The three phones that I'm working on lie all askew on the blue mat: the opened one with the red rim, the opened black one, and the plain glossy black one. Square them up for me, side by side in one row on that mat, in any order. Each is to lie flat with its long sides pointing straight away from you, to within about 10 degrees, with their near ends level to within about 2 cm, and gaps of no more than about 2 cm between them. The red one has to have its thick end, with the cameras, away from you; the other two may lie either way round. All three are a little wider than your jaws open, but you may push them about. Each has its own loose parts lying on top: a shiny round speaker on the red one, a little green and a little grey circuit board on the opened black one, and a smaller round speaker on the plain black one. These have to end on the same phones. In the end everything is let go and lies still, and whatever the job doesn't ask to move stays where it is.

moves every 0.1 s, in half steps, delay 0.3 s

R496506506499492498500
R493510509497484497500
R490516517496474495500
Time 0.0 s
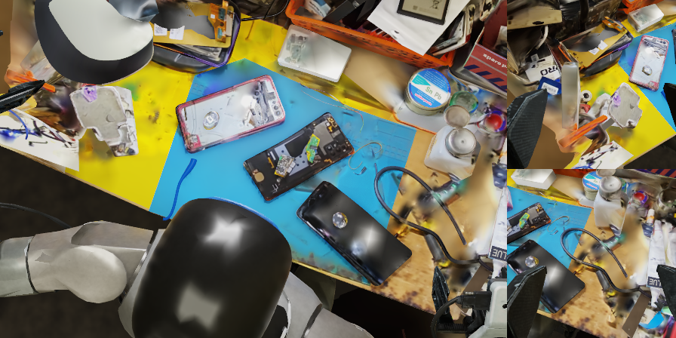C580 R570706253501560580600503496083e544699193 L427687319564558551563500422083e410676255

R490520517494470492500
R490520517495474493500
R490518517494472492500
R488520518494470492500
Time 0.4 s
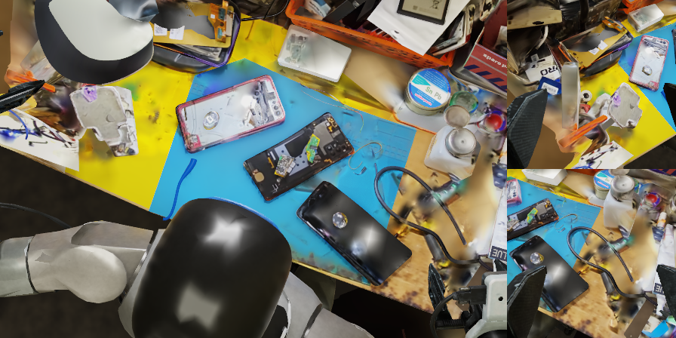C580 R568709256491561579600503509083e545698193 L427687319564558551563500422083e410676255

R488520518496468491500
R486520519495468489494e521480504
R487520521494468487494e525478507
R487518521495470489500
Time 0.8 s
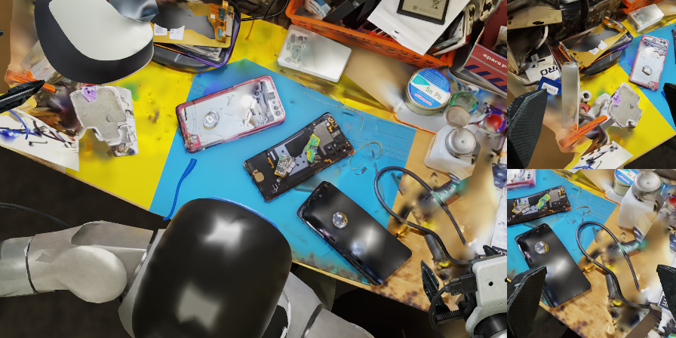C580 R566712259480564574597501525083e548696194 L427687319564558551563500422083e410676255

R486520519496470491500
R486520519494468487500
R487520516494470487500
R487520516494468485500
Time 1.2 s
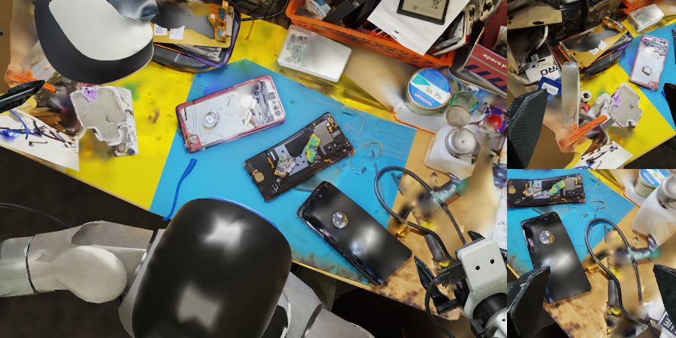C580 R564716262471568568591497542077e552693196 L427687319564557551563500422083e410676255

R487520516494468485500e528478519
R489518515496470485500e525478518
R488518518496470485494
R487518521497468484494
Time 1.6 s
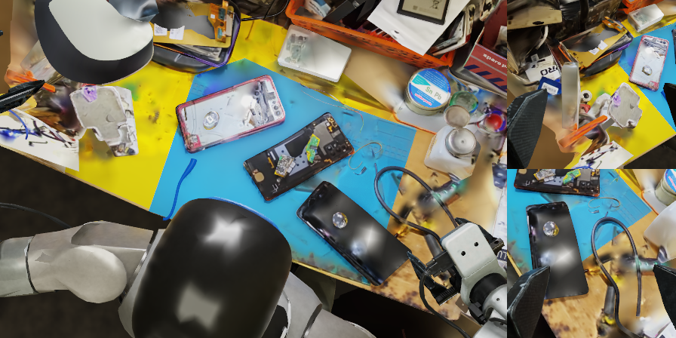C580 R562720265464573558580493559077e556692200 L427687319564557551563500422083e410676255

R490516517497472484500
R488518514497472482500
R487518516496470480500
R491514515497474482500
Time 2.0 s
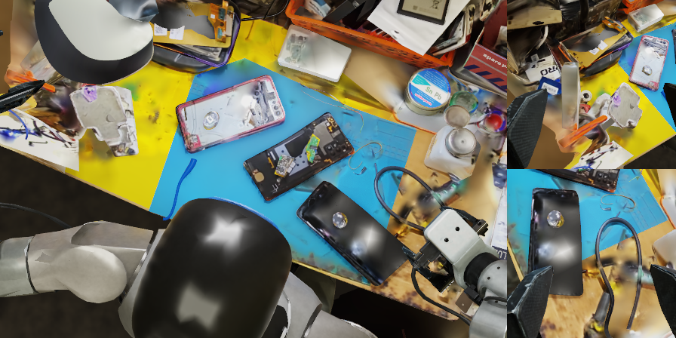C580 R559723268461578549568489572072e560689204 L427687319564557551563500422083e410676255

R491518515498472479500
R489520515496468476500
R493514514498474481500e515484524
R491516510498474479493
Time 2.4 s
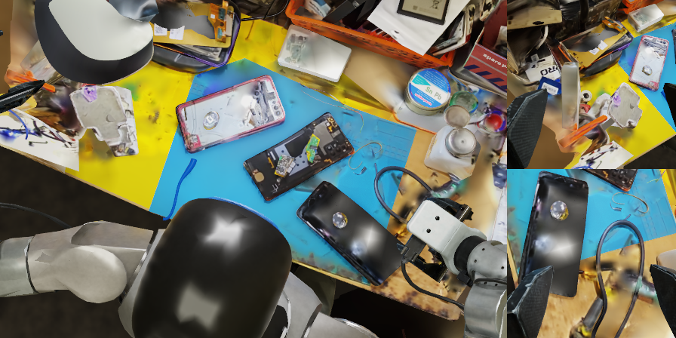C580 R557726271461583540555485583072e563688208 L427687319564557551563500422083e410676255

R488518514499470477493
R489510515502476480500
R488512512499472478500
R488514514500468474500
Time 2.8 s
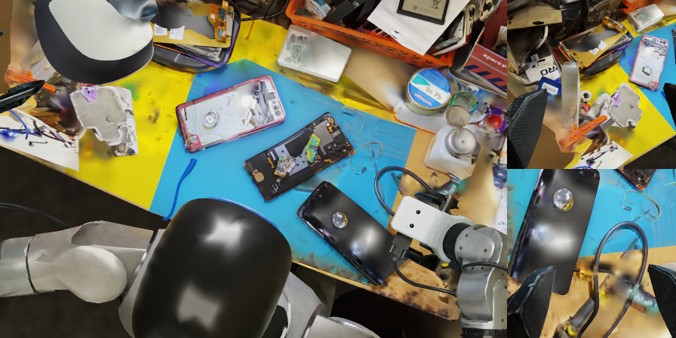C580 R555730273466588532538481591066e566686213 L427687319564557551563500422083e410676255

R487516516499462468500
R484522513499460468500
R481522512499460468500
R484520513499460468500
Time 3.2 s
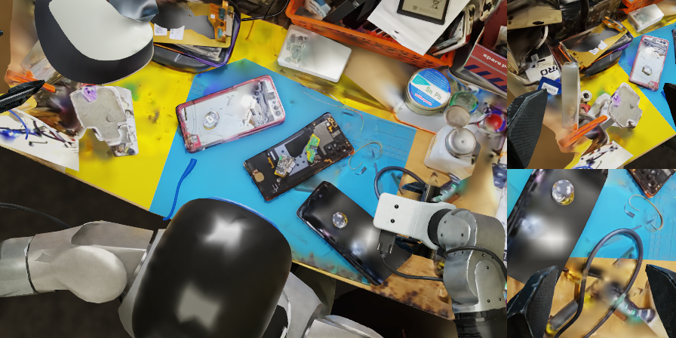C580 R553732276474593526519478596066e567687218 L427687319564557551563500422083e410676255

R484518513498458470500
R484518513499458472500
R491512508498470481500
R493510509497472484500e503494527
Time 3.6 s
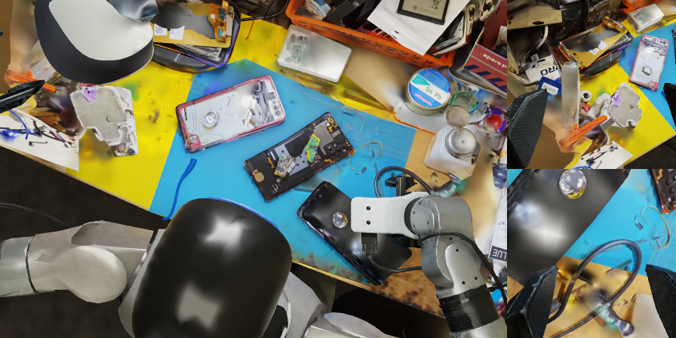C580 R550736278485597520492478597066e568689224 L427687319564557551563500422083e410676255

R490510513497470484500e505492533
R490510513498472486500
R491512508497472488500
R491508510498472490500
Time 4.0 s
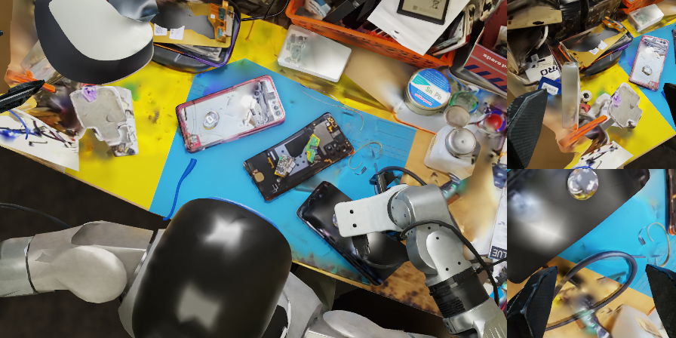C580 R547739280492598516472482594066e568690229 L427687319564557551563500422083e410676255

R491506515498470490500
R494504511499478492500
R494502511499478494500e501488523
R494502511499478494500e502484525
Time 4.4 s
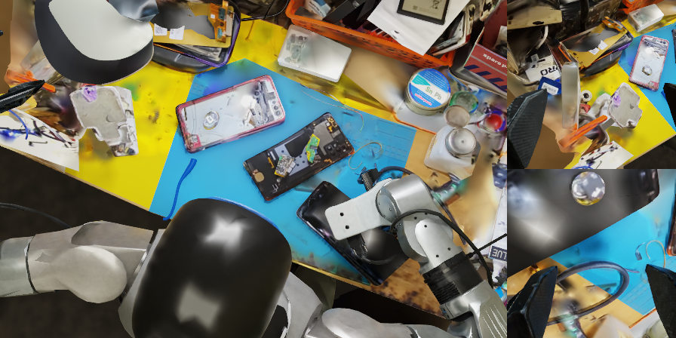C580 R545741281494599512457487589066e568690234 L427687319564557551563500422083e410676255

R492502512498478494500
R492504508497480497500
R493502509498482496500
R496498511501488497500
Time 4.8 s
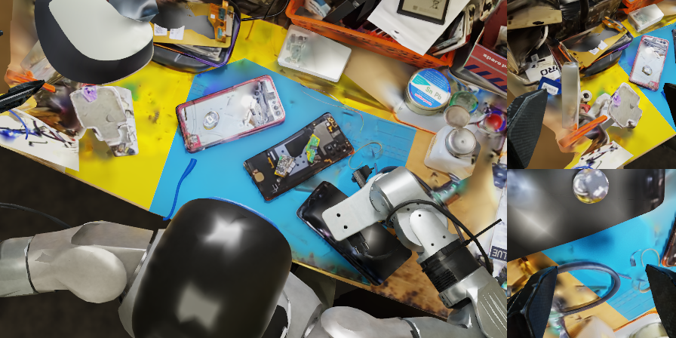C580 R545743282498600509446491584066e568689238 L427687319564557551563500422083e410676255

R495498513499486498500
R497498512499484498500e499486524
R496498515498482496500e500484526
R493500509497482497500
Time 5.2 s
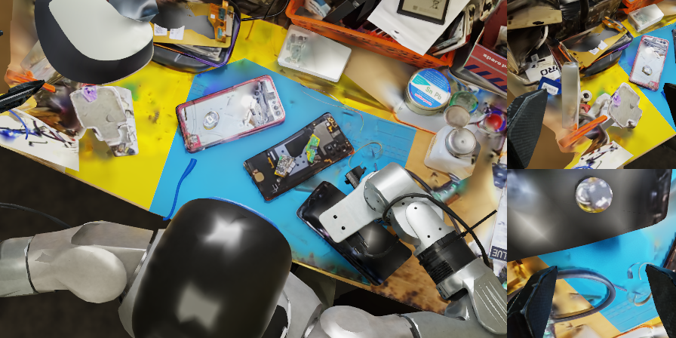C580 R543744282497600507440493580066e567689240 L427687319564557551563500422083e410676255

R491502508496482500500
R493500509498486501500
R494498511497486499500
R492498512497484499500
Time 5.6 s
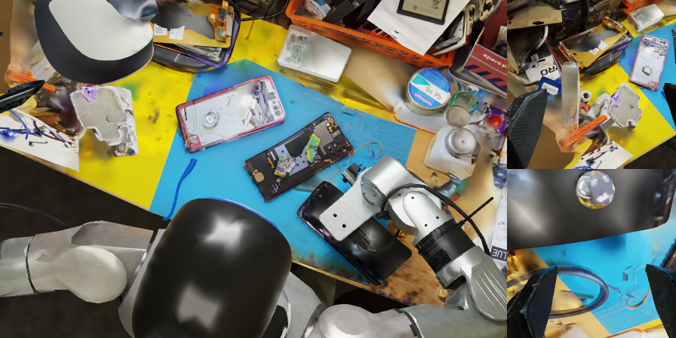C580 R543745283499600504433497574066e567688244 L427687319564557551563500422083e410676255

R493496514497482499500
R496496511500488500500e499486518
R498492510502492499500e501486513
R497492508
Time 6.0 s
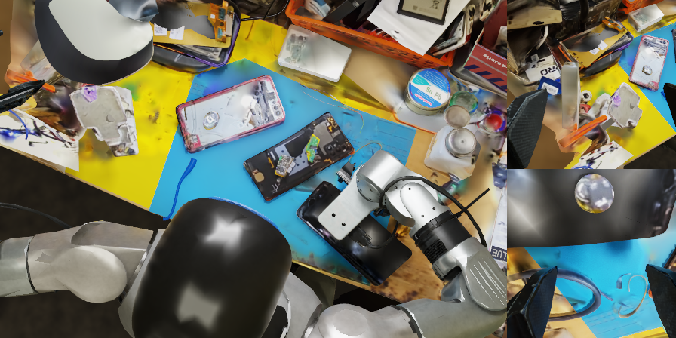C580 R542746284499600500427499568066e566688246 L427687319564557551563500422083e410676255

R497492508
R496492511
R496490511
R497492508
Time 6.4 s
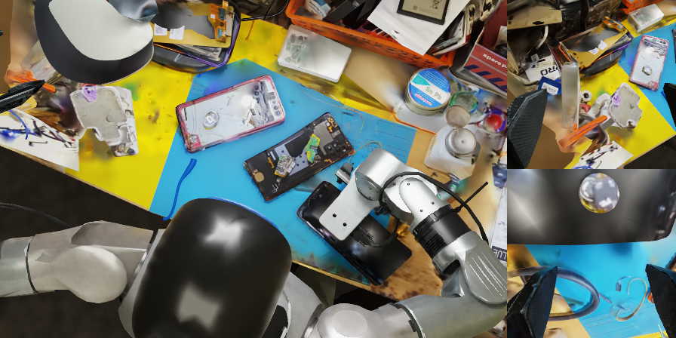C580 R542747284500600499425500566066e566688248 L427687319564557551563500422083e410676255

R498494505
R500496504
hold
hold
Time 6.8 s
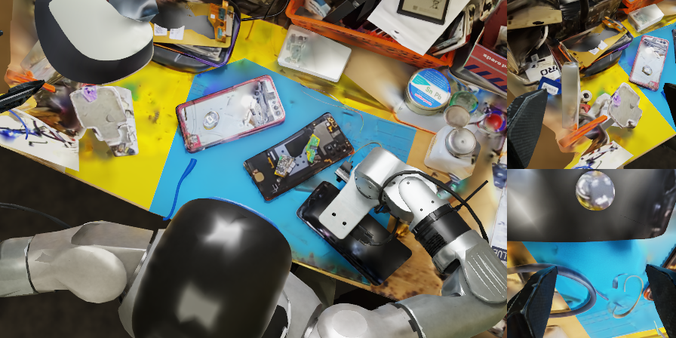C580 R542746285500600500425499566066e566687248 L427687319564557551563500422083e410676255

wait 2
R500512500
R500524500
R502532499
R505536496
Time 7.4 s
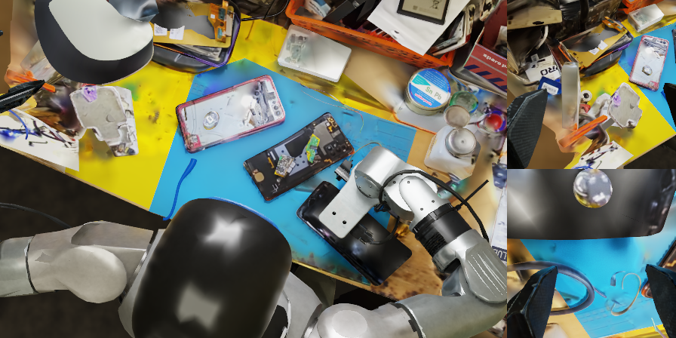C580 R541746285499600501425498566066e566688248 L427687319564557551563500422083e410676255

R505536496
R505530496
R498518490
R492510482
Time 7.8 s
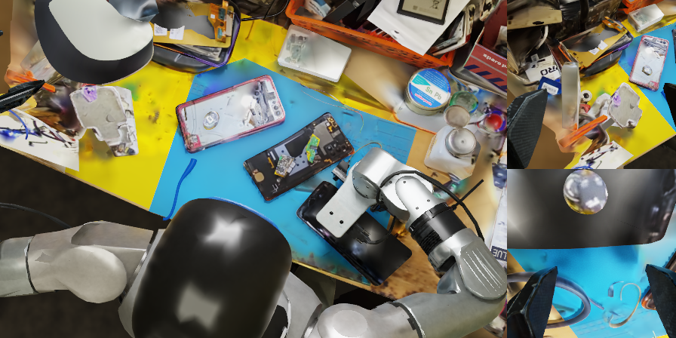C580 R541751285498600501425498566066e565689249 L427687319564557551563500422083e410676255

R482506479499492498500
R481504480499486498500
R478506479499480498500
R476506475497476499500
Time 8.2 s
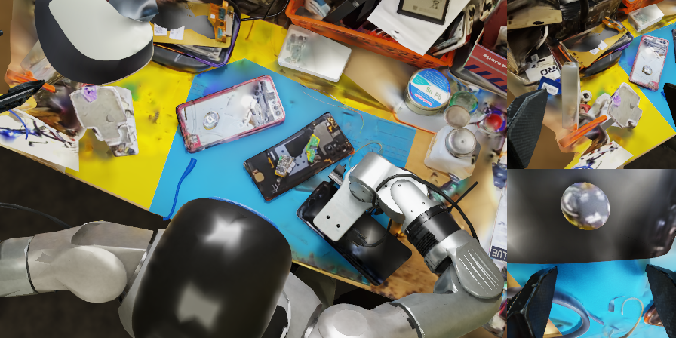C580 R539752284497600501424497565066e564691248 L427687319564557551563500422083e410676255

R476506473497474499500
R477506471497472499500
R477506471499474498500
R477506471499474498500
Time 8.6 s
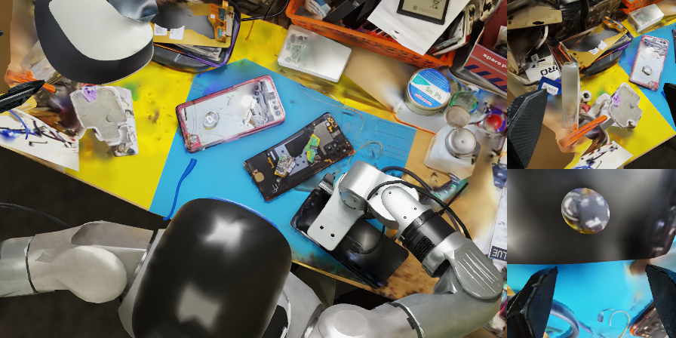C580 R535752281497600501417497555066e564691248 L427687319564557551563500422083e410676255

R478506468497474499500
R478506468497472499500
R480506469497476499500
R484506472497480499500
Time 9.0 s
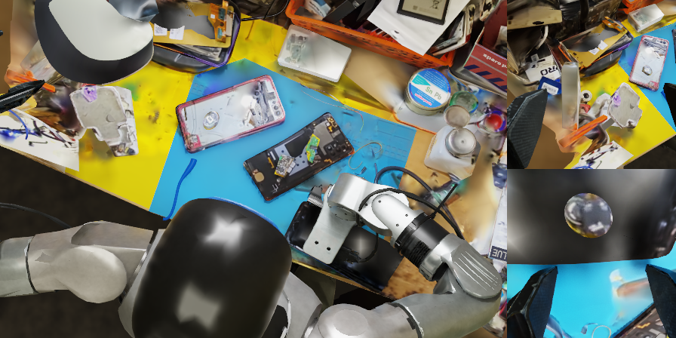C580 R531752277497600502409497542066e564692248 L427687319564557551563500422083e410676255

R491506480497488499500
R496506485497492499500
R499500492
R500496496
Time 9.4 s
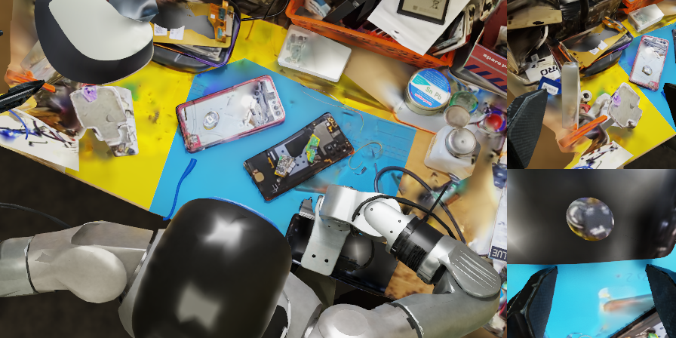C580 R529752274497600501405497532066e564692248 L427687319564557551563500422083e410676255

R502484495497502499500
R505476491497508499500
R504470489496512500500
R501478493498510501500
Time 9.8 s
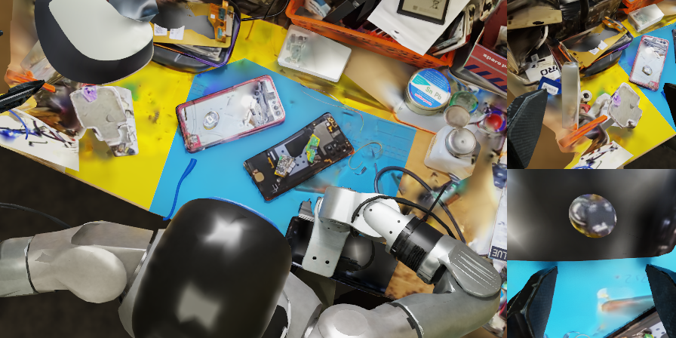C580 R529751274498600501405498530066e565691248 L427687319564557551563500422083e410676255

R504486489496524502500
R510490487496536502500e510484487
R514492481494546502494e511482480
R517496478493548503494
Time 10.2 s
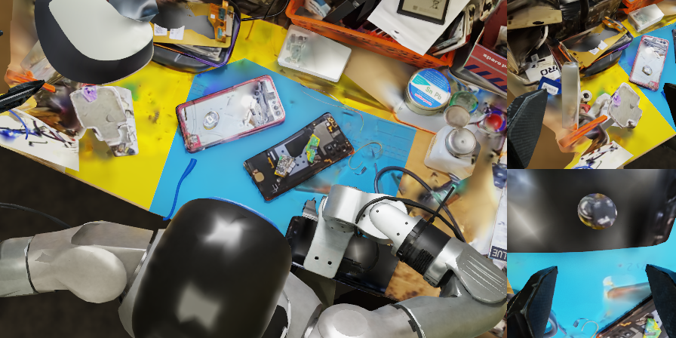C580 R530747274498600501407498537066e566689246 L427687319564557551563500422083e410676255

R517500473493548505492
R520498476493546505495
R513498484497532503500
R513500484497528503500
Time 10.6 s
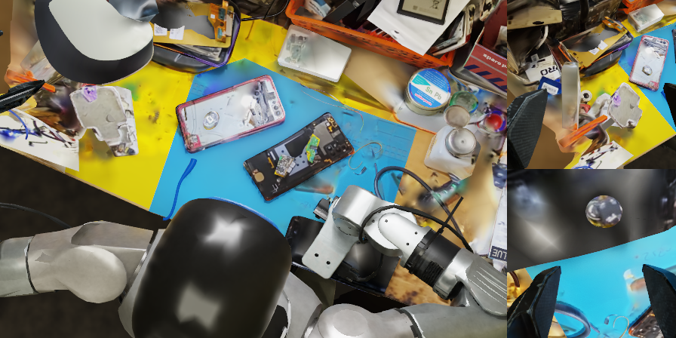C580 R534745271497600498421499562058e568686242 L427687319564558551563500422083e410676255

R517502480497532503500
R519502479497530503500
R517502480497530503492
R519502479497532503492
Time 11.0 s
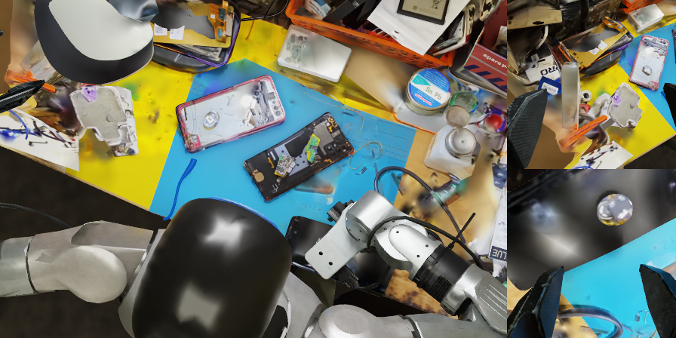C580 R538745268495600498435498576056e569684237 L427687319564558551563500422083e410676255

R518502477495532504495
R518502477497532503495
R520502476497532503500
R522504475497532503500
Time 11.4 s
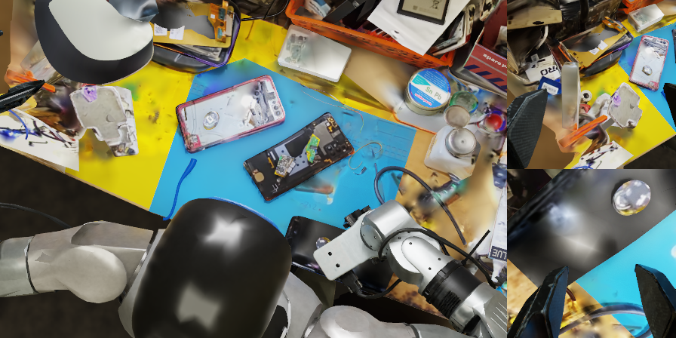C580 R542744265493600498450498587049e570681232 L427687319564558551563500422083e410676255

R522504475498532505500
R522506475498534505500
R523506477497532503500
R523506477495534504500
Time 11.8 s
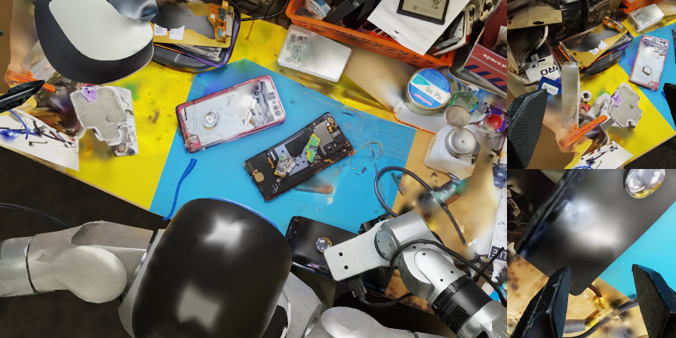C580 R546744262491600499467498594045e570678227 L427687319564558551563500422083e410676255

R527506476495536504500
R524506475497534503500
R523508477497536503500
R523510477497538503500
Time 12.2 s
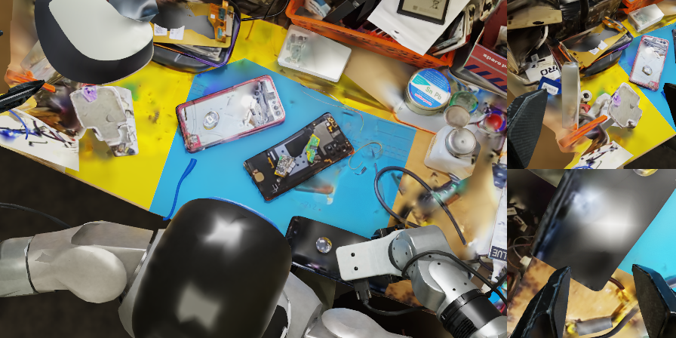C580 R550744258488599501486497599045e570674223 L427687319564558551563500422083e410676255

R521510478496532502500
R521510478496532502500
R521512478496536502500
R519512479496534502500
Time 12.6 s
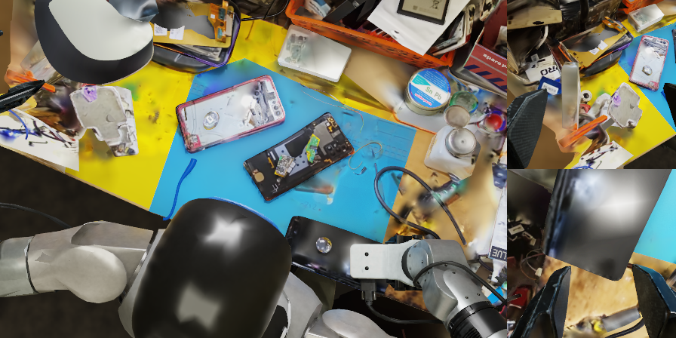C580 R553745256486599504506497600045e569671220 L427687319564558551563500422083e410676255

R517512480496532502500
R517514480496532502500
R517516478494532502500
R514512481496524500500
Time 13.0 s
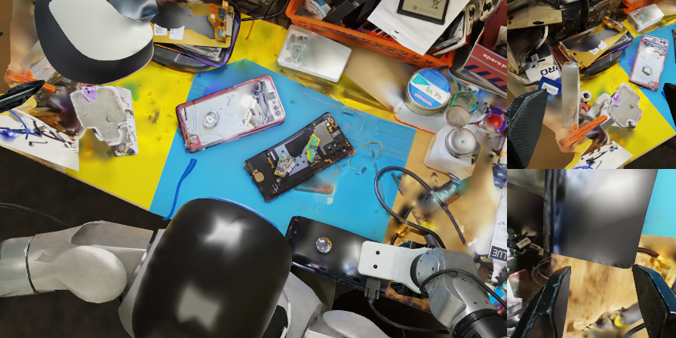C580 R555746254485599507524497597045e569669219 L427687319564558551563500422083e410676255

R512514482496514500500
R510516483495506498500
R507518482494504501500
R503518481494502501500
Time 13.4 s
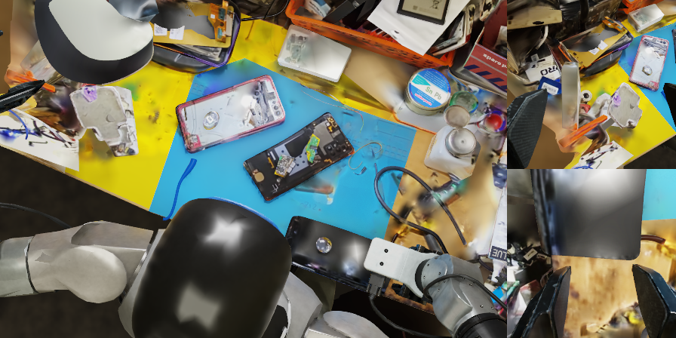C580 R557747253485598510537497593045e568669218 L427687319564558551563500422083e410676255

R503518481496502500500
R504518483
R504518483496502500500
R504518483495502498500
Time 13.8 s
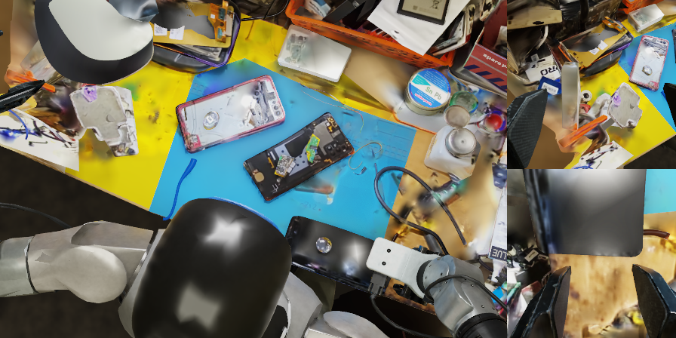C580 R558749253484598510539497592045e569670219 L427687319564558551563500422083e410676255

R505518481493502499500
R507518480493502499500
R508518479493504499500
R507518480495502498500
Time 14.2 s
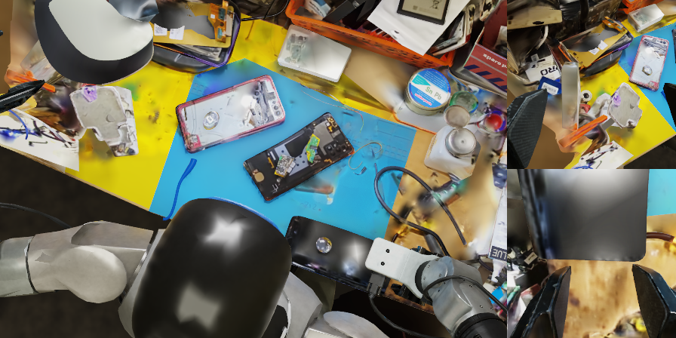C580 R557751253483598510539497592045e569672219 L427687319564558551563500422083e410676255

R505516481
R504514483
R501514482
R503514481
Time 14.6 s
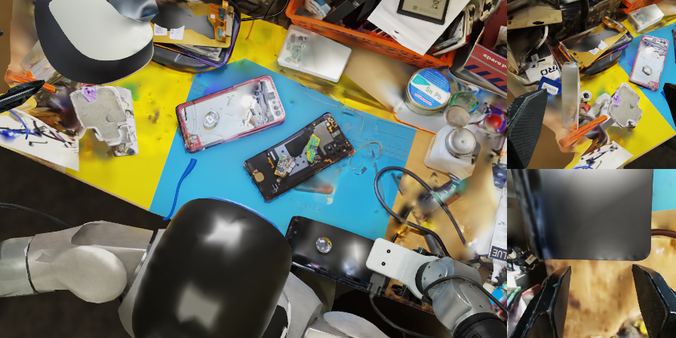C580 R558752253484598510540498591045e569673219 L427687319564558551563500422083e410676255

R503514481
R501514482
R503514481
R503514481
R503514481
R503514481
R501514482
R503514481495502498500
R503514481
R501514482
R499506483496504500500
R496496485496508500500
R492498486496508500500
R488500488493504499500
R485504496495500498500
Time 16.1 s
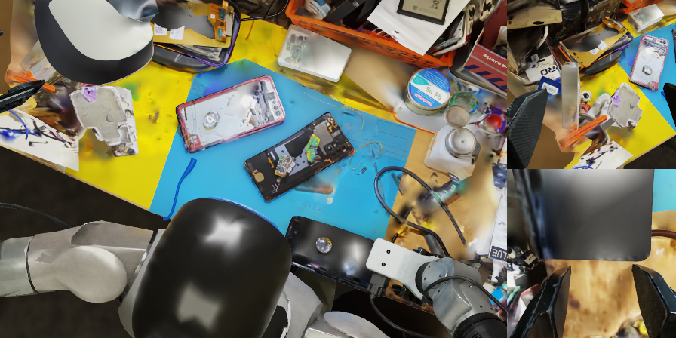C580 R558752253485598511541496591045e569673219 L427687319564558551563500422083e410676255

R481504502496496500500
R481504506496492500500
R482506508495488498500
R482506508495486498500
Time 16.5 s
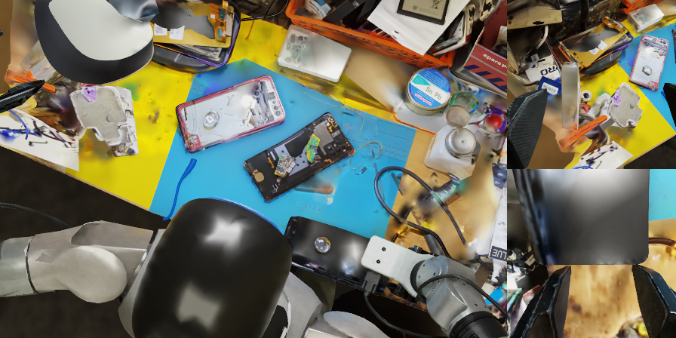C580 R555751254485598511541497591045e569673220 L427687319564558551563500422083e410676255

R483506505494486496500
R484506503492488497500
R484506503495488498500
R488506498495492498500
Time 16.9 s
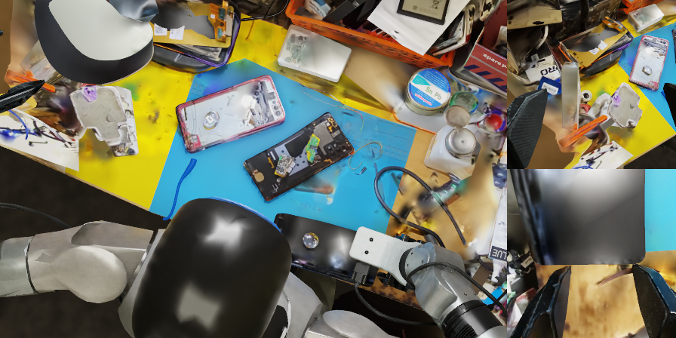C580 R551751259483598509534497594045e570677222 L427687319564558551563500422083e410676255

R489506494495494498500
R494506492495496498500
R499506487
R505502487
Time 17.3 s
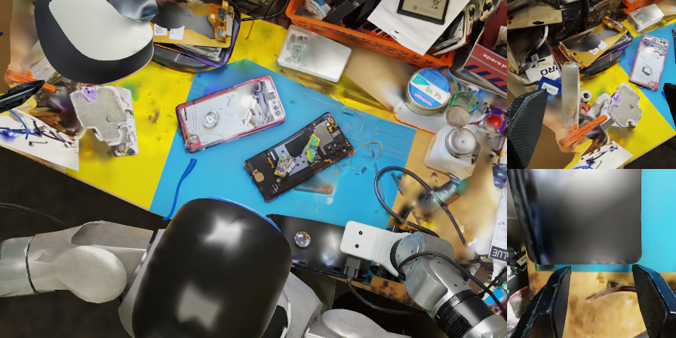C580 R548751261483598508529497596045e570679224 L427687319564558551563500422083e410676255

R507496486
R503486486496498500500
R495476489496494502500
R491472489496492502500
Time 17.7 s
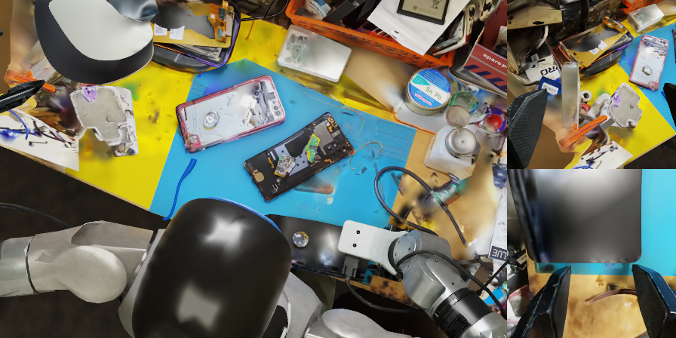C580 R549751261484598507529498596045e570679224 L427687319564558551563500422083e410676255

R490476487496492502500
R487484486496480502505
R487492486498466501505
R487496486497456499507
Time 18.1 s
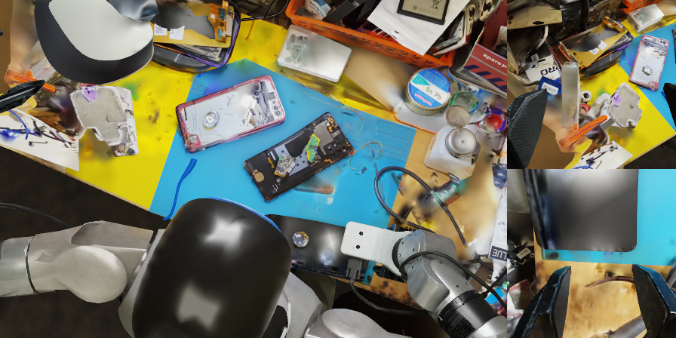C580 R549746260484599507525497597045e570675224 L427687319564558551563500422083e410676255

R490498482497454497505
R490500481497454497506
R487500480496454500500
R487502480496454500506
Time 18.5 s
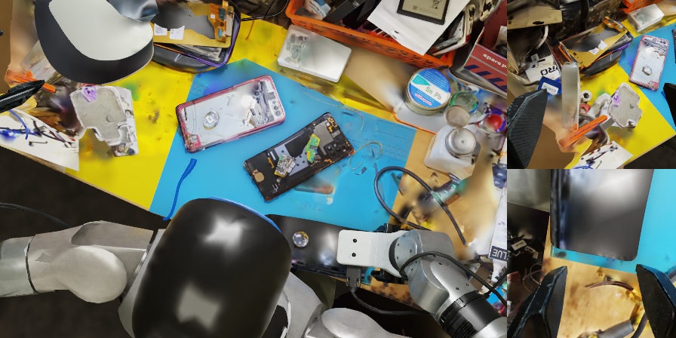C580 R546743260482598503503497600053e570674224 L427687319564558551563500422083e410676255

R487502480496454500505
R487504480497454497506
R486504478497454497500e500518500
R482504477495454498506e500520500
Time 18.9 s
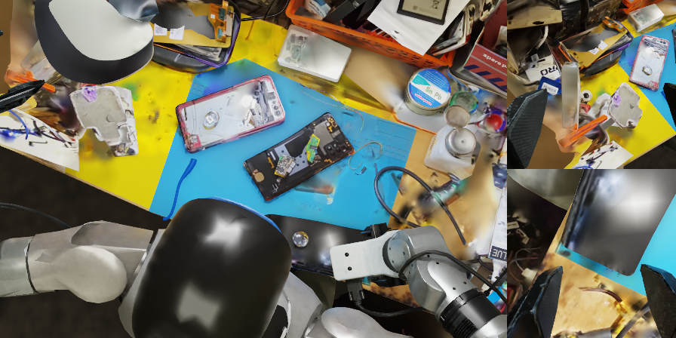C580 R543742258482598499476497597060e570674224 L427687319564558551563500422083e410676255

R481502480497452499500
R482502484499452498500
R480504478497452499500
R479506476496454500500
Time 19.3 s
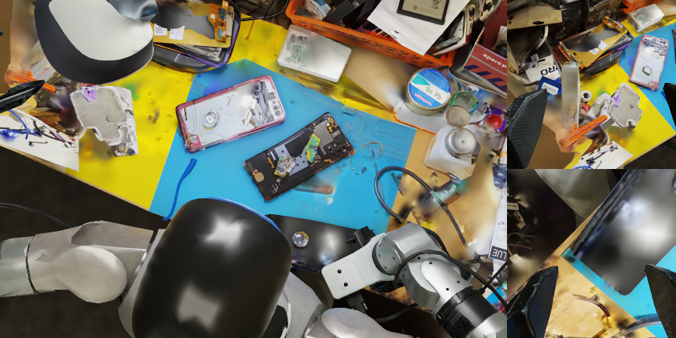C580 R540742256483598494451497587067e570676225 L427687319564558551563500422083e410676255

R481506476496458500500
R486506478496470500500
R487506480496472500500
R487506480497472499500
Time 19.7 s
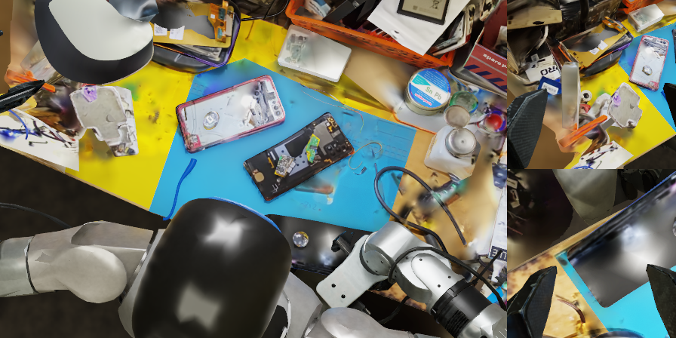C580 R536742255486598490429497570067e570679227 L427687319564558551563500422083e410676255

R485506480497470499500
R490506482495480498500
R490506482495480498500
R490506482496480500500
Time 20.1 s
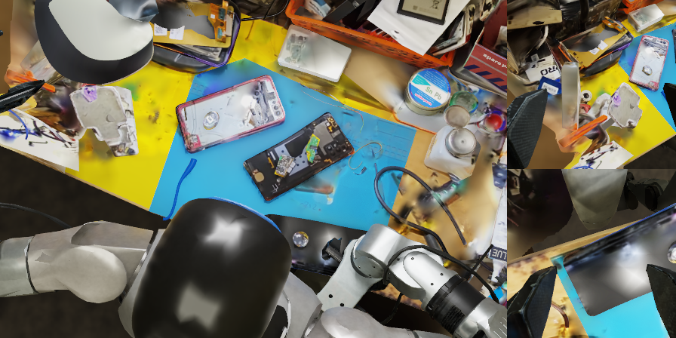C580 R534742253487599489419496558067e570680229 L427687319564558551563500422083e410676255

R490506482496478500500
R490506482496478500500
R491506484496482500500
R493506483496484500500
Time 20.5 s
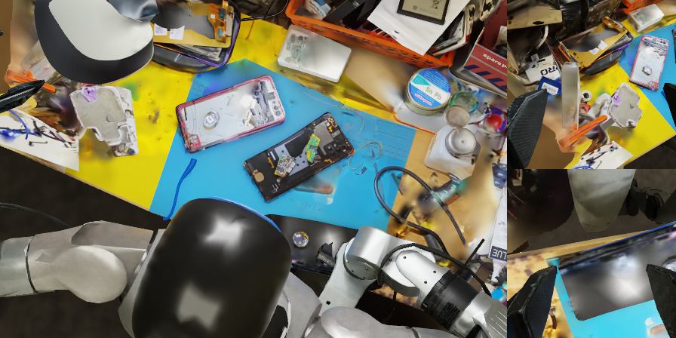C580 R532743253489599487412497548067e570682231 L427687319564558551563500422083e410676255

R491506484497482499500
R490508482497480499500
R490508482496478500500
R493506483496480500500
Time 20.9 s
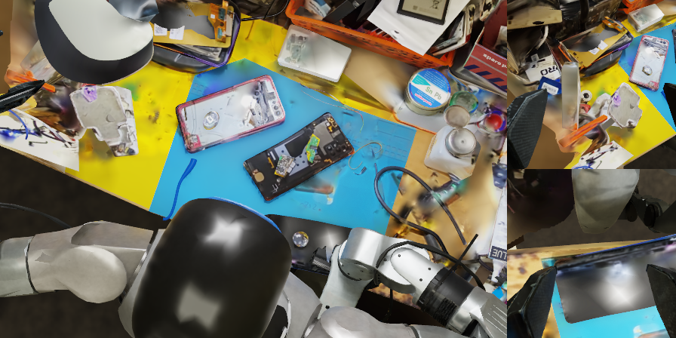C580 R531743252491599486408497539067e570684233 L427687319564558551563500422083e410676255

R493506483496480500500
R493508483495480498500
R493510483495478498500
R496508485497484497500
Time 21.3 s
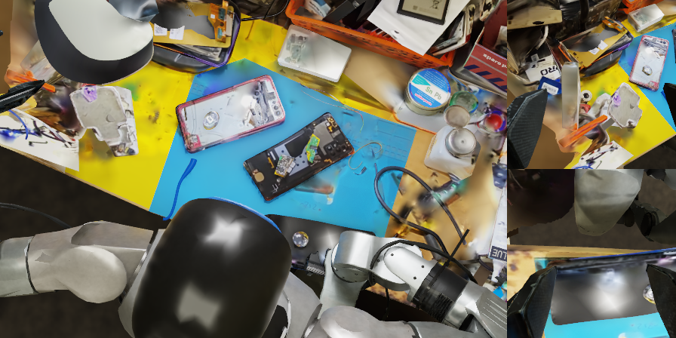C580 R530743251492599485404497528067e569685234 L427687319564558551563500422083e410676255

R500506485497492499500
R499504487
R498504486
R496504486
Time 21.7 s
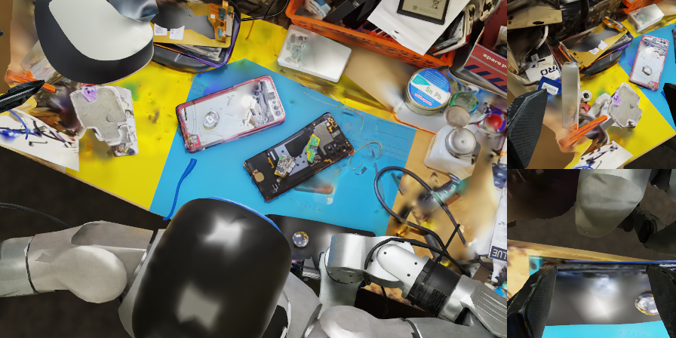C580 R529744251495599485402498519067e569687236 L427687319564558551563500422083e410676255

R496504486e500498504
R498504490
R500502496
hold
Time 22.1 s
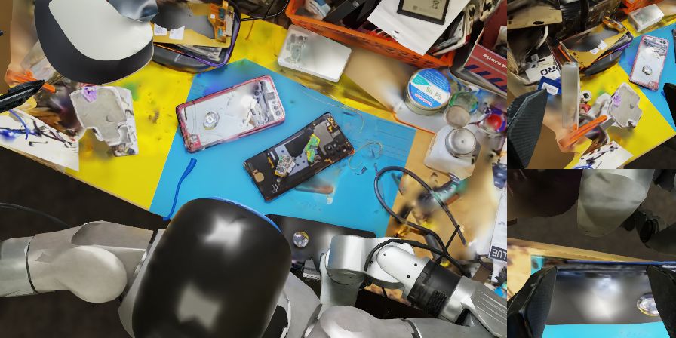C580 R529744250495599484402498518067e569687236 L427687319564558551563500422083e410676255

hold
hold
R496512500499502498495
R489522500499502498495
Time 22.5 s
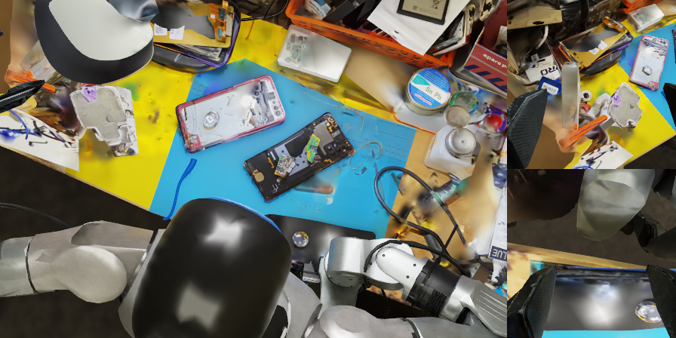C580 R529745249495598483402498517067e569687236 L427687319564558551563500422083e410676255

R487528499
R496530500
R502532499
R504522505
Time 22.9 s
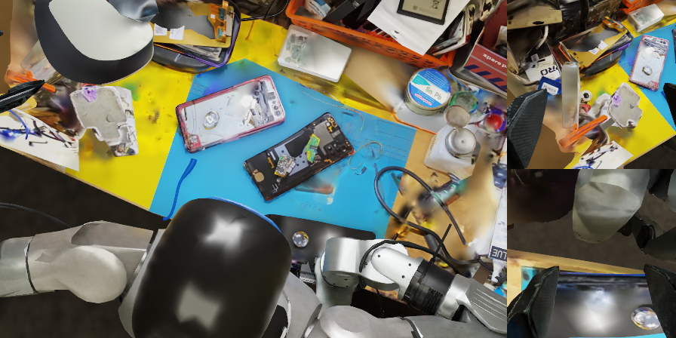C580 R526747249494598483402497518063e568689237 L427687319564558551563500422083e410676255

R504510509
R507502517500494500500
R510500524499486503500
R508498518499488503500e500484526
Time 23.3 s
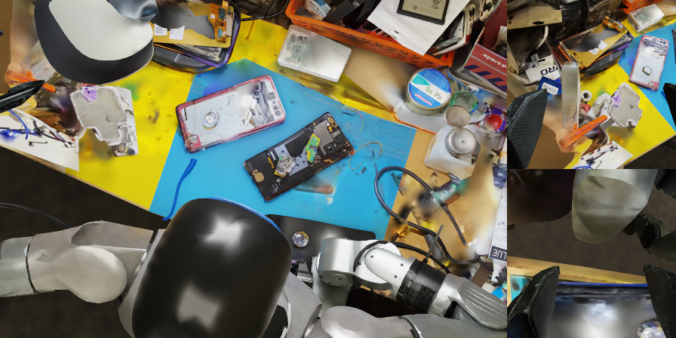C580 R527751250496599484402499520063e567691238 L427687319564558551563500422083e410676255

R512498517498484501500e500484526
R513500516496480502500
R516500517496476502500
R515500520496476502500
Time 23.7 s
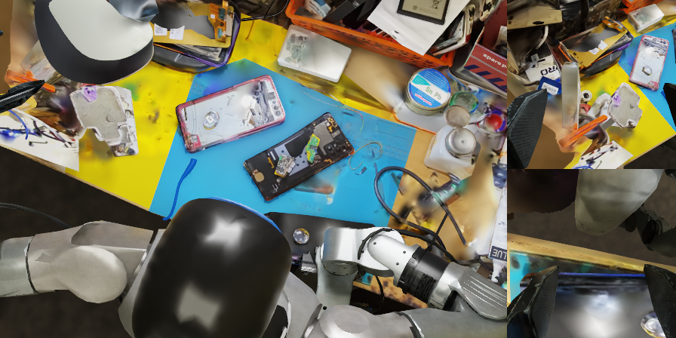C580 R529751254497599485401499513063e567689241 L427687319564558551563500422083e410676255

R515500524496476502500
R515500524498476501500
R515500524498476501500
R516498528498474501500
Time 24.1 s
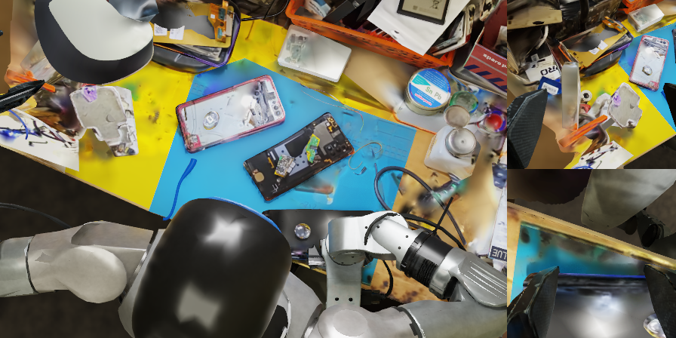C580 R532752258499599484400499498063e567688246 L427687319564558551563500422083e410676255

R515498530500476500500
R515498530499476498500
R516500532499476498500
R516498532500478500500
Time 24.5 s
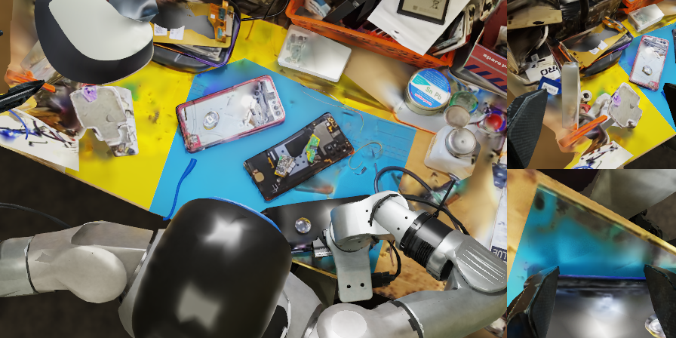C580 R534752262501598483401498484063e565687250 L427687319564558551563500422083e410676255

R516498532500478500500
R513496536502476499500
R512496538504478498500
R512496538501478497500
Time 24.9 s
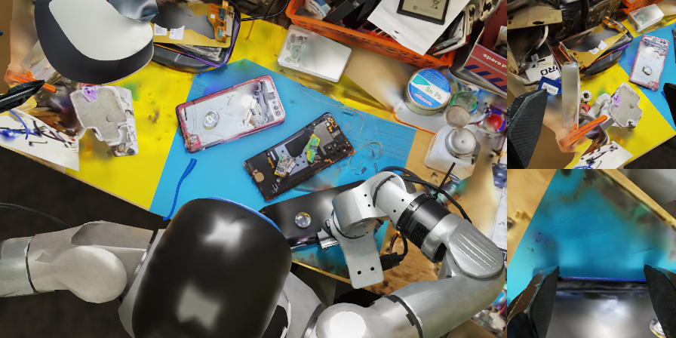C580 R536752267503598482404497471063e563686255 L427687319564558551563500422083e410676255

R509494542502478499500
R508494540502478499500
R507494541504478498500
R505494541503476497500
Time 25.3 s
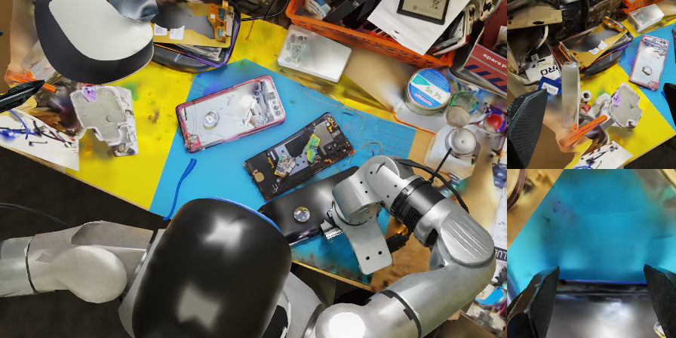C580 R536752272504598482409496458063e560686259 L427687319564558551563500422083e410676255

R503494542503478497500
R501494543503478497500e476476534
R499494544504478498500e476468534
R499496539504478498500
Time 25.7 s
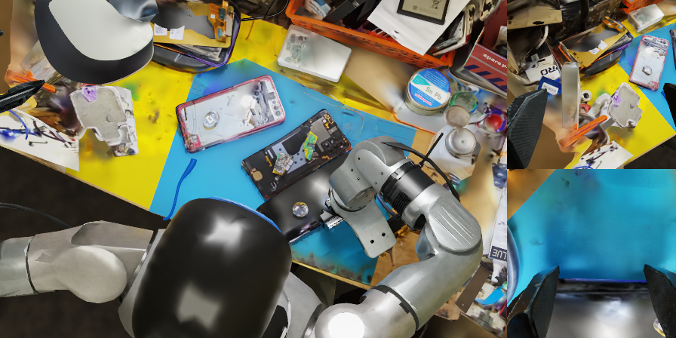C580 R536752277506598482416496445063e557686264 L427687319564558551563500422083e410676255

R498500536504480498500
R495498539504480498500
R496496532506486498500
R501496523506494498500e488482512
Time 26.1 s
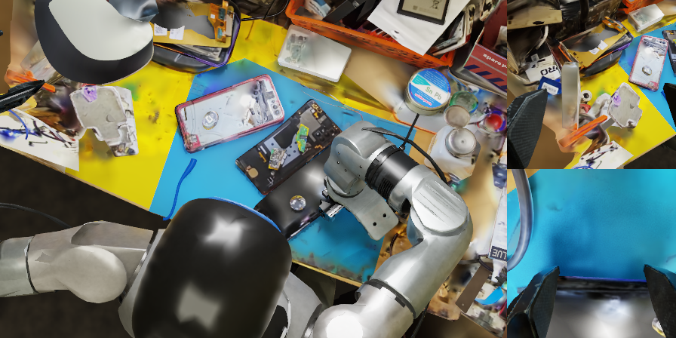C580 R535752281509598483425495434063e553683268 L427687319564558551563500422083e410676255

R504490514e497478508
R504484509
R500476500503504501500
R498468501502506499500
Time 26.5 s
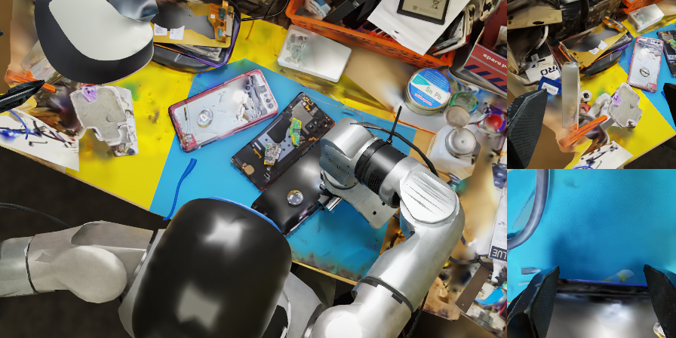C580 R536752285511598486430498429063e551681270 L427687319564558551563500422083e410676255

R494460501502508499500
R494462501502506499500e500464504
R491470493502520499490e503468501
R486480488503534501490
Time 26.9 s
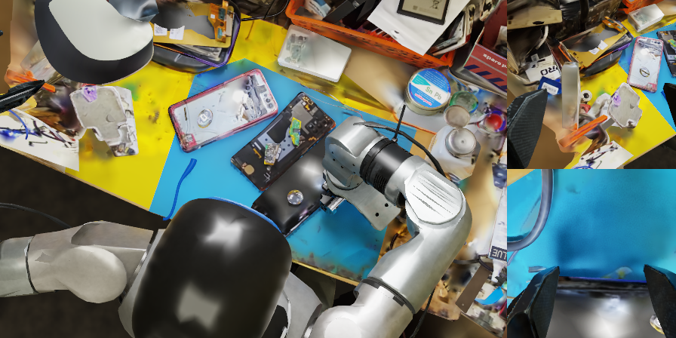C580 R535748284510598485427497431063e552678270 L427687319564558551563500422083e410676255

R481486480501544502487
R480486483501546502491
R478488479501544502488
R478488479503542501492
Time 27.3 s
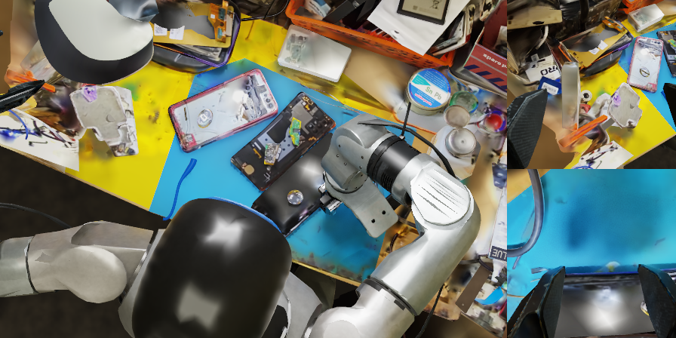C580 R534745281509598484417498444050e553674269 L427687319564558551563500422083e410676255

R481488486503532501495
R481490486502528499493
R482492484502530499494
R481494480503530501500
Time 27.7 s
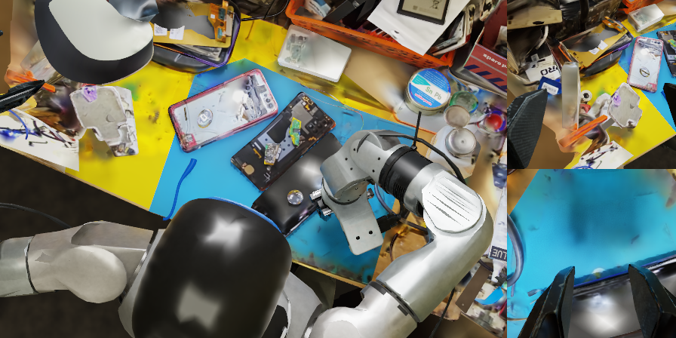C580 R531744276504598482406498465038e556673267 L427687319564558551563500422083e410676255

R480496478501530502500
R480496478500528500500
R481496480502530499500
R486496488502520499500
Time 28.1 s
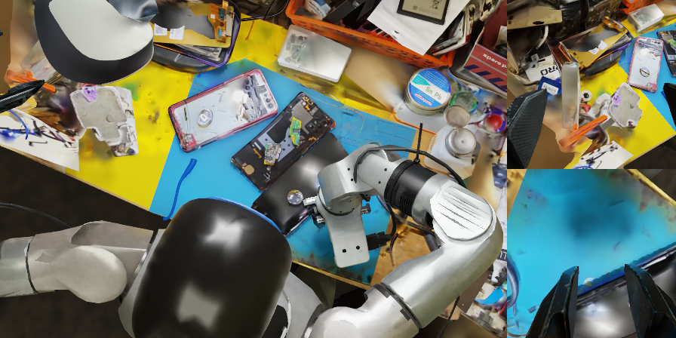C580 R529743272501598482402498482033e559673264 L427687319564558551563500422083e410676255

R486496488503518501500
R486498488500518500500
R485498485500522500500
R486498487502520499500
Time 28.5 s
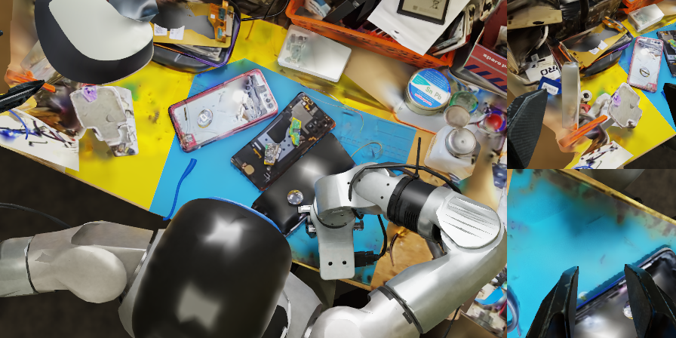C580 R527743268499598482400498495033e561674262 L427687319564558551563500422083e410676255

R489496489502516499500
R490498491502514499500
R491498493500514500500e508514488
R492500492501514502500e507514486
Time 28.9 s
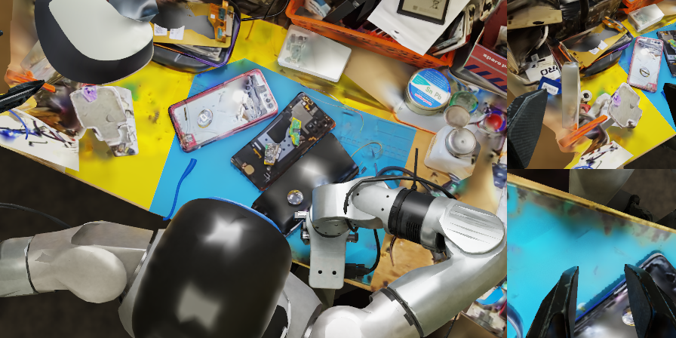C580 R524743265497598482400498506033e562676260 L427687319564558551563500422083e410676255

R492498497503512501500
R493496499504510498500
R493498499504510498500
R493498499503510501500
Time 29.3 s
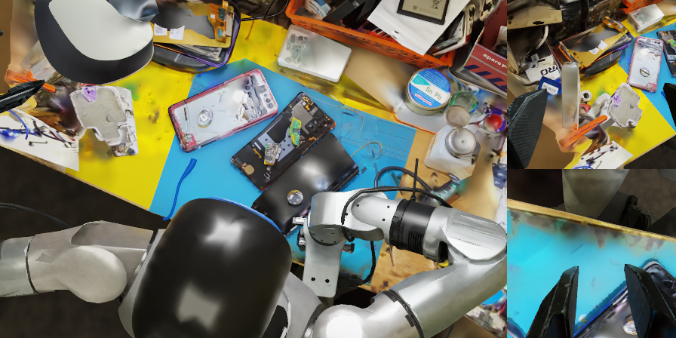C580 R523744262495598482401498515033e563678258 L427687319564558551563500422083e410676255

R493500499503510501500
R496498502502506499500
R496500502504506498500
R496500500502508499500
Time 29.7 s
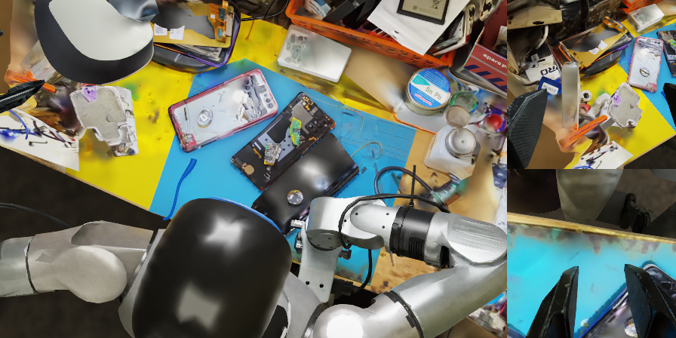C580 R522744261494598482402498521033e564678257 L427687319564558551563500422083e410676255

R495500498503508501500
R495500498502510499500
R495500498502510499500
R495502498502510499500
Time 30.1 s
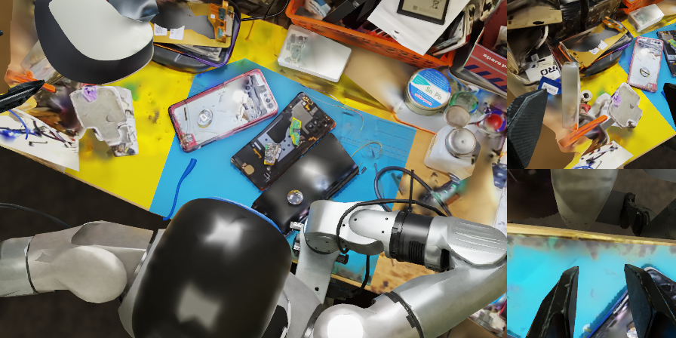C580 R521744259493598482403498526033e564680256 L427687319564558551563500422083e410676255

R495500498502506499500
hold
hold
hold
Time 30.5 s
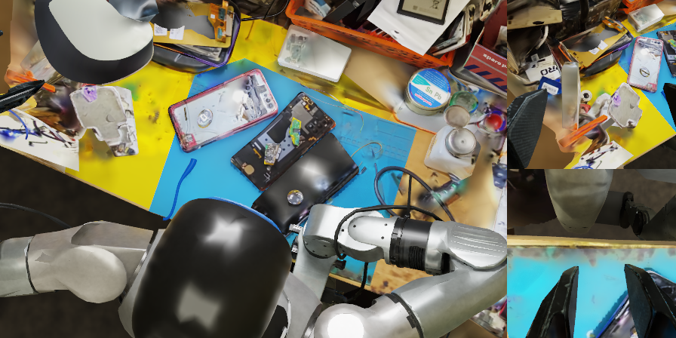C580 R521745258492598482405498532033e564681255 L427687319564558551563500422083e410676255

hold
hold
hold
L522506501506506498500
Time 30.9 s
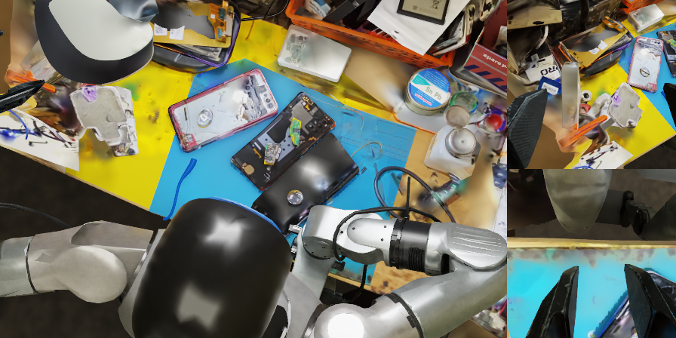C580 R520745258493598482405499532033e564681255 L427687319564558551563500422083e410677255

L543514503509512496500
L569522503512520493492
L580526503512522493492
L581526502512522493495
L583528501511522491492
L586528502511524489493
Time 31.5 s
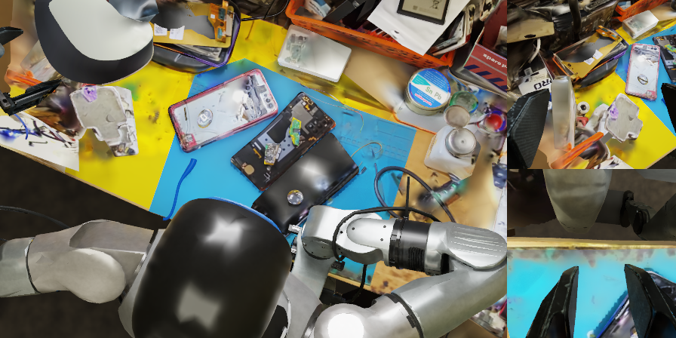C580 R520745258493598483405499532033e564681255 L436690320570551550557504418075e410681255

L588528502511524489500
L563520499506518493500
L562520497504518494491e502506514
L572520500505520491491
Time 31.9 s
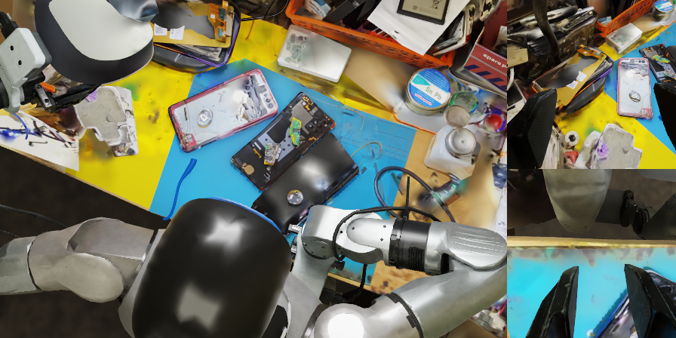C580 R520745258493598483405499532033e564681255 L449695321578544544546507411068e411686257

L587522500509526490495
L565516498506520493500
L564520497503520497489
L571522498503522497489
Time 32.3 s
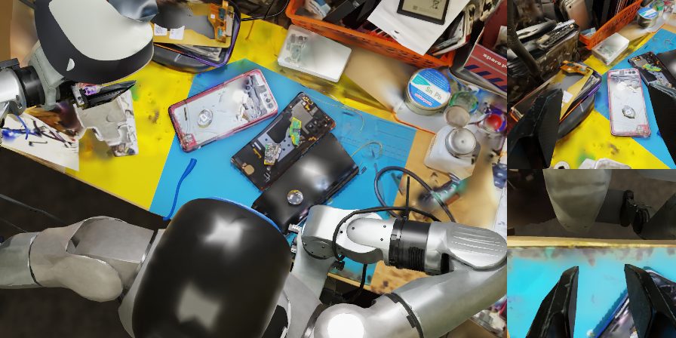C580 R520745258493598483405499532033e564681255 L461698322585538537536509407060e412689260

L584524497505526496494
L559522496501520497500
L557524495500522504486
L565526494501526508486
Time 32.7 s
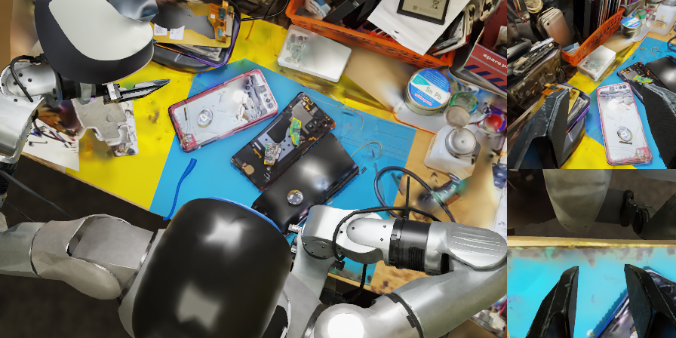C580 R520745258493598483405499532033e564681255 L473701322590535527524511404050e413690267

L569526494502528510492
L561534489502528519486
L553538486501530528487
L538542482502530536490
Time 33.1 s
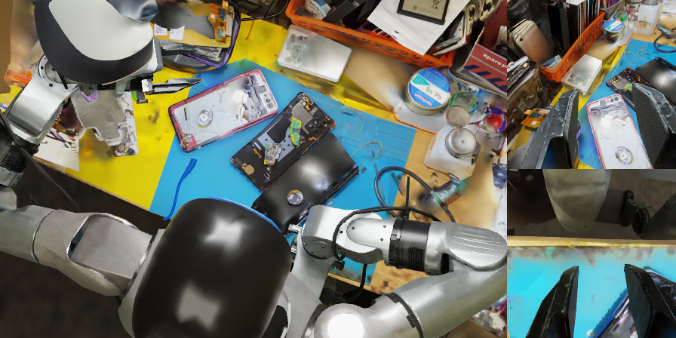C580 R520745258493598483405499532033e564681255 L484704322592537514509514401036e416689276

L524546481500528541500
L509548481501526543500
L503544481504524544500
L496546480506522543500
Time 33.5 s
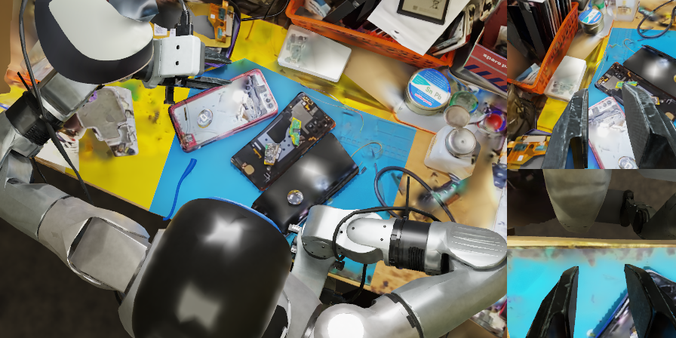C580 R520745258493598483405499532033e564681255 L492709319585552498488516402021e421687286

L495544478506522543500
L493546479507522543500
L491546480507522543500
L490550481510522544500
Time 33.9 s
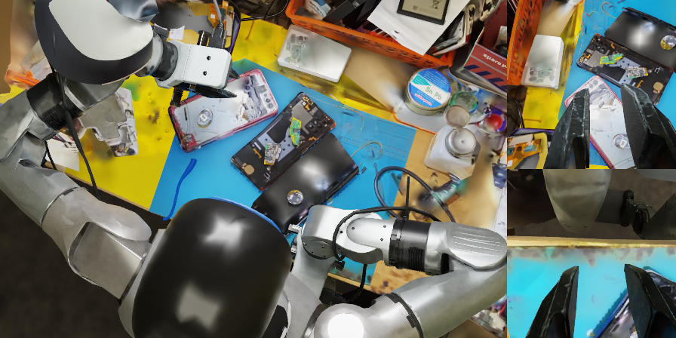C580 R520745258493598483405499532033e564681255 L493716316569572489470514406020e426685293

L490550481512522543500
L490554482514524542500
L492556482514524542500
L493562483515526539500
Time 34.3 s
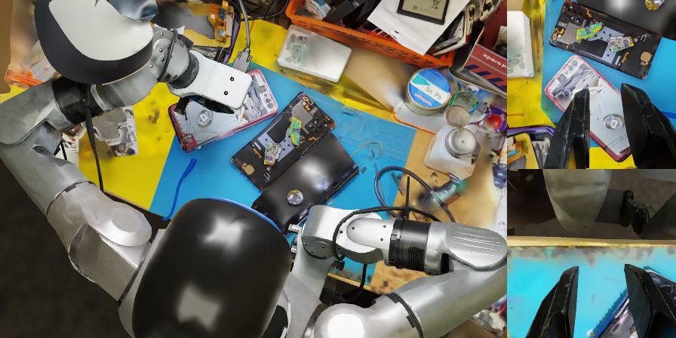C580 R520745258493598483405499532033e564681255 L492724313547587485455509411020e431686297

L494560485518524536500
L494542492515516524500
L498532496512514519500
L501528497513514516500
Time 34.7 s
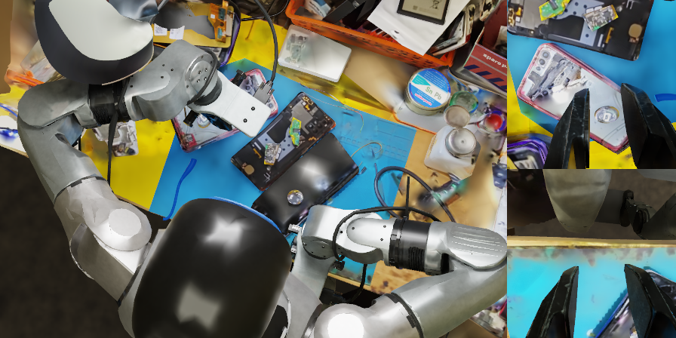C580 R520745258493598483405499532033e564681255 L491735309523596485441502419020e438688301

L504528498513516514500
L501524502512512512500
L503514503510510509500e519492509
L504508505509508507500e517488510
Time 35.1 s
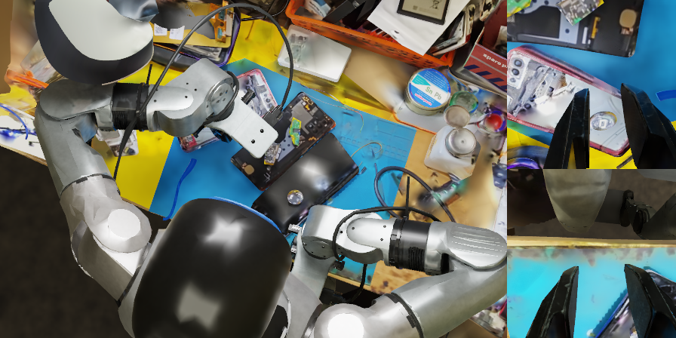C580 R520745258493598483405499532033e564681255 L490741307512599489434499425020e442689303

L503508503507508506500
L504510498504508505500
L507508501506506504500
L509506505510508502500
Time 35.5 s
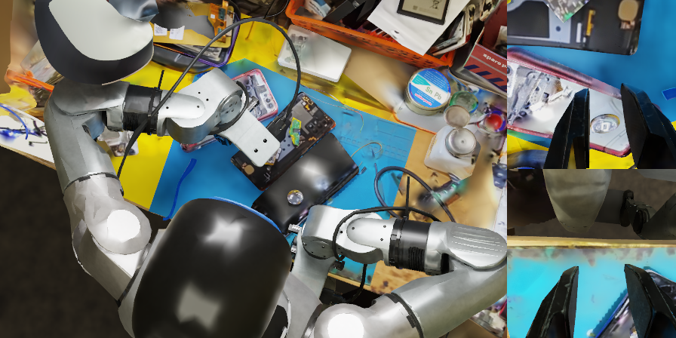C580 R520745258493598483405499532033e564681255 L490744306505599491431497428020e445690304

L508506508510506502500
L506500508507506501500
L508496508506504499500
L508492508506504499500
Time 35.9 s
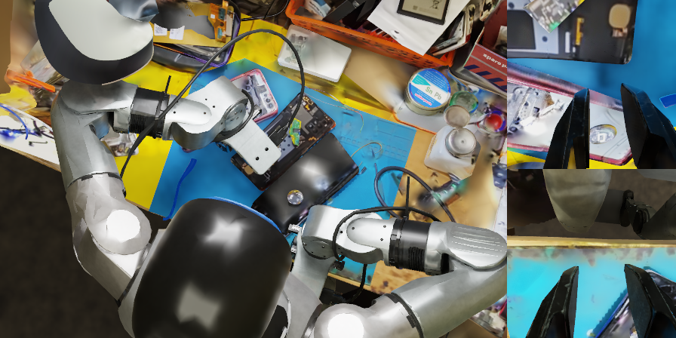C580 R520745258493598483405499532033e564681255 L490747305502600492429496430020e447690304

L508492508506502499500
L508492508506502498500
L508492508506504498500
L506494504
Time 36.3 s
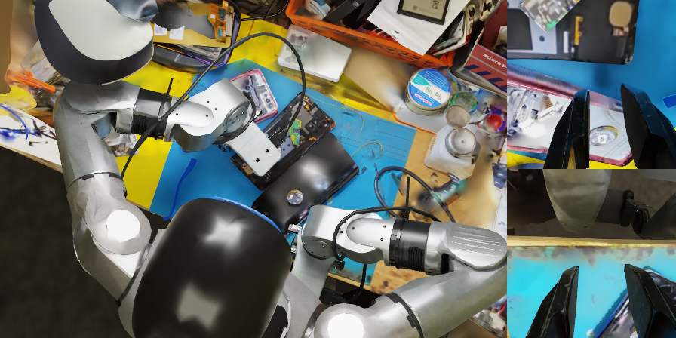C580 R520745258493598483405499532033e564681255 L490747305501600493429496430020e447691304

L503496503
hold
hold
hold
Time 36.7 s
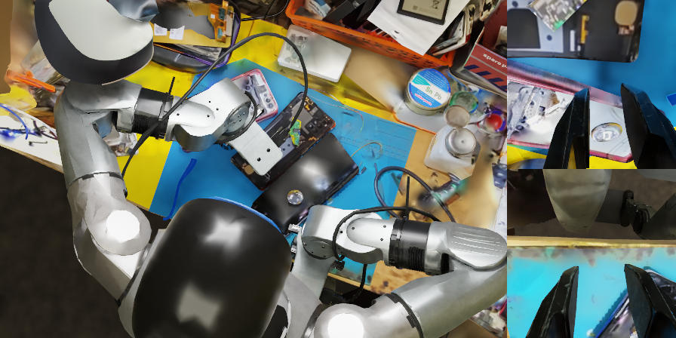C580 R520745258493598483405499532033e564681255 L491747306502600495427498431020e448690305

L501510502
L500522500
L500520500
L498520501
L500520500
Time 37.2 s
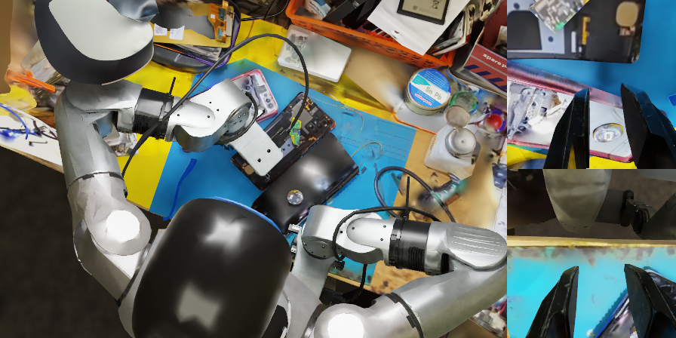C580 R520745258493598483405499532033e564681255 L491748306502600495427499432020e448691305

L499522498
L497518499
L497516499
L497516499
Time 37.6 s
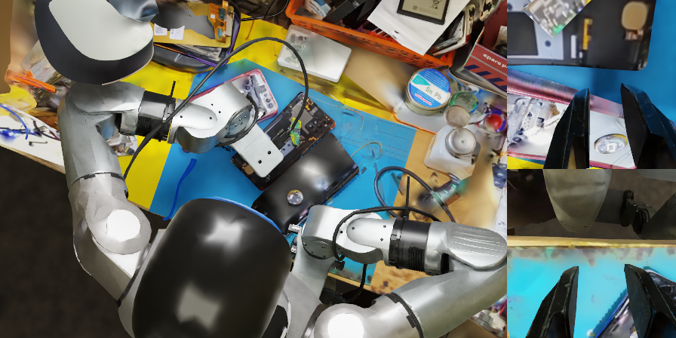C580 R520745258493598483405499532033e564681255 L491751306502600495427499432020e448692304

L497518499
L497516499
L497512499
L498512496
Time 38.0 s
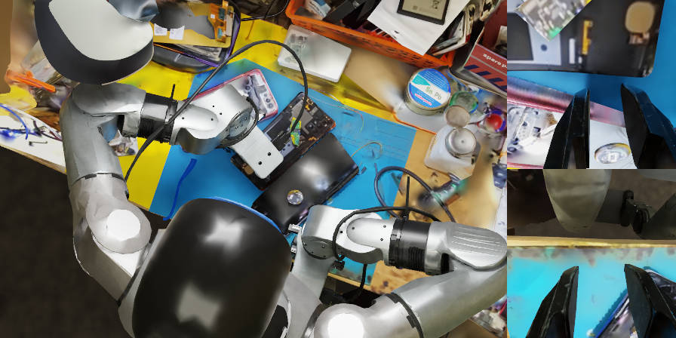C580 R520745258493598483405499532033e564681255 L491753306502600496427499432020e449693304

L498512496
L498512496
L498512496
L498512496
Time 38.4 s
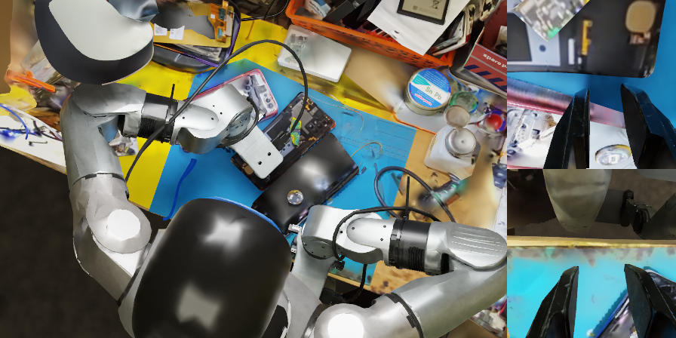C580 R520745258493598483405499532033e564681255 L491753306502600495427498432020e449694304

L498512496
L498512496
L498512496
L498512496
L498512496
L498512496
L498512496
L498506496
L500500496
L505500491
L508502488
L511502480495494498500
L509502476494488496500
L511502474493482494500
L512502471491482493500
L513502468491482493500
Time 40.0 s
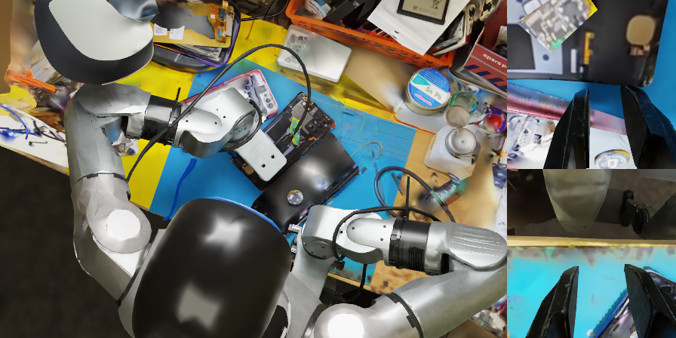C580 R520745258493598483405499532033e564681255 L493753304503600496429499429020e450695304

L511502469491484493500
L511502469491484493500
L512502471491484493500
L513502470491484493500
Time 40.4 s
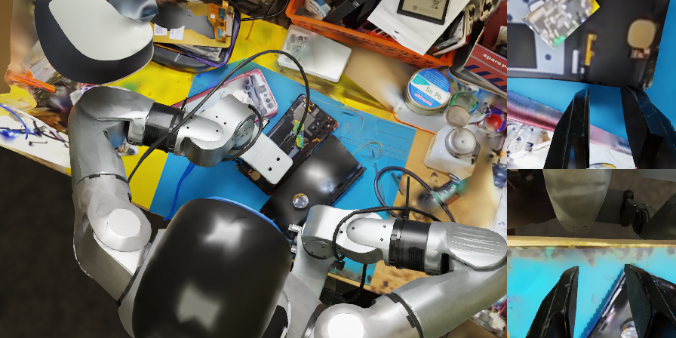C580 R520745258493598483405499532033e564681255 L495753301508599493437500422020e451698302

L513502470491484493500
L513502470492482492500
L513502470492482492500
L513502470492484492500
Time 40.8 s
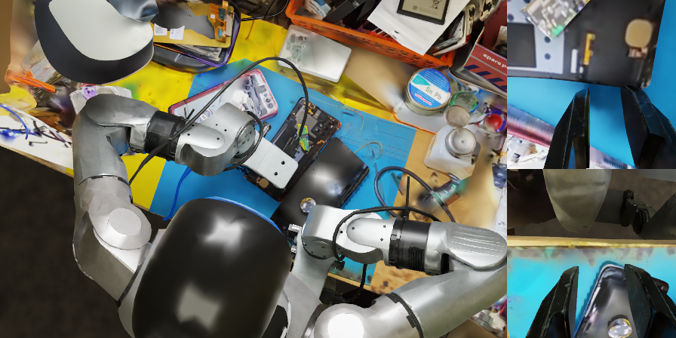C580 R520745258493598483405499532033e564681255 L498753297514599491446500416020e452701301

L512502473492486492500
L509502476493488494500
L508502479494490496500
L504502485495494498500
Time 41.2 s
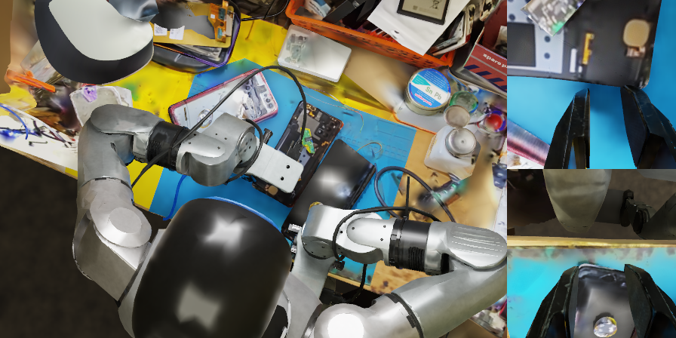C580 R520745258493598483405499532033e564681255 L500753293520597490455500411020e453705298

L500502489
L495498493
L493492494
L486472504498504501500
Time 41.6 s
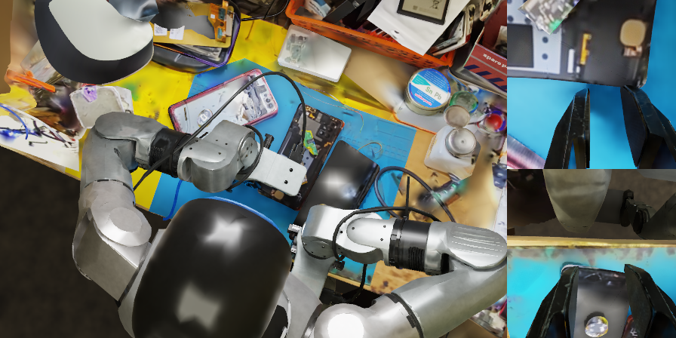C580 R520745258493598483405499532033e564681255 L502753291522597489459499409020e453707297

L482454510498506501500
L474458520501520506506
L468474522500532511506
L458490533502542514508
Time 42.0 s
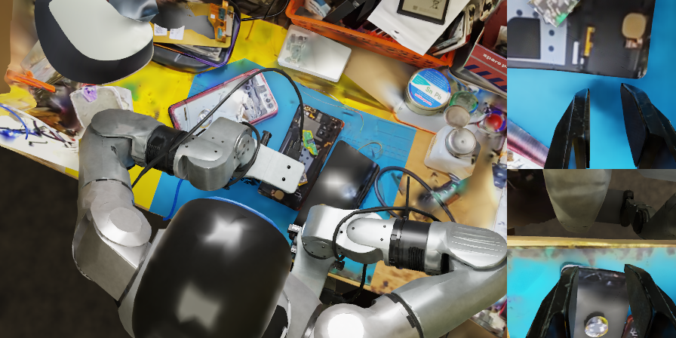C580 R520745258493598483405499532033e564681255 L500749294522597490458501409020e451703299

L451498538502544514505
L446500547503542512506
L447502549502540510500
L459504541503530507500
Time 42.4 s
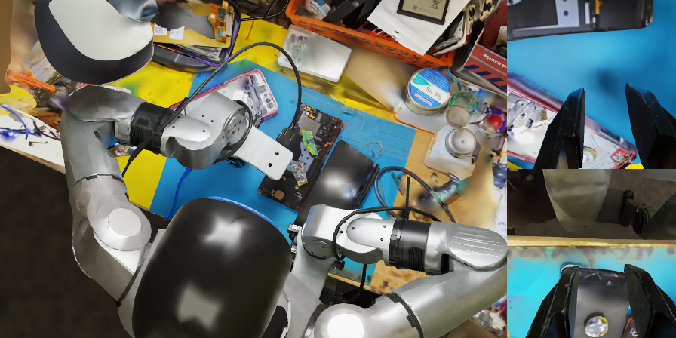C580 R520745258493598483405499532033e564681255 L493744301514599491441501419029e446694302

L458504544505528507500
L452504551505530507500
L449504554505528507500
L450508556507530506500
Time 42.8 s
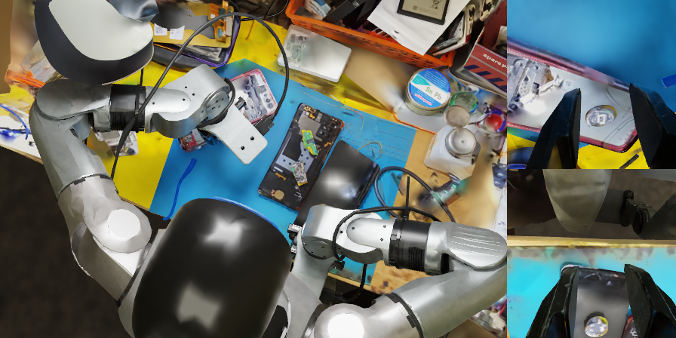C580 R520745258493598483405499532033e564681255 L485744310507599491426499433033e439688302

L448510557507530506500
L451510554507526506500
L459510546506524504500
L465510539506520504500
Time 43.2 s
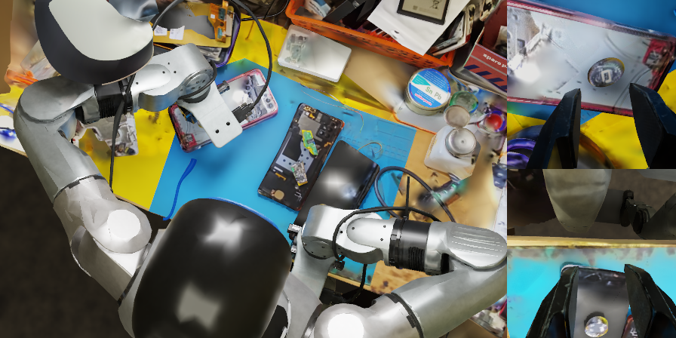C580 R520745258493598483405499532033e564681255 L476745320501600495415499447033e436685301

L471506528503514503500
L482512514501506502500
L492518506
L494516502
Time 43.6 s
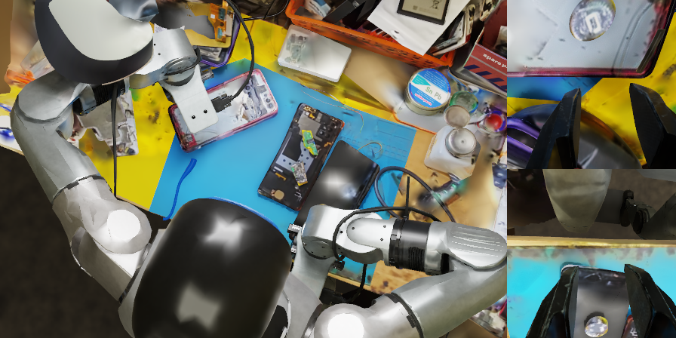C580 R520745258493598483405499532033e564681255 L470747327498600499409498459033e436684301

L494516501
L496516500
L496518500
L496514500
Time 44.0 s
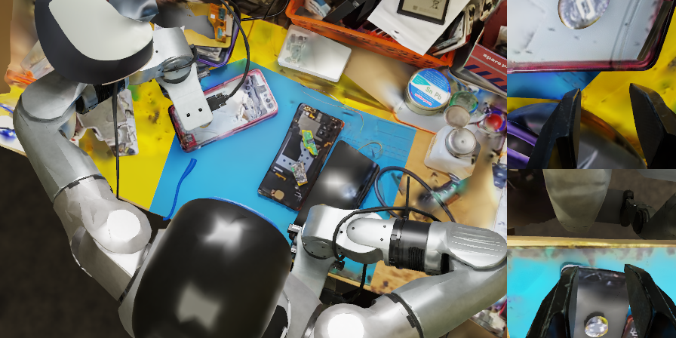C580 R520745258493598483405499532033e564681255 L470749328499600499408499461033e437685301

L493514499
L495516498
L495516498
L496510500
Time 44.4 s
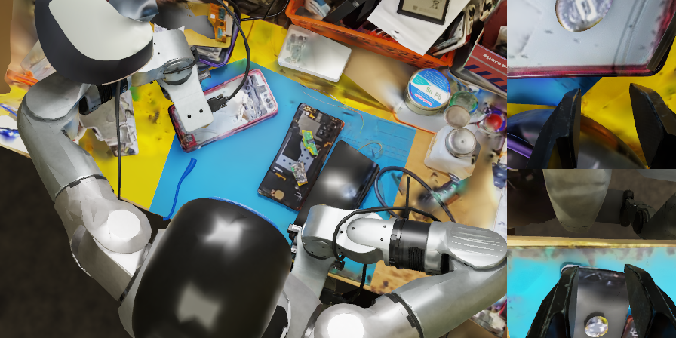C580 R520745258493598483405499532033e564681255 L470752328499600500408499461033e437686301

L494506501
L493506499
L495506498
L495506498
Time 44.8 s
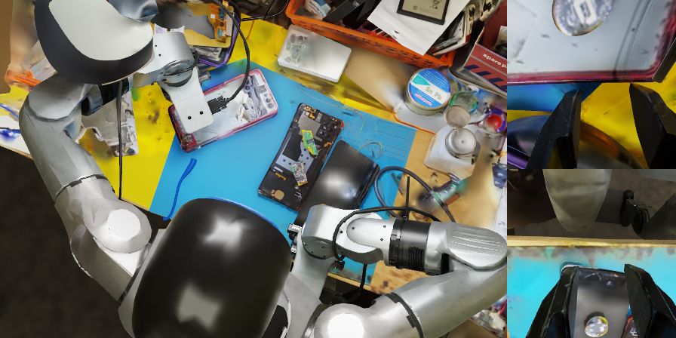C580 R520745258493598483405499532033e564681255 L470753328499600499408499462033e438687301

L494506501
L494506501
L495506498
L493506499
L493506499
L493506499
L493506499
L493506499
R499506503500506500500 L493494499500492500500
R497510503502512499500 L492482497498488501500
R497516503500518500500 L494472492498486501500
R497512503503514501500 L499474494497488499500
R497518503500516500505 L501478493498476496500
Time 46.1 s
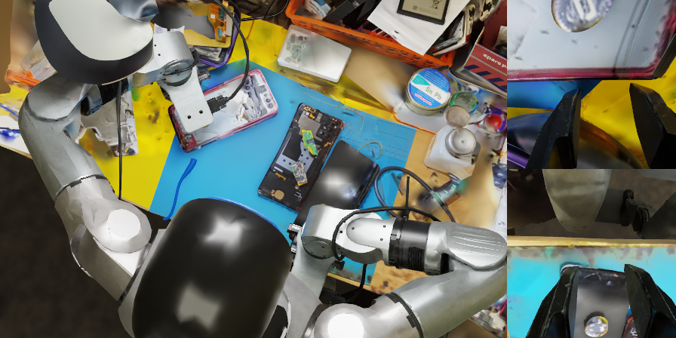C580 R520745259493598483406499534033e564681255 L469752328498600501409499460033e437686301

R496524506500520500505 L499482492497462497500
R497528503500516500500 L496486486497452497500
R501526502502508499500 L495490483497450497500
R505518507 L493492479497448497500
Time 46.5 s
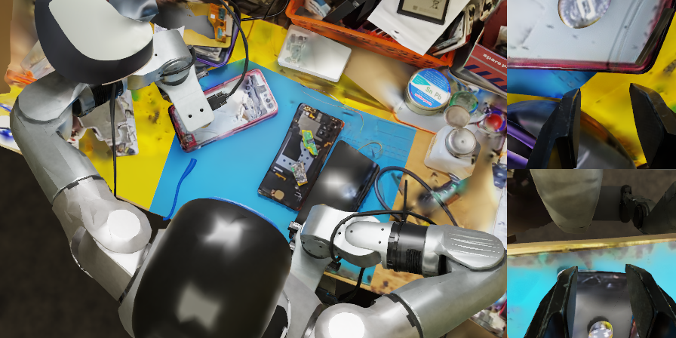C580 R519748259491598484410498544037e564684255 L469748327499600500414499449033e435684300

R509510511 L493492479497448497500
R513504516502498499500 L492494477497450497500
R515500520506498498500 L492496475497450497500
R519498524509498496500 L491496473497450499500
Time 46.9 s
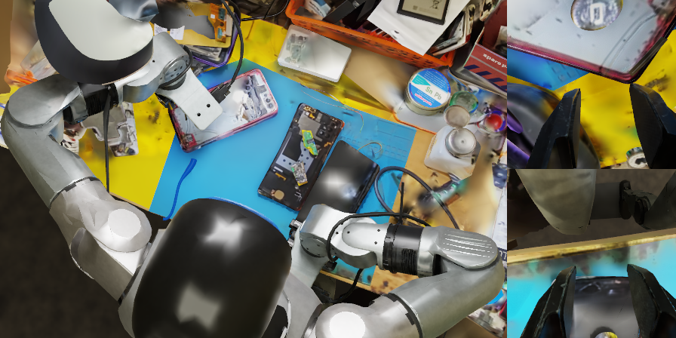C580 R520751261491599486412499548037e563686255 L468747323500600498432498427033e433684299

R523498527511498495500 L491496473499450498500e488514488
R517498519507498497500 L490498482499466498500e491514489
R515500520509496496500 L494498485499466498500
R517500523511496495500 L496494485501462497500
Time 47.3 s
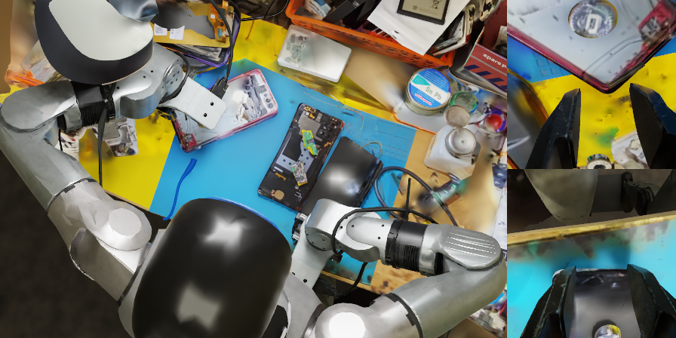C580 R523751264493599490412499547037e564684255 L467747318501600497455498411033e431685297

R515500520508498494500 L493498483499470498500
R517500519508498494500 L491500480497468499500
R518500521508498494500e503502492 L492502482499462498500
R516500517507498497500e505502491 L493502483497468499500
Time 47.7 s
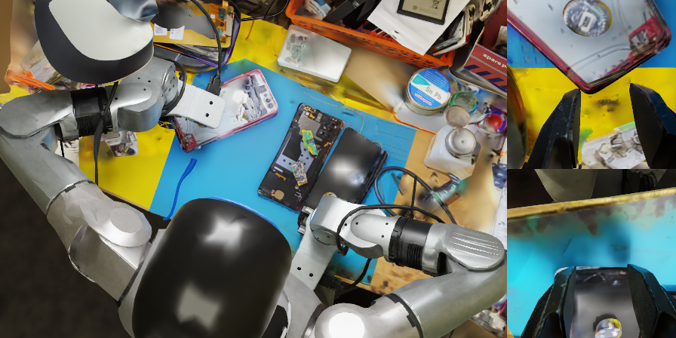C580 R525751268495600495411498546037e564683254 L466746315503600497474498403033e430687296

R513500514506498498500 L493500483499468498500
R509500511506498498500 L492502482500462500500
R508500508 L493502483498470501500
R505500507 L493502488500468500500
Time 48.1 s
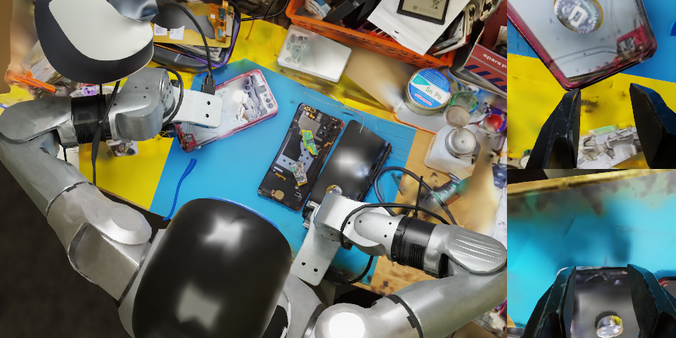C580 R527751270497600499411498545037e565683254 L466746312505600499492499400033e430689295

R503500503 L490506487500464500500
L493504488499470498500
R500496500 L493504490497470499500
R499492498 L494508485496468500500
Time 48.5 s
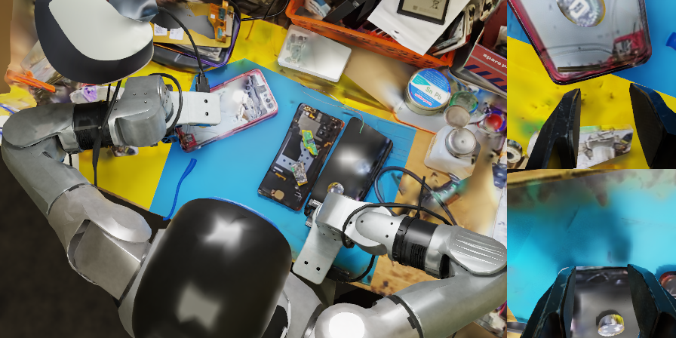C580 R528751271498600500410498545037e565683253 L465748309506600499512499401033e430693294

R498490496 L493510479493468499500
R499494498 L496510480493480499500
R499496503 L496510486496488500500
L497512488496492500500
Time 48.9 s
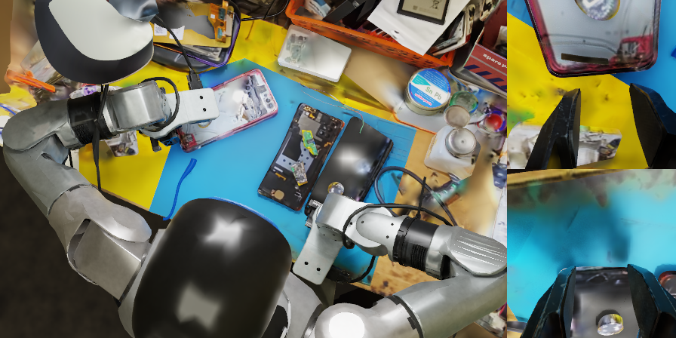C580 R528750270498600500410498544037e565683253 L465748308506600502529500404033e430693294

L495512489496492500500e494486501
L496510491496494500500e493480503
L497512488496496500500
L498516486494498501500
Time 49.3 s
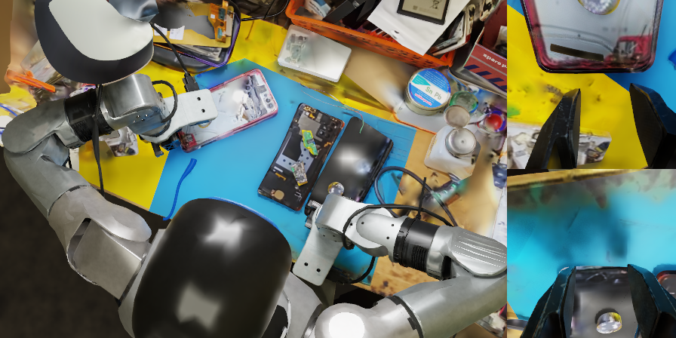C580 R528750270498600500410498544037e565682253 L464750308506600503534501406033e430693294

L494514492
L494516492e497486503
L496512495e497482503
L494514492
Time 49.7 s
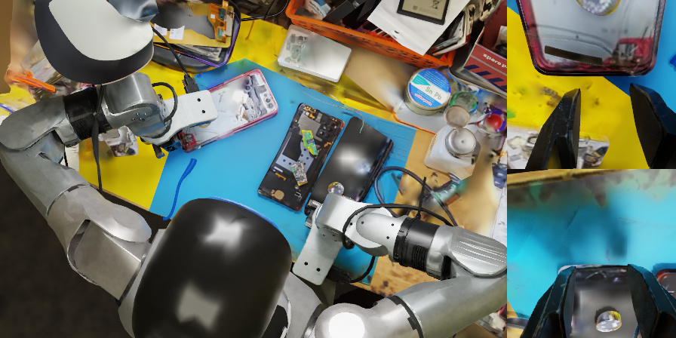C580 R528750271498600501410498544037e565682253 L464751307506600502534500406033e429691294

L494516487494496501500
L495514493
L495510493
L495508493e498494501
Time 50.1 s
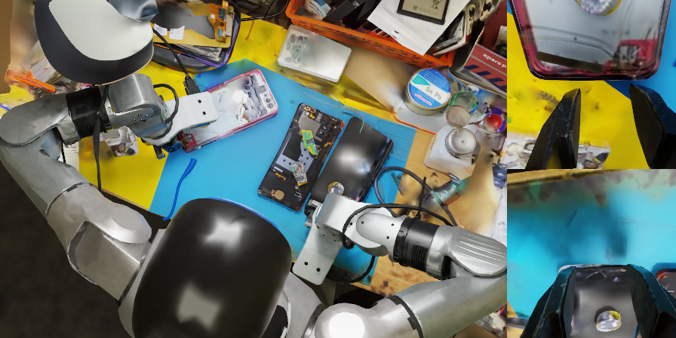C580 R528750271498600501410498544037e565682253 L465753307506600502534500406033e429690295

L497508493
L497508493
L495508493
L497508493
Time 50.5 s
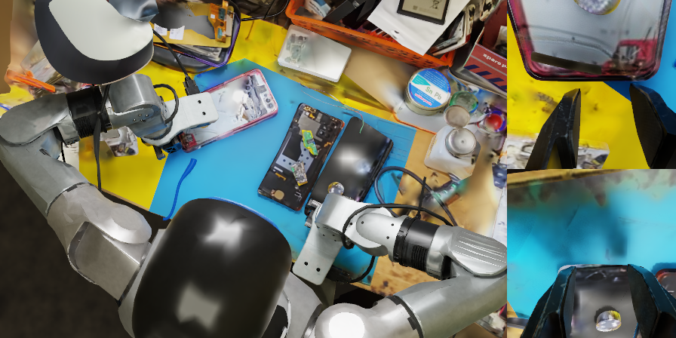C580 R528750271498600501410498544037e565682253 L465753307506600501534499406033e429689295

L497508493
L497508493
L497508493
L497508493
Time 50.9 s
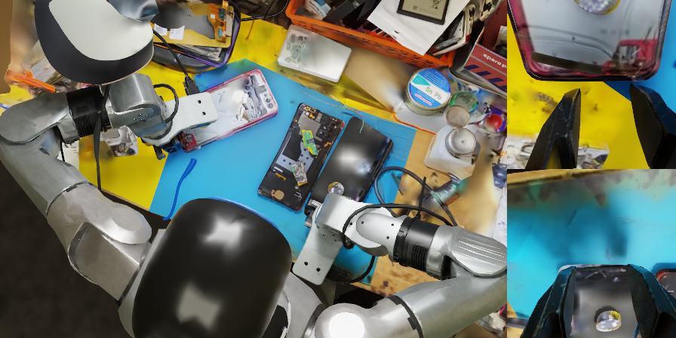C580 R528750271498600501410498544037e565682253 L465753307506600501534499406033e430689295

L497508493
L497508493
L497508493
R502490499 L499502494
R502478499 L502498495
R503470497 L503498497
R502468495 L504500494
R505470496496498502515 L510502498
R507472495494498502515 L515502500498496501500e514496512
R511476495493498503520 L517502499498492501500e514494513
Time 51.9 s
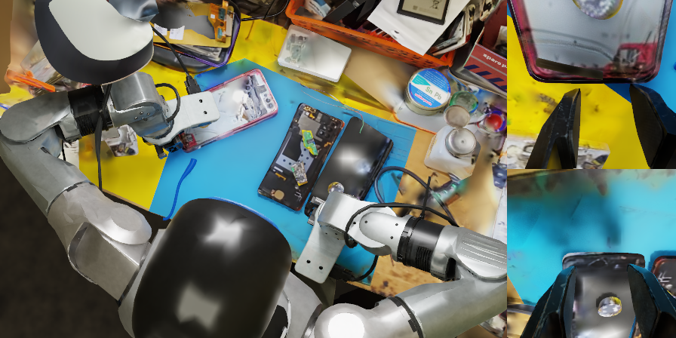C580 R529746272499600502411498545037e566679252 L465753307506600502535500406033e431689296

R513476494493498505513 L515504494496488500500
R516478497493498505517 L509506490494490501500
R517478499493498505511 L511506491493492499500
R517480499495498504514 L509506490493494499500
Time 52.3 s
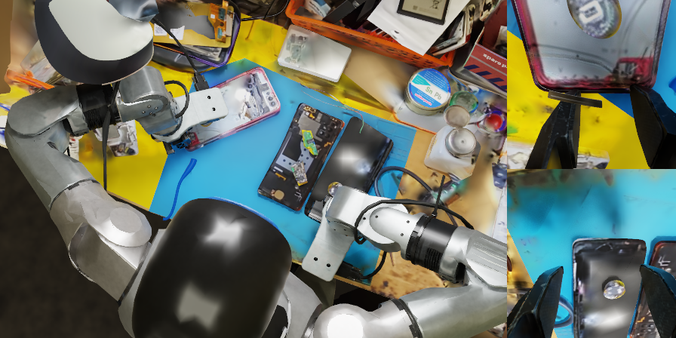C580 R532741272499600500410499544062e567675250 L468752309505600504537502407033e433689298

R519480498495500504509 L504506489496496500500
R520480500495500504505 L499502487
R520482500495500504500 L496496486e494484501
R520484500495500504500 L495486489493504499500e495476504
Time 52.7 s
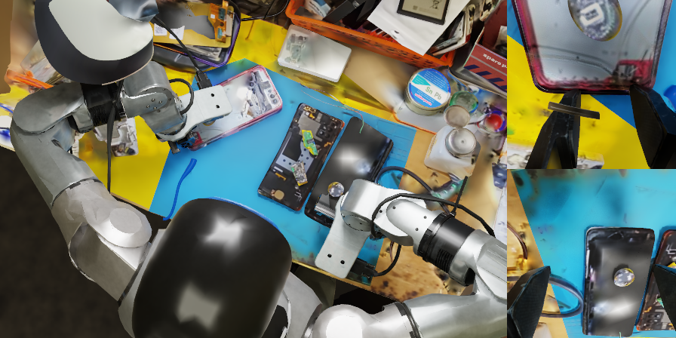C580 R536737272498600498410499544081e568671248 L470752309505600503539501408033e434689298

R520486500 L495476493494512501500
R514488503 L497480493494512501500
R519490503495500504500 L493486499497524503500
R521490504495500504500 L494492502497534503500
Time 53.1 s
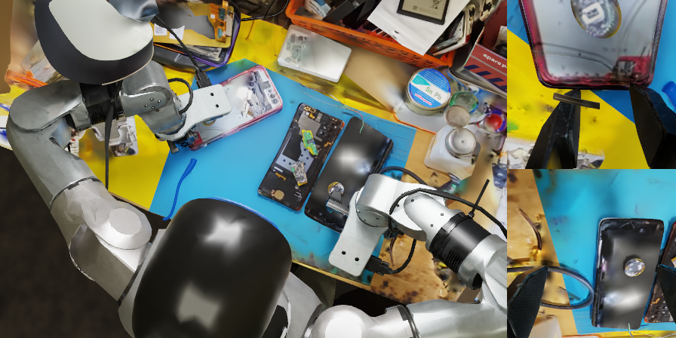C580 R540734273497600496410499544081e569668246 L470749309507600502536500407033e434686299

R528492503495500504500 L494494511500542504496
R528496503495500504500 L493496514500544504500
R518498501 L494498518500544504500
R506500499 L494502518498546505500
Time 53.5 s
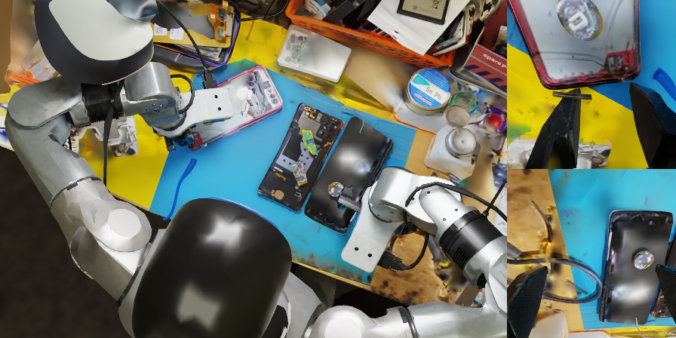C580 R544733274497600494410500544081e569667245 L470747309506600500518499402032e434683300

L493504518498546505500
L491506519498544505500
L492506521500544504500
L493506525500544504500
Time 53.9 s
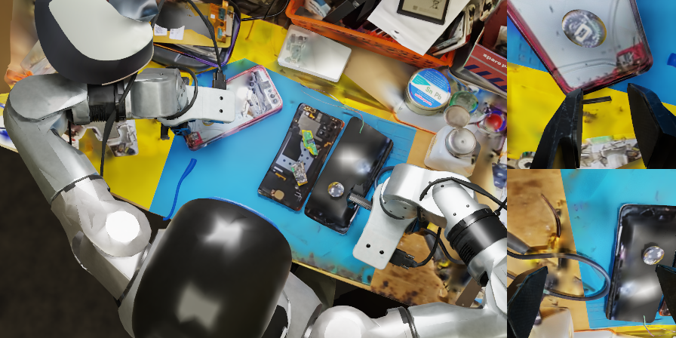C580 R546733274496600493410499543081e569667245 L471746313505600499490499401030e435679301

L494504527500544504500
L494504527500544504500
L496506526499546503500
L498506525499546503500
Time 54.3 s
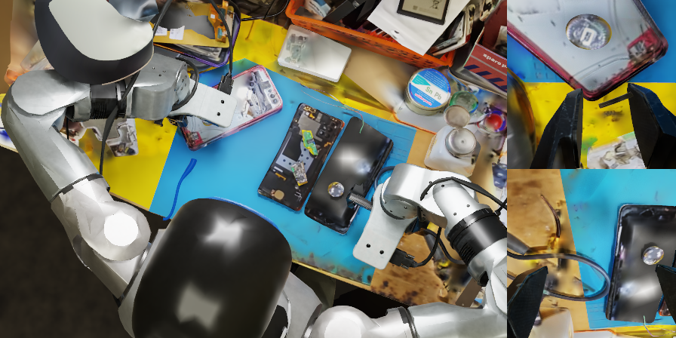C580 R546733274495600493410499543081e569667245 L471746318503600498463499407030e436677302

L498506525501546502500
L497506523502546504500
L496504515501530502500
L497504514501530502500
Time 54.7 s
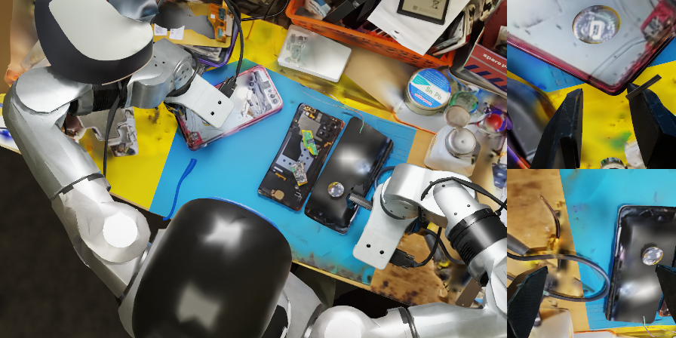C580 R546733274495600493410499544081e569667244 L471747322501600498439499421030e437676302

L497506514501532502500
L496504515501524502500
L497506512501526502500e500514500
L497508512501528502500e502514499
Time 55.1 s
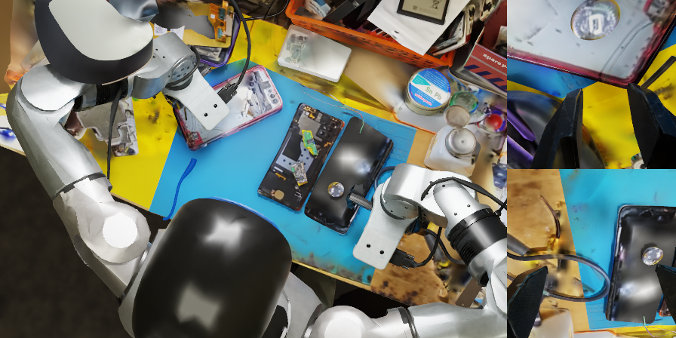C580 R546733274495600493410499544081e569667244 L471747325500600499423499436030e438677303

L499504513502526499500
L499502513502518499500
L499506509500510500500
L497508508500506500500
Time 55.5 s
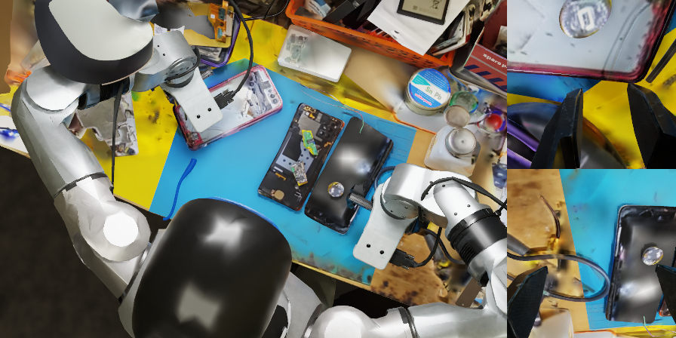C580 R546733274495600493410499544081e569667244 L471749326499600499413499451030e439679303

L496508506
L494510502
L496512500
L496512500
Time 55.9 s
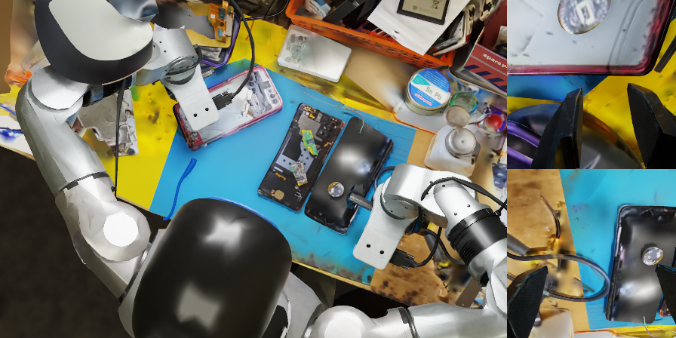C580 R546733274495600493410499544081e569667244 L471750328499600500410499456030e440679303

L494512501
L494510502
L494510501
L496512500
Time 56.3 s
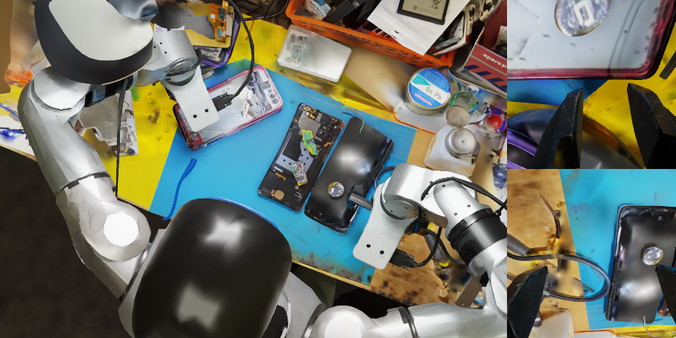C580 R546733274495600493410499544081e569667244 L471751327499600500410499457030e440680304

L496512500
L494512502
L494508502
L494506501
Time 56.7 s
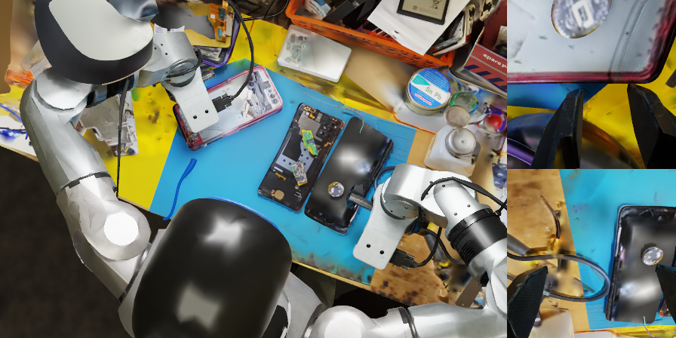C580 R546733274495600493410499544081e569667244 L471753327499600499410499457030e440681304

L494506501
L494506501
L494506501
L494506501
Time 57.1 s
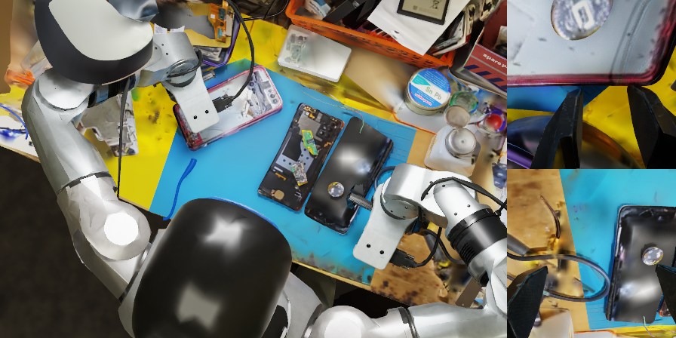C580 R546733274495600493410499544081e569667244 L471753327499600499410499457030e441681304

L494506501
L496506500
L496506500
L494506501
L494506501
L494506501
L494506501
L495506498498498501500
L494504496498500501500
L496504491
L496504486
L500504480498492501500
L502504475498486501500
L503504472498480501500
L505504472498478501500
L507504471496478500500
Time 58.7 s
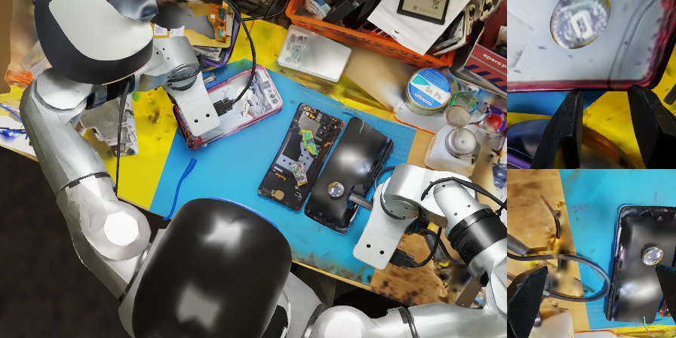C580 R546733274495600493410499544081e569667244 L472753326498600501410499456030e440681303

L507504471496478500500
L507504471496478500500
L507504471496478502500
L509504470496478502500
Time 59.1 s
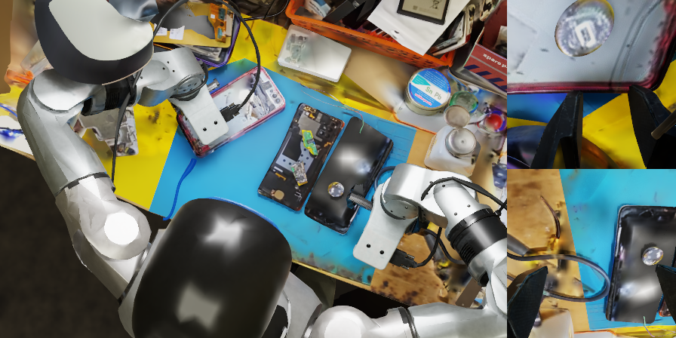C580 R546733274495600493410499544081e569667244 L473753322498600501416499446030e439681303

L509504470496478500500
L509504470497480499500
L509504470497480499500
L511504469496480500500
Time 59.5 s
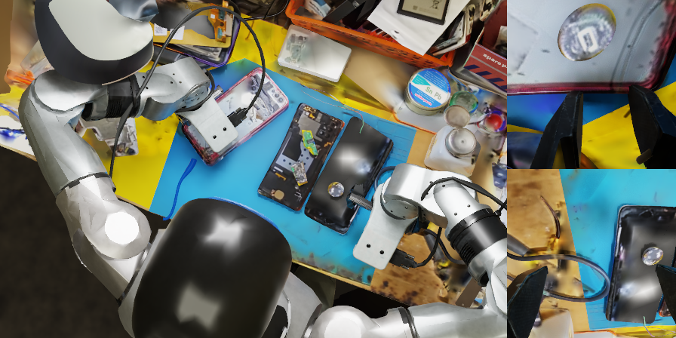C580 R546733274495600493410499544081e569667244 L475753318498600501423499436030e440682303

L512504471496478500500
L512504471496480502500
L510504472496480502500
L510504472496480502500e508524499
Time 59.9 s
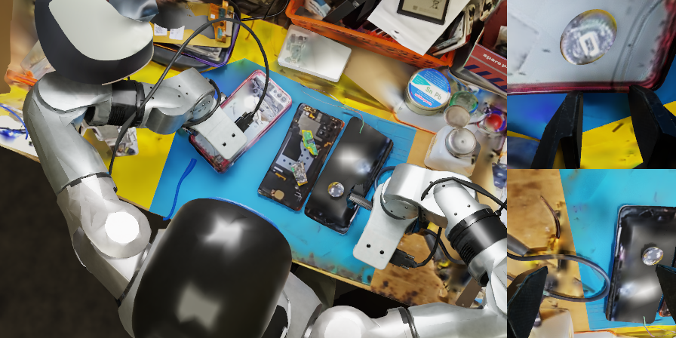C580 R546733274495600493410499544081e569667244 L477753314499600501431500428030e441684304

L510504472496478500500e508526499
L513502470496480500500
L513504468496482500500
L512502473496480502500
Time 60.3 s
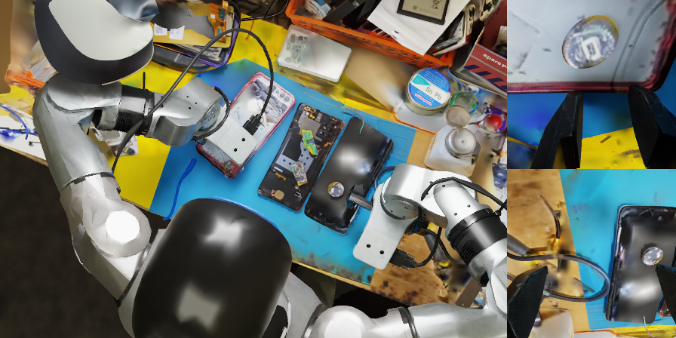C580 R546733274495600493410499544081e569667244 L480753310499600501440500420030e443687304

L511502476496480502500
L508502479496484502500
L504502485498486501500
L502502488498492501500
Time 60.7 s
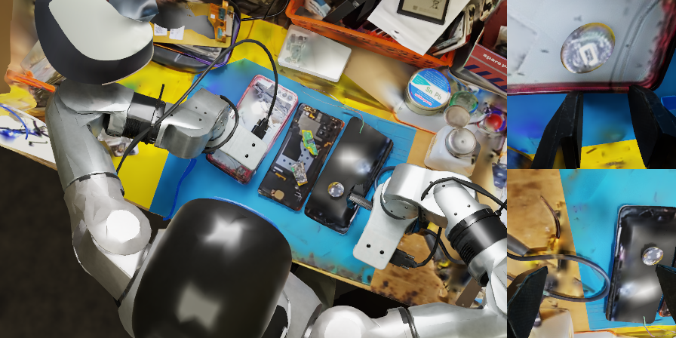C580 R546733274495600493410499544081e569667244 L483753306499600500449499414030e446690304

L501502491
L496498495
L492494497
L490464498
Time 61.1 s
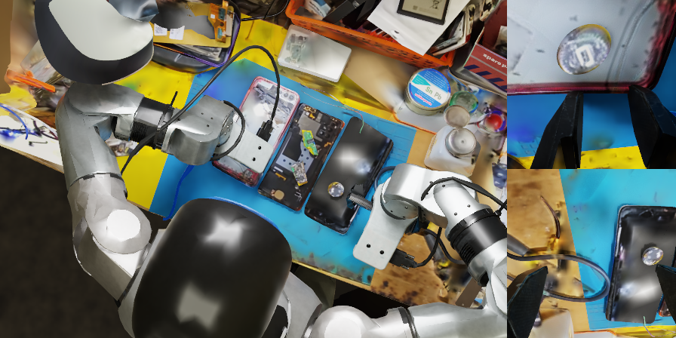C580 R546733274495600493410499544081e569667244 L484753304499600500454499411030e447692304

L490436498
L469414498494502496540
L447406499490504491540
L436420499488508488538
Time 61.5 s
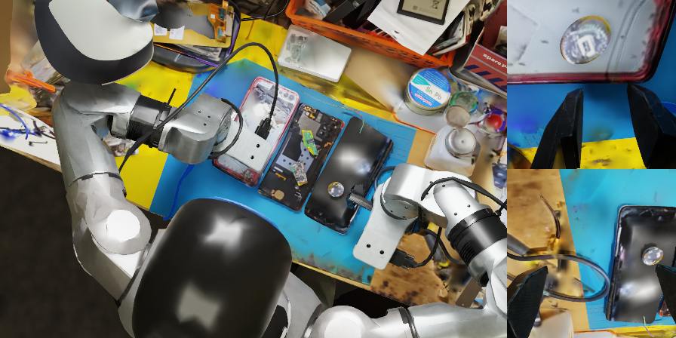C580 R546733274495600493410499544081e569667244 L483747305500600501454500411030e444688303

L443442494487514486519
L468472492492512491508
L492490491493508494500
L503500492495504498500
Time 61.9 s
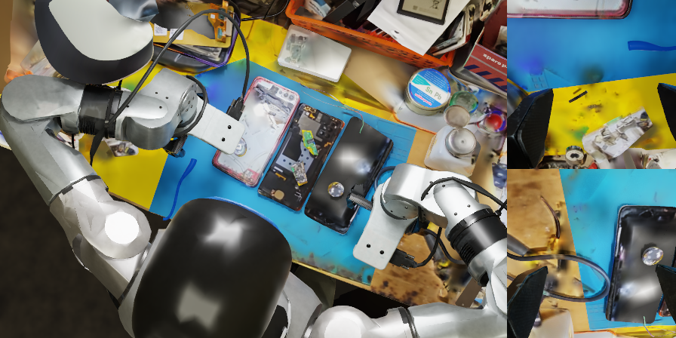C580 R546733274495600493410499544081e569667244 L471732307504600498454500411080e433676299

L498502496
L497502497
L496502500
hold
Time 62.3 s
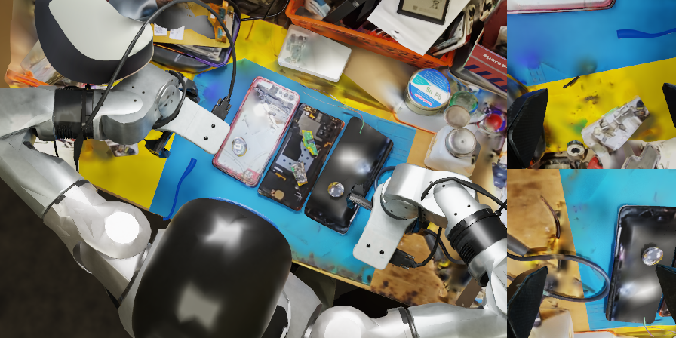C580 R546733274495600493410499544081e569667244 L471731306507600496450500414081e428673295

hold
hold
hold
hold
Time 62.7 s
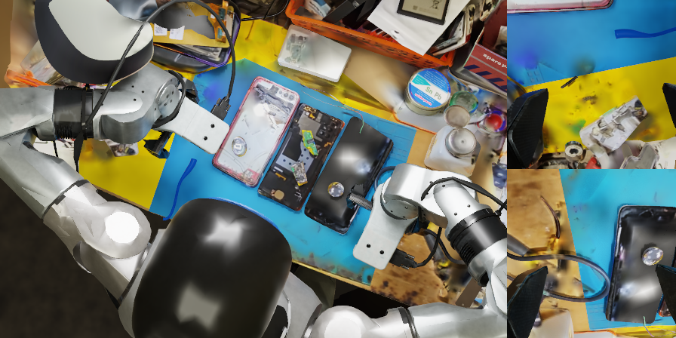C580 R546733274495600493410499544081e569667244 L470731306507600495450499413081e428673295

hold
hold
hold
hold
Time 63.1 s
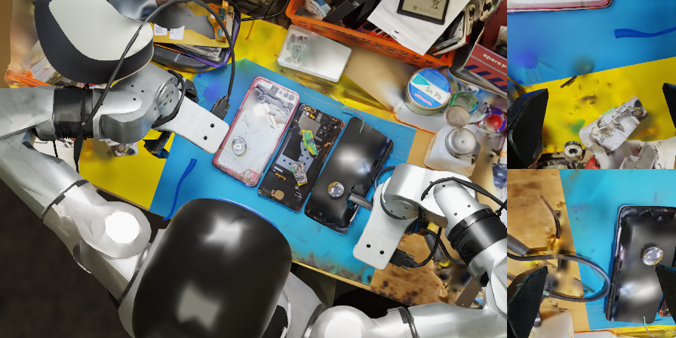C580 R546733274495600493410499544081e569667244 L470731306507600494450498413081e428673295

hold
hold
hold
hold
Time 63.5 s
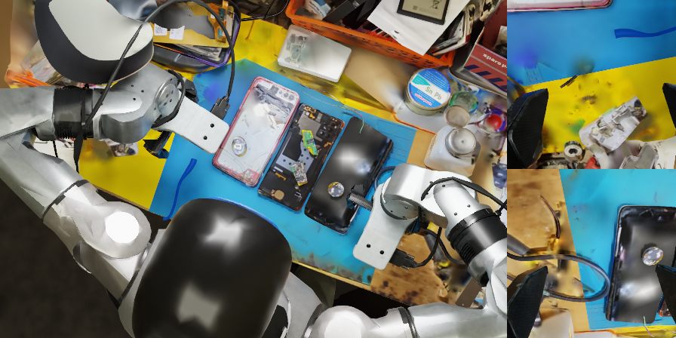C580 R546733274495600493410499544081e569667244 L470731306507600494450498413081e428673295

hold
hold
hold
hold
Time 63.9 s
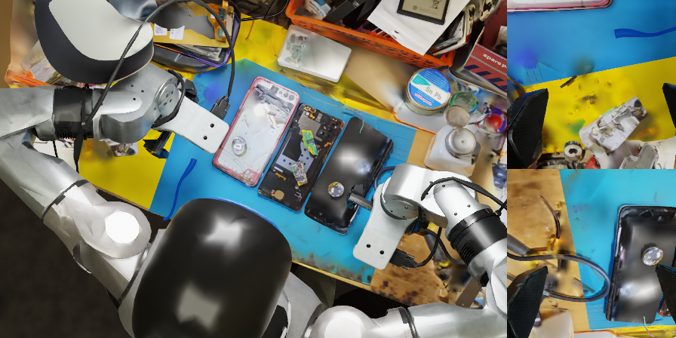C580 R546733274495600493410499544081e569667244 L470731306507600494450498413081e428673295

done
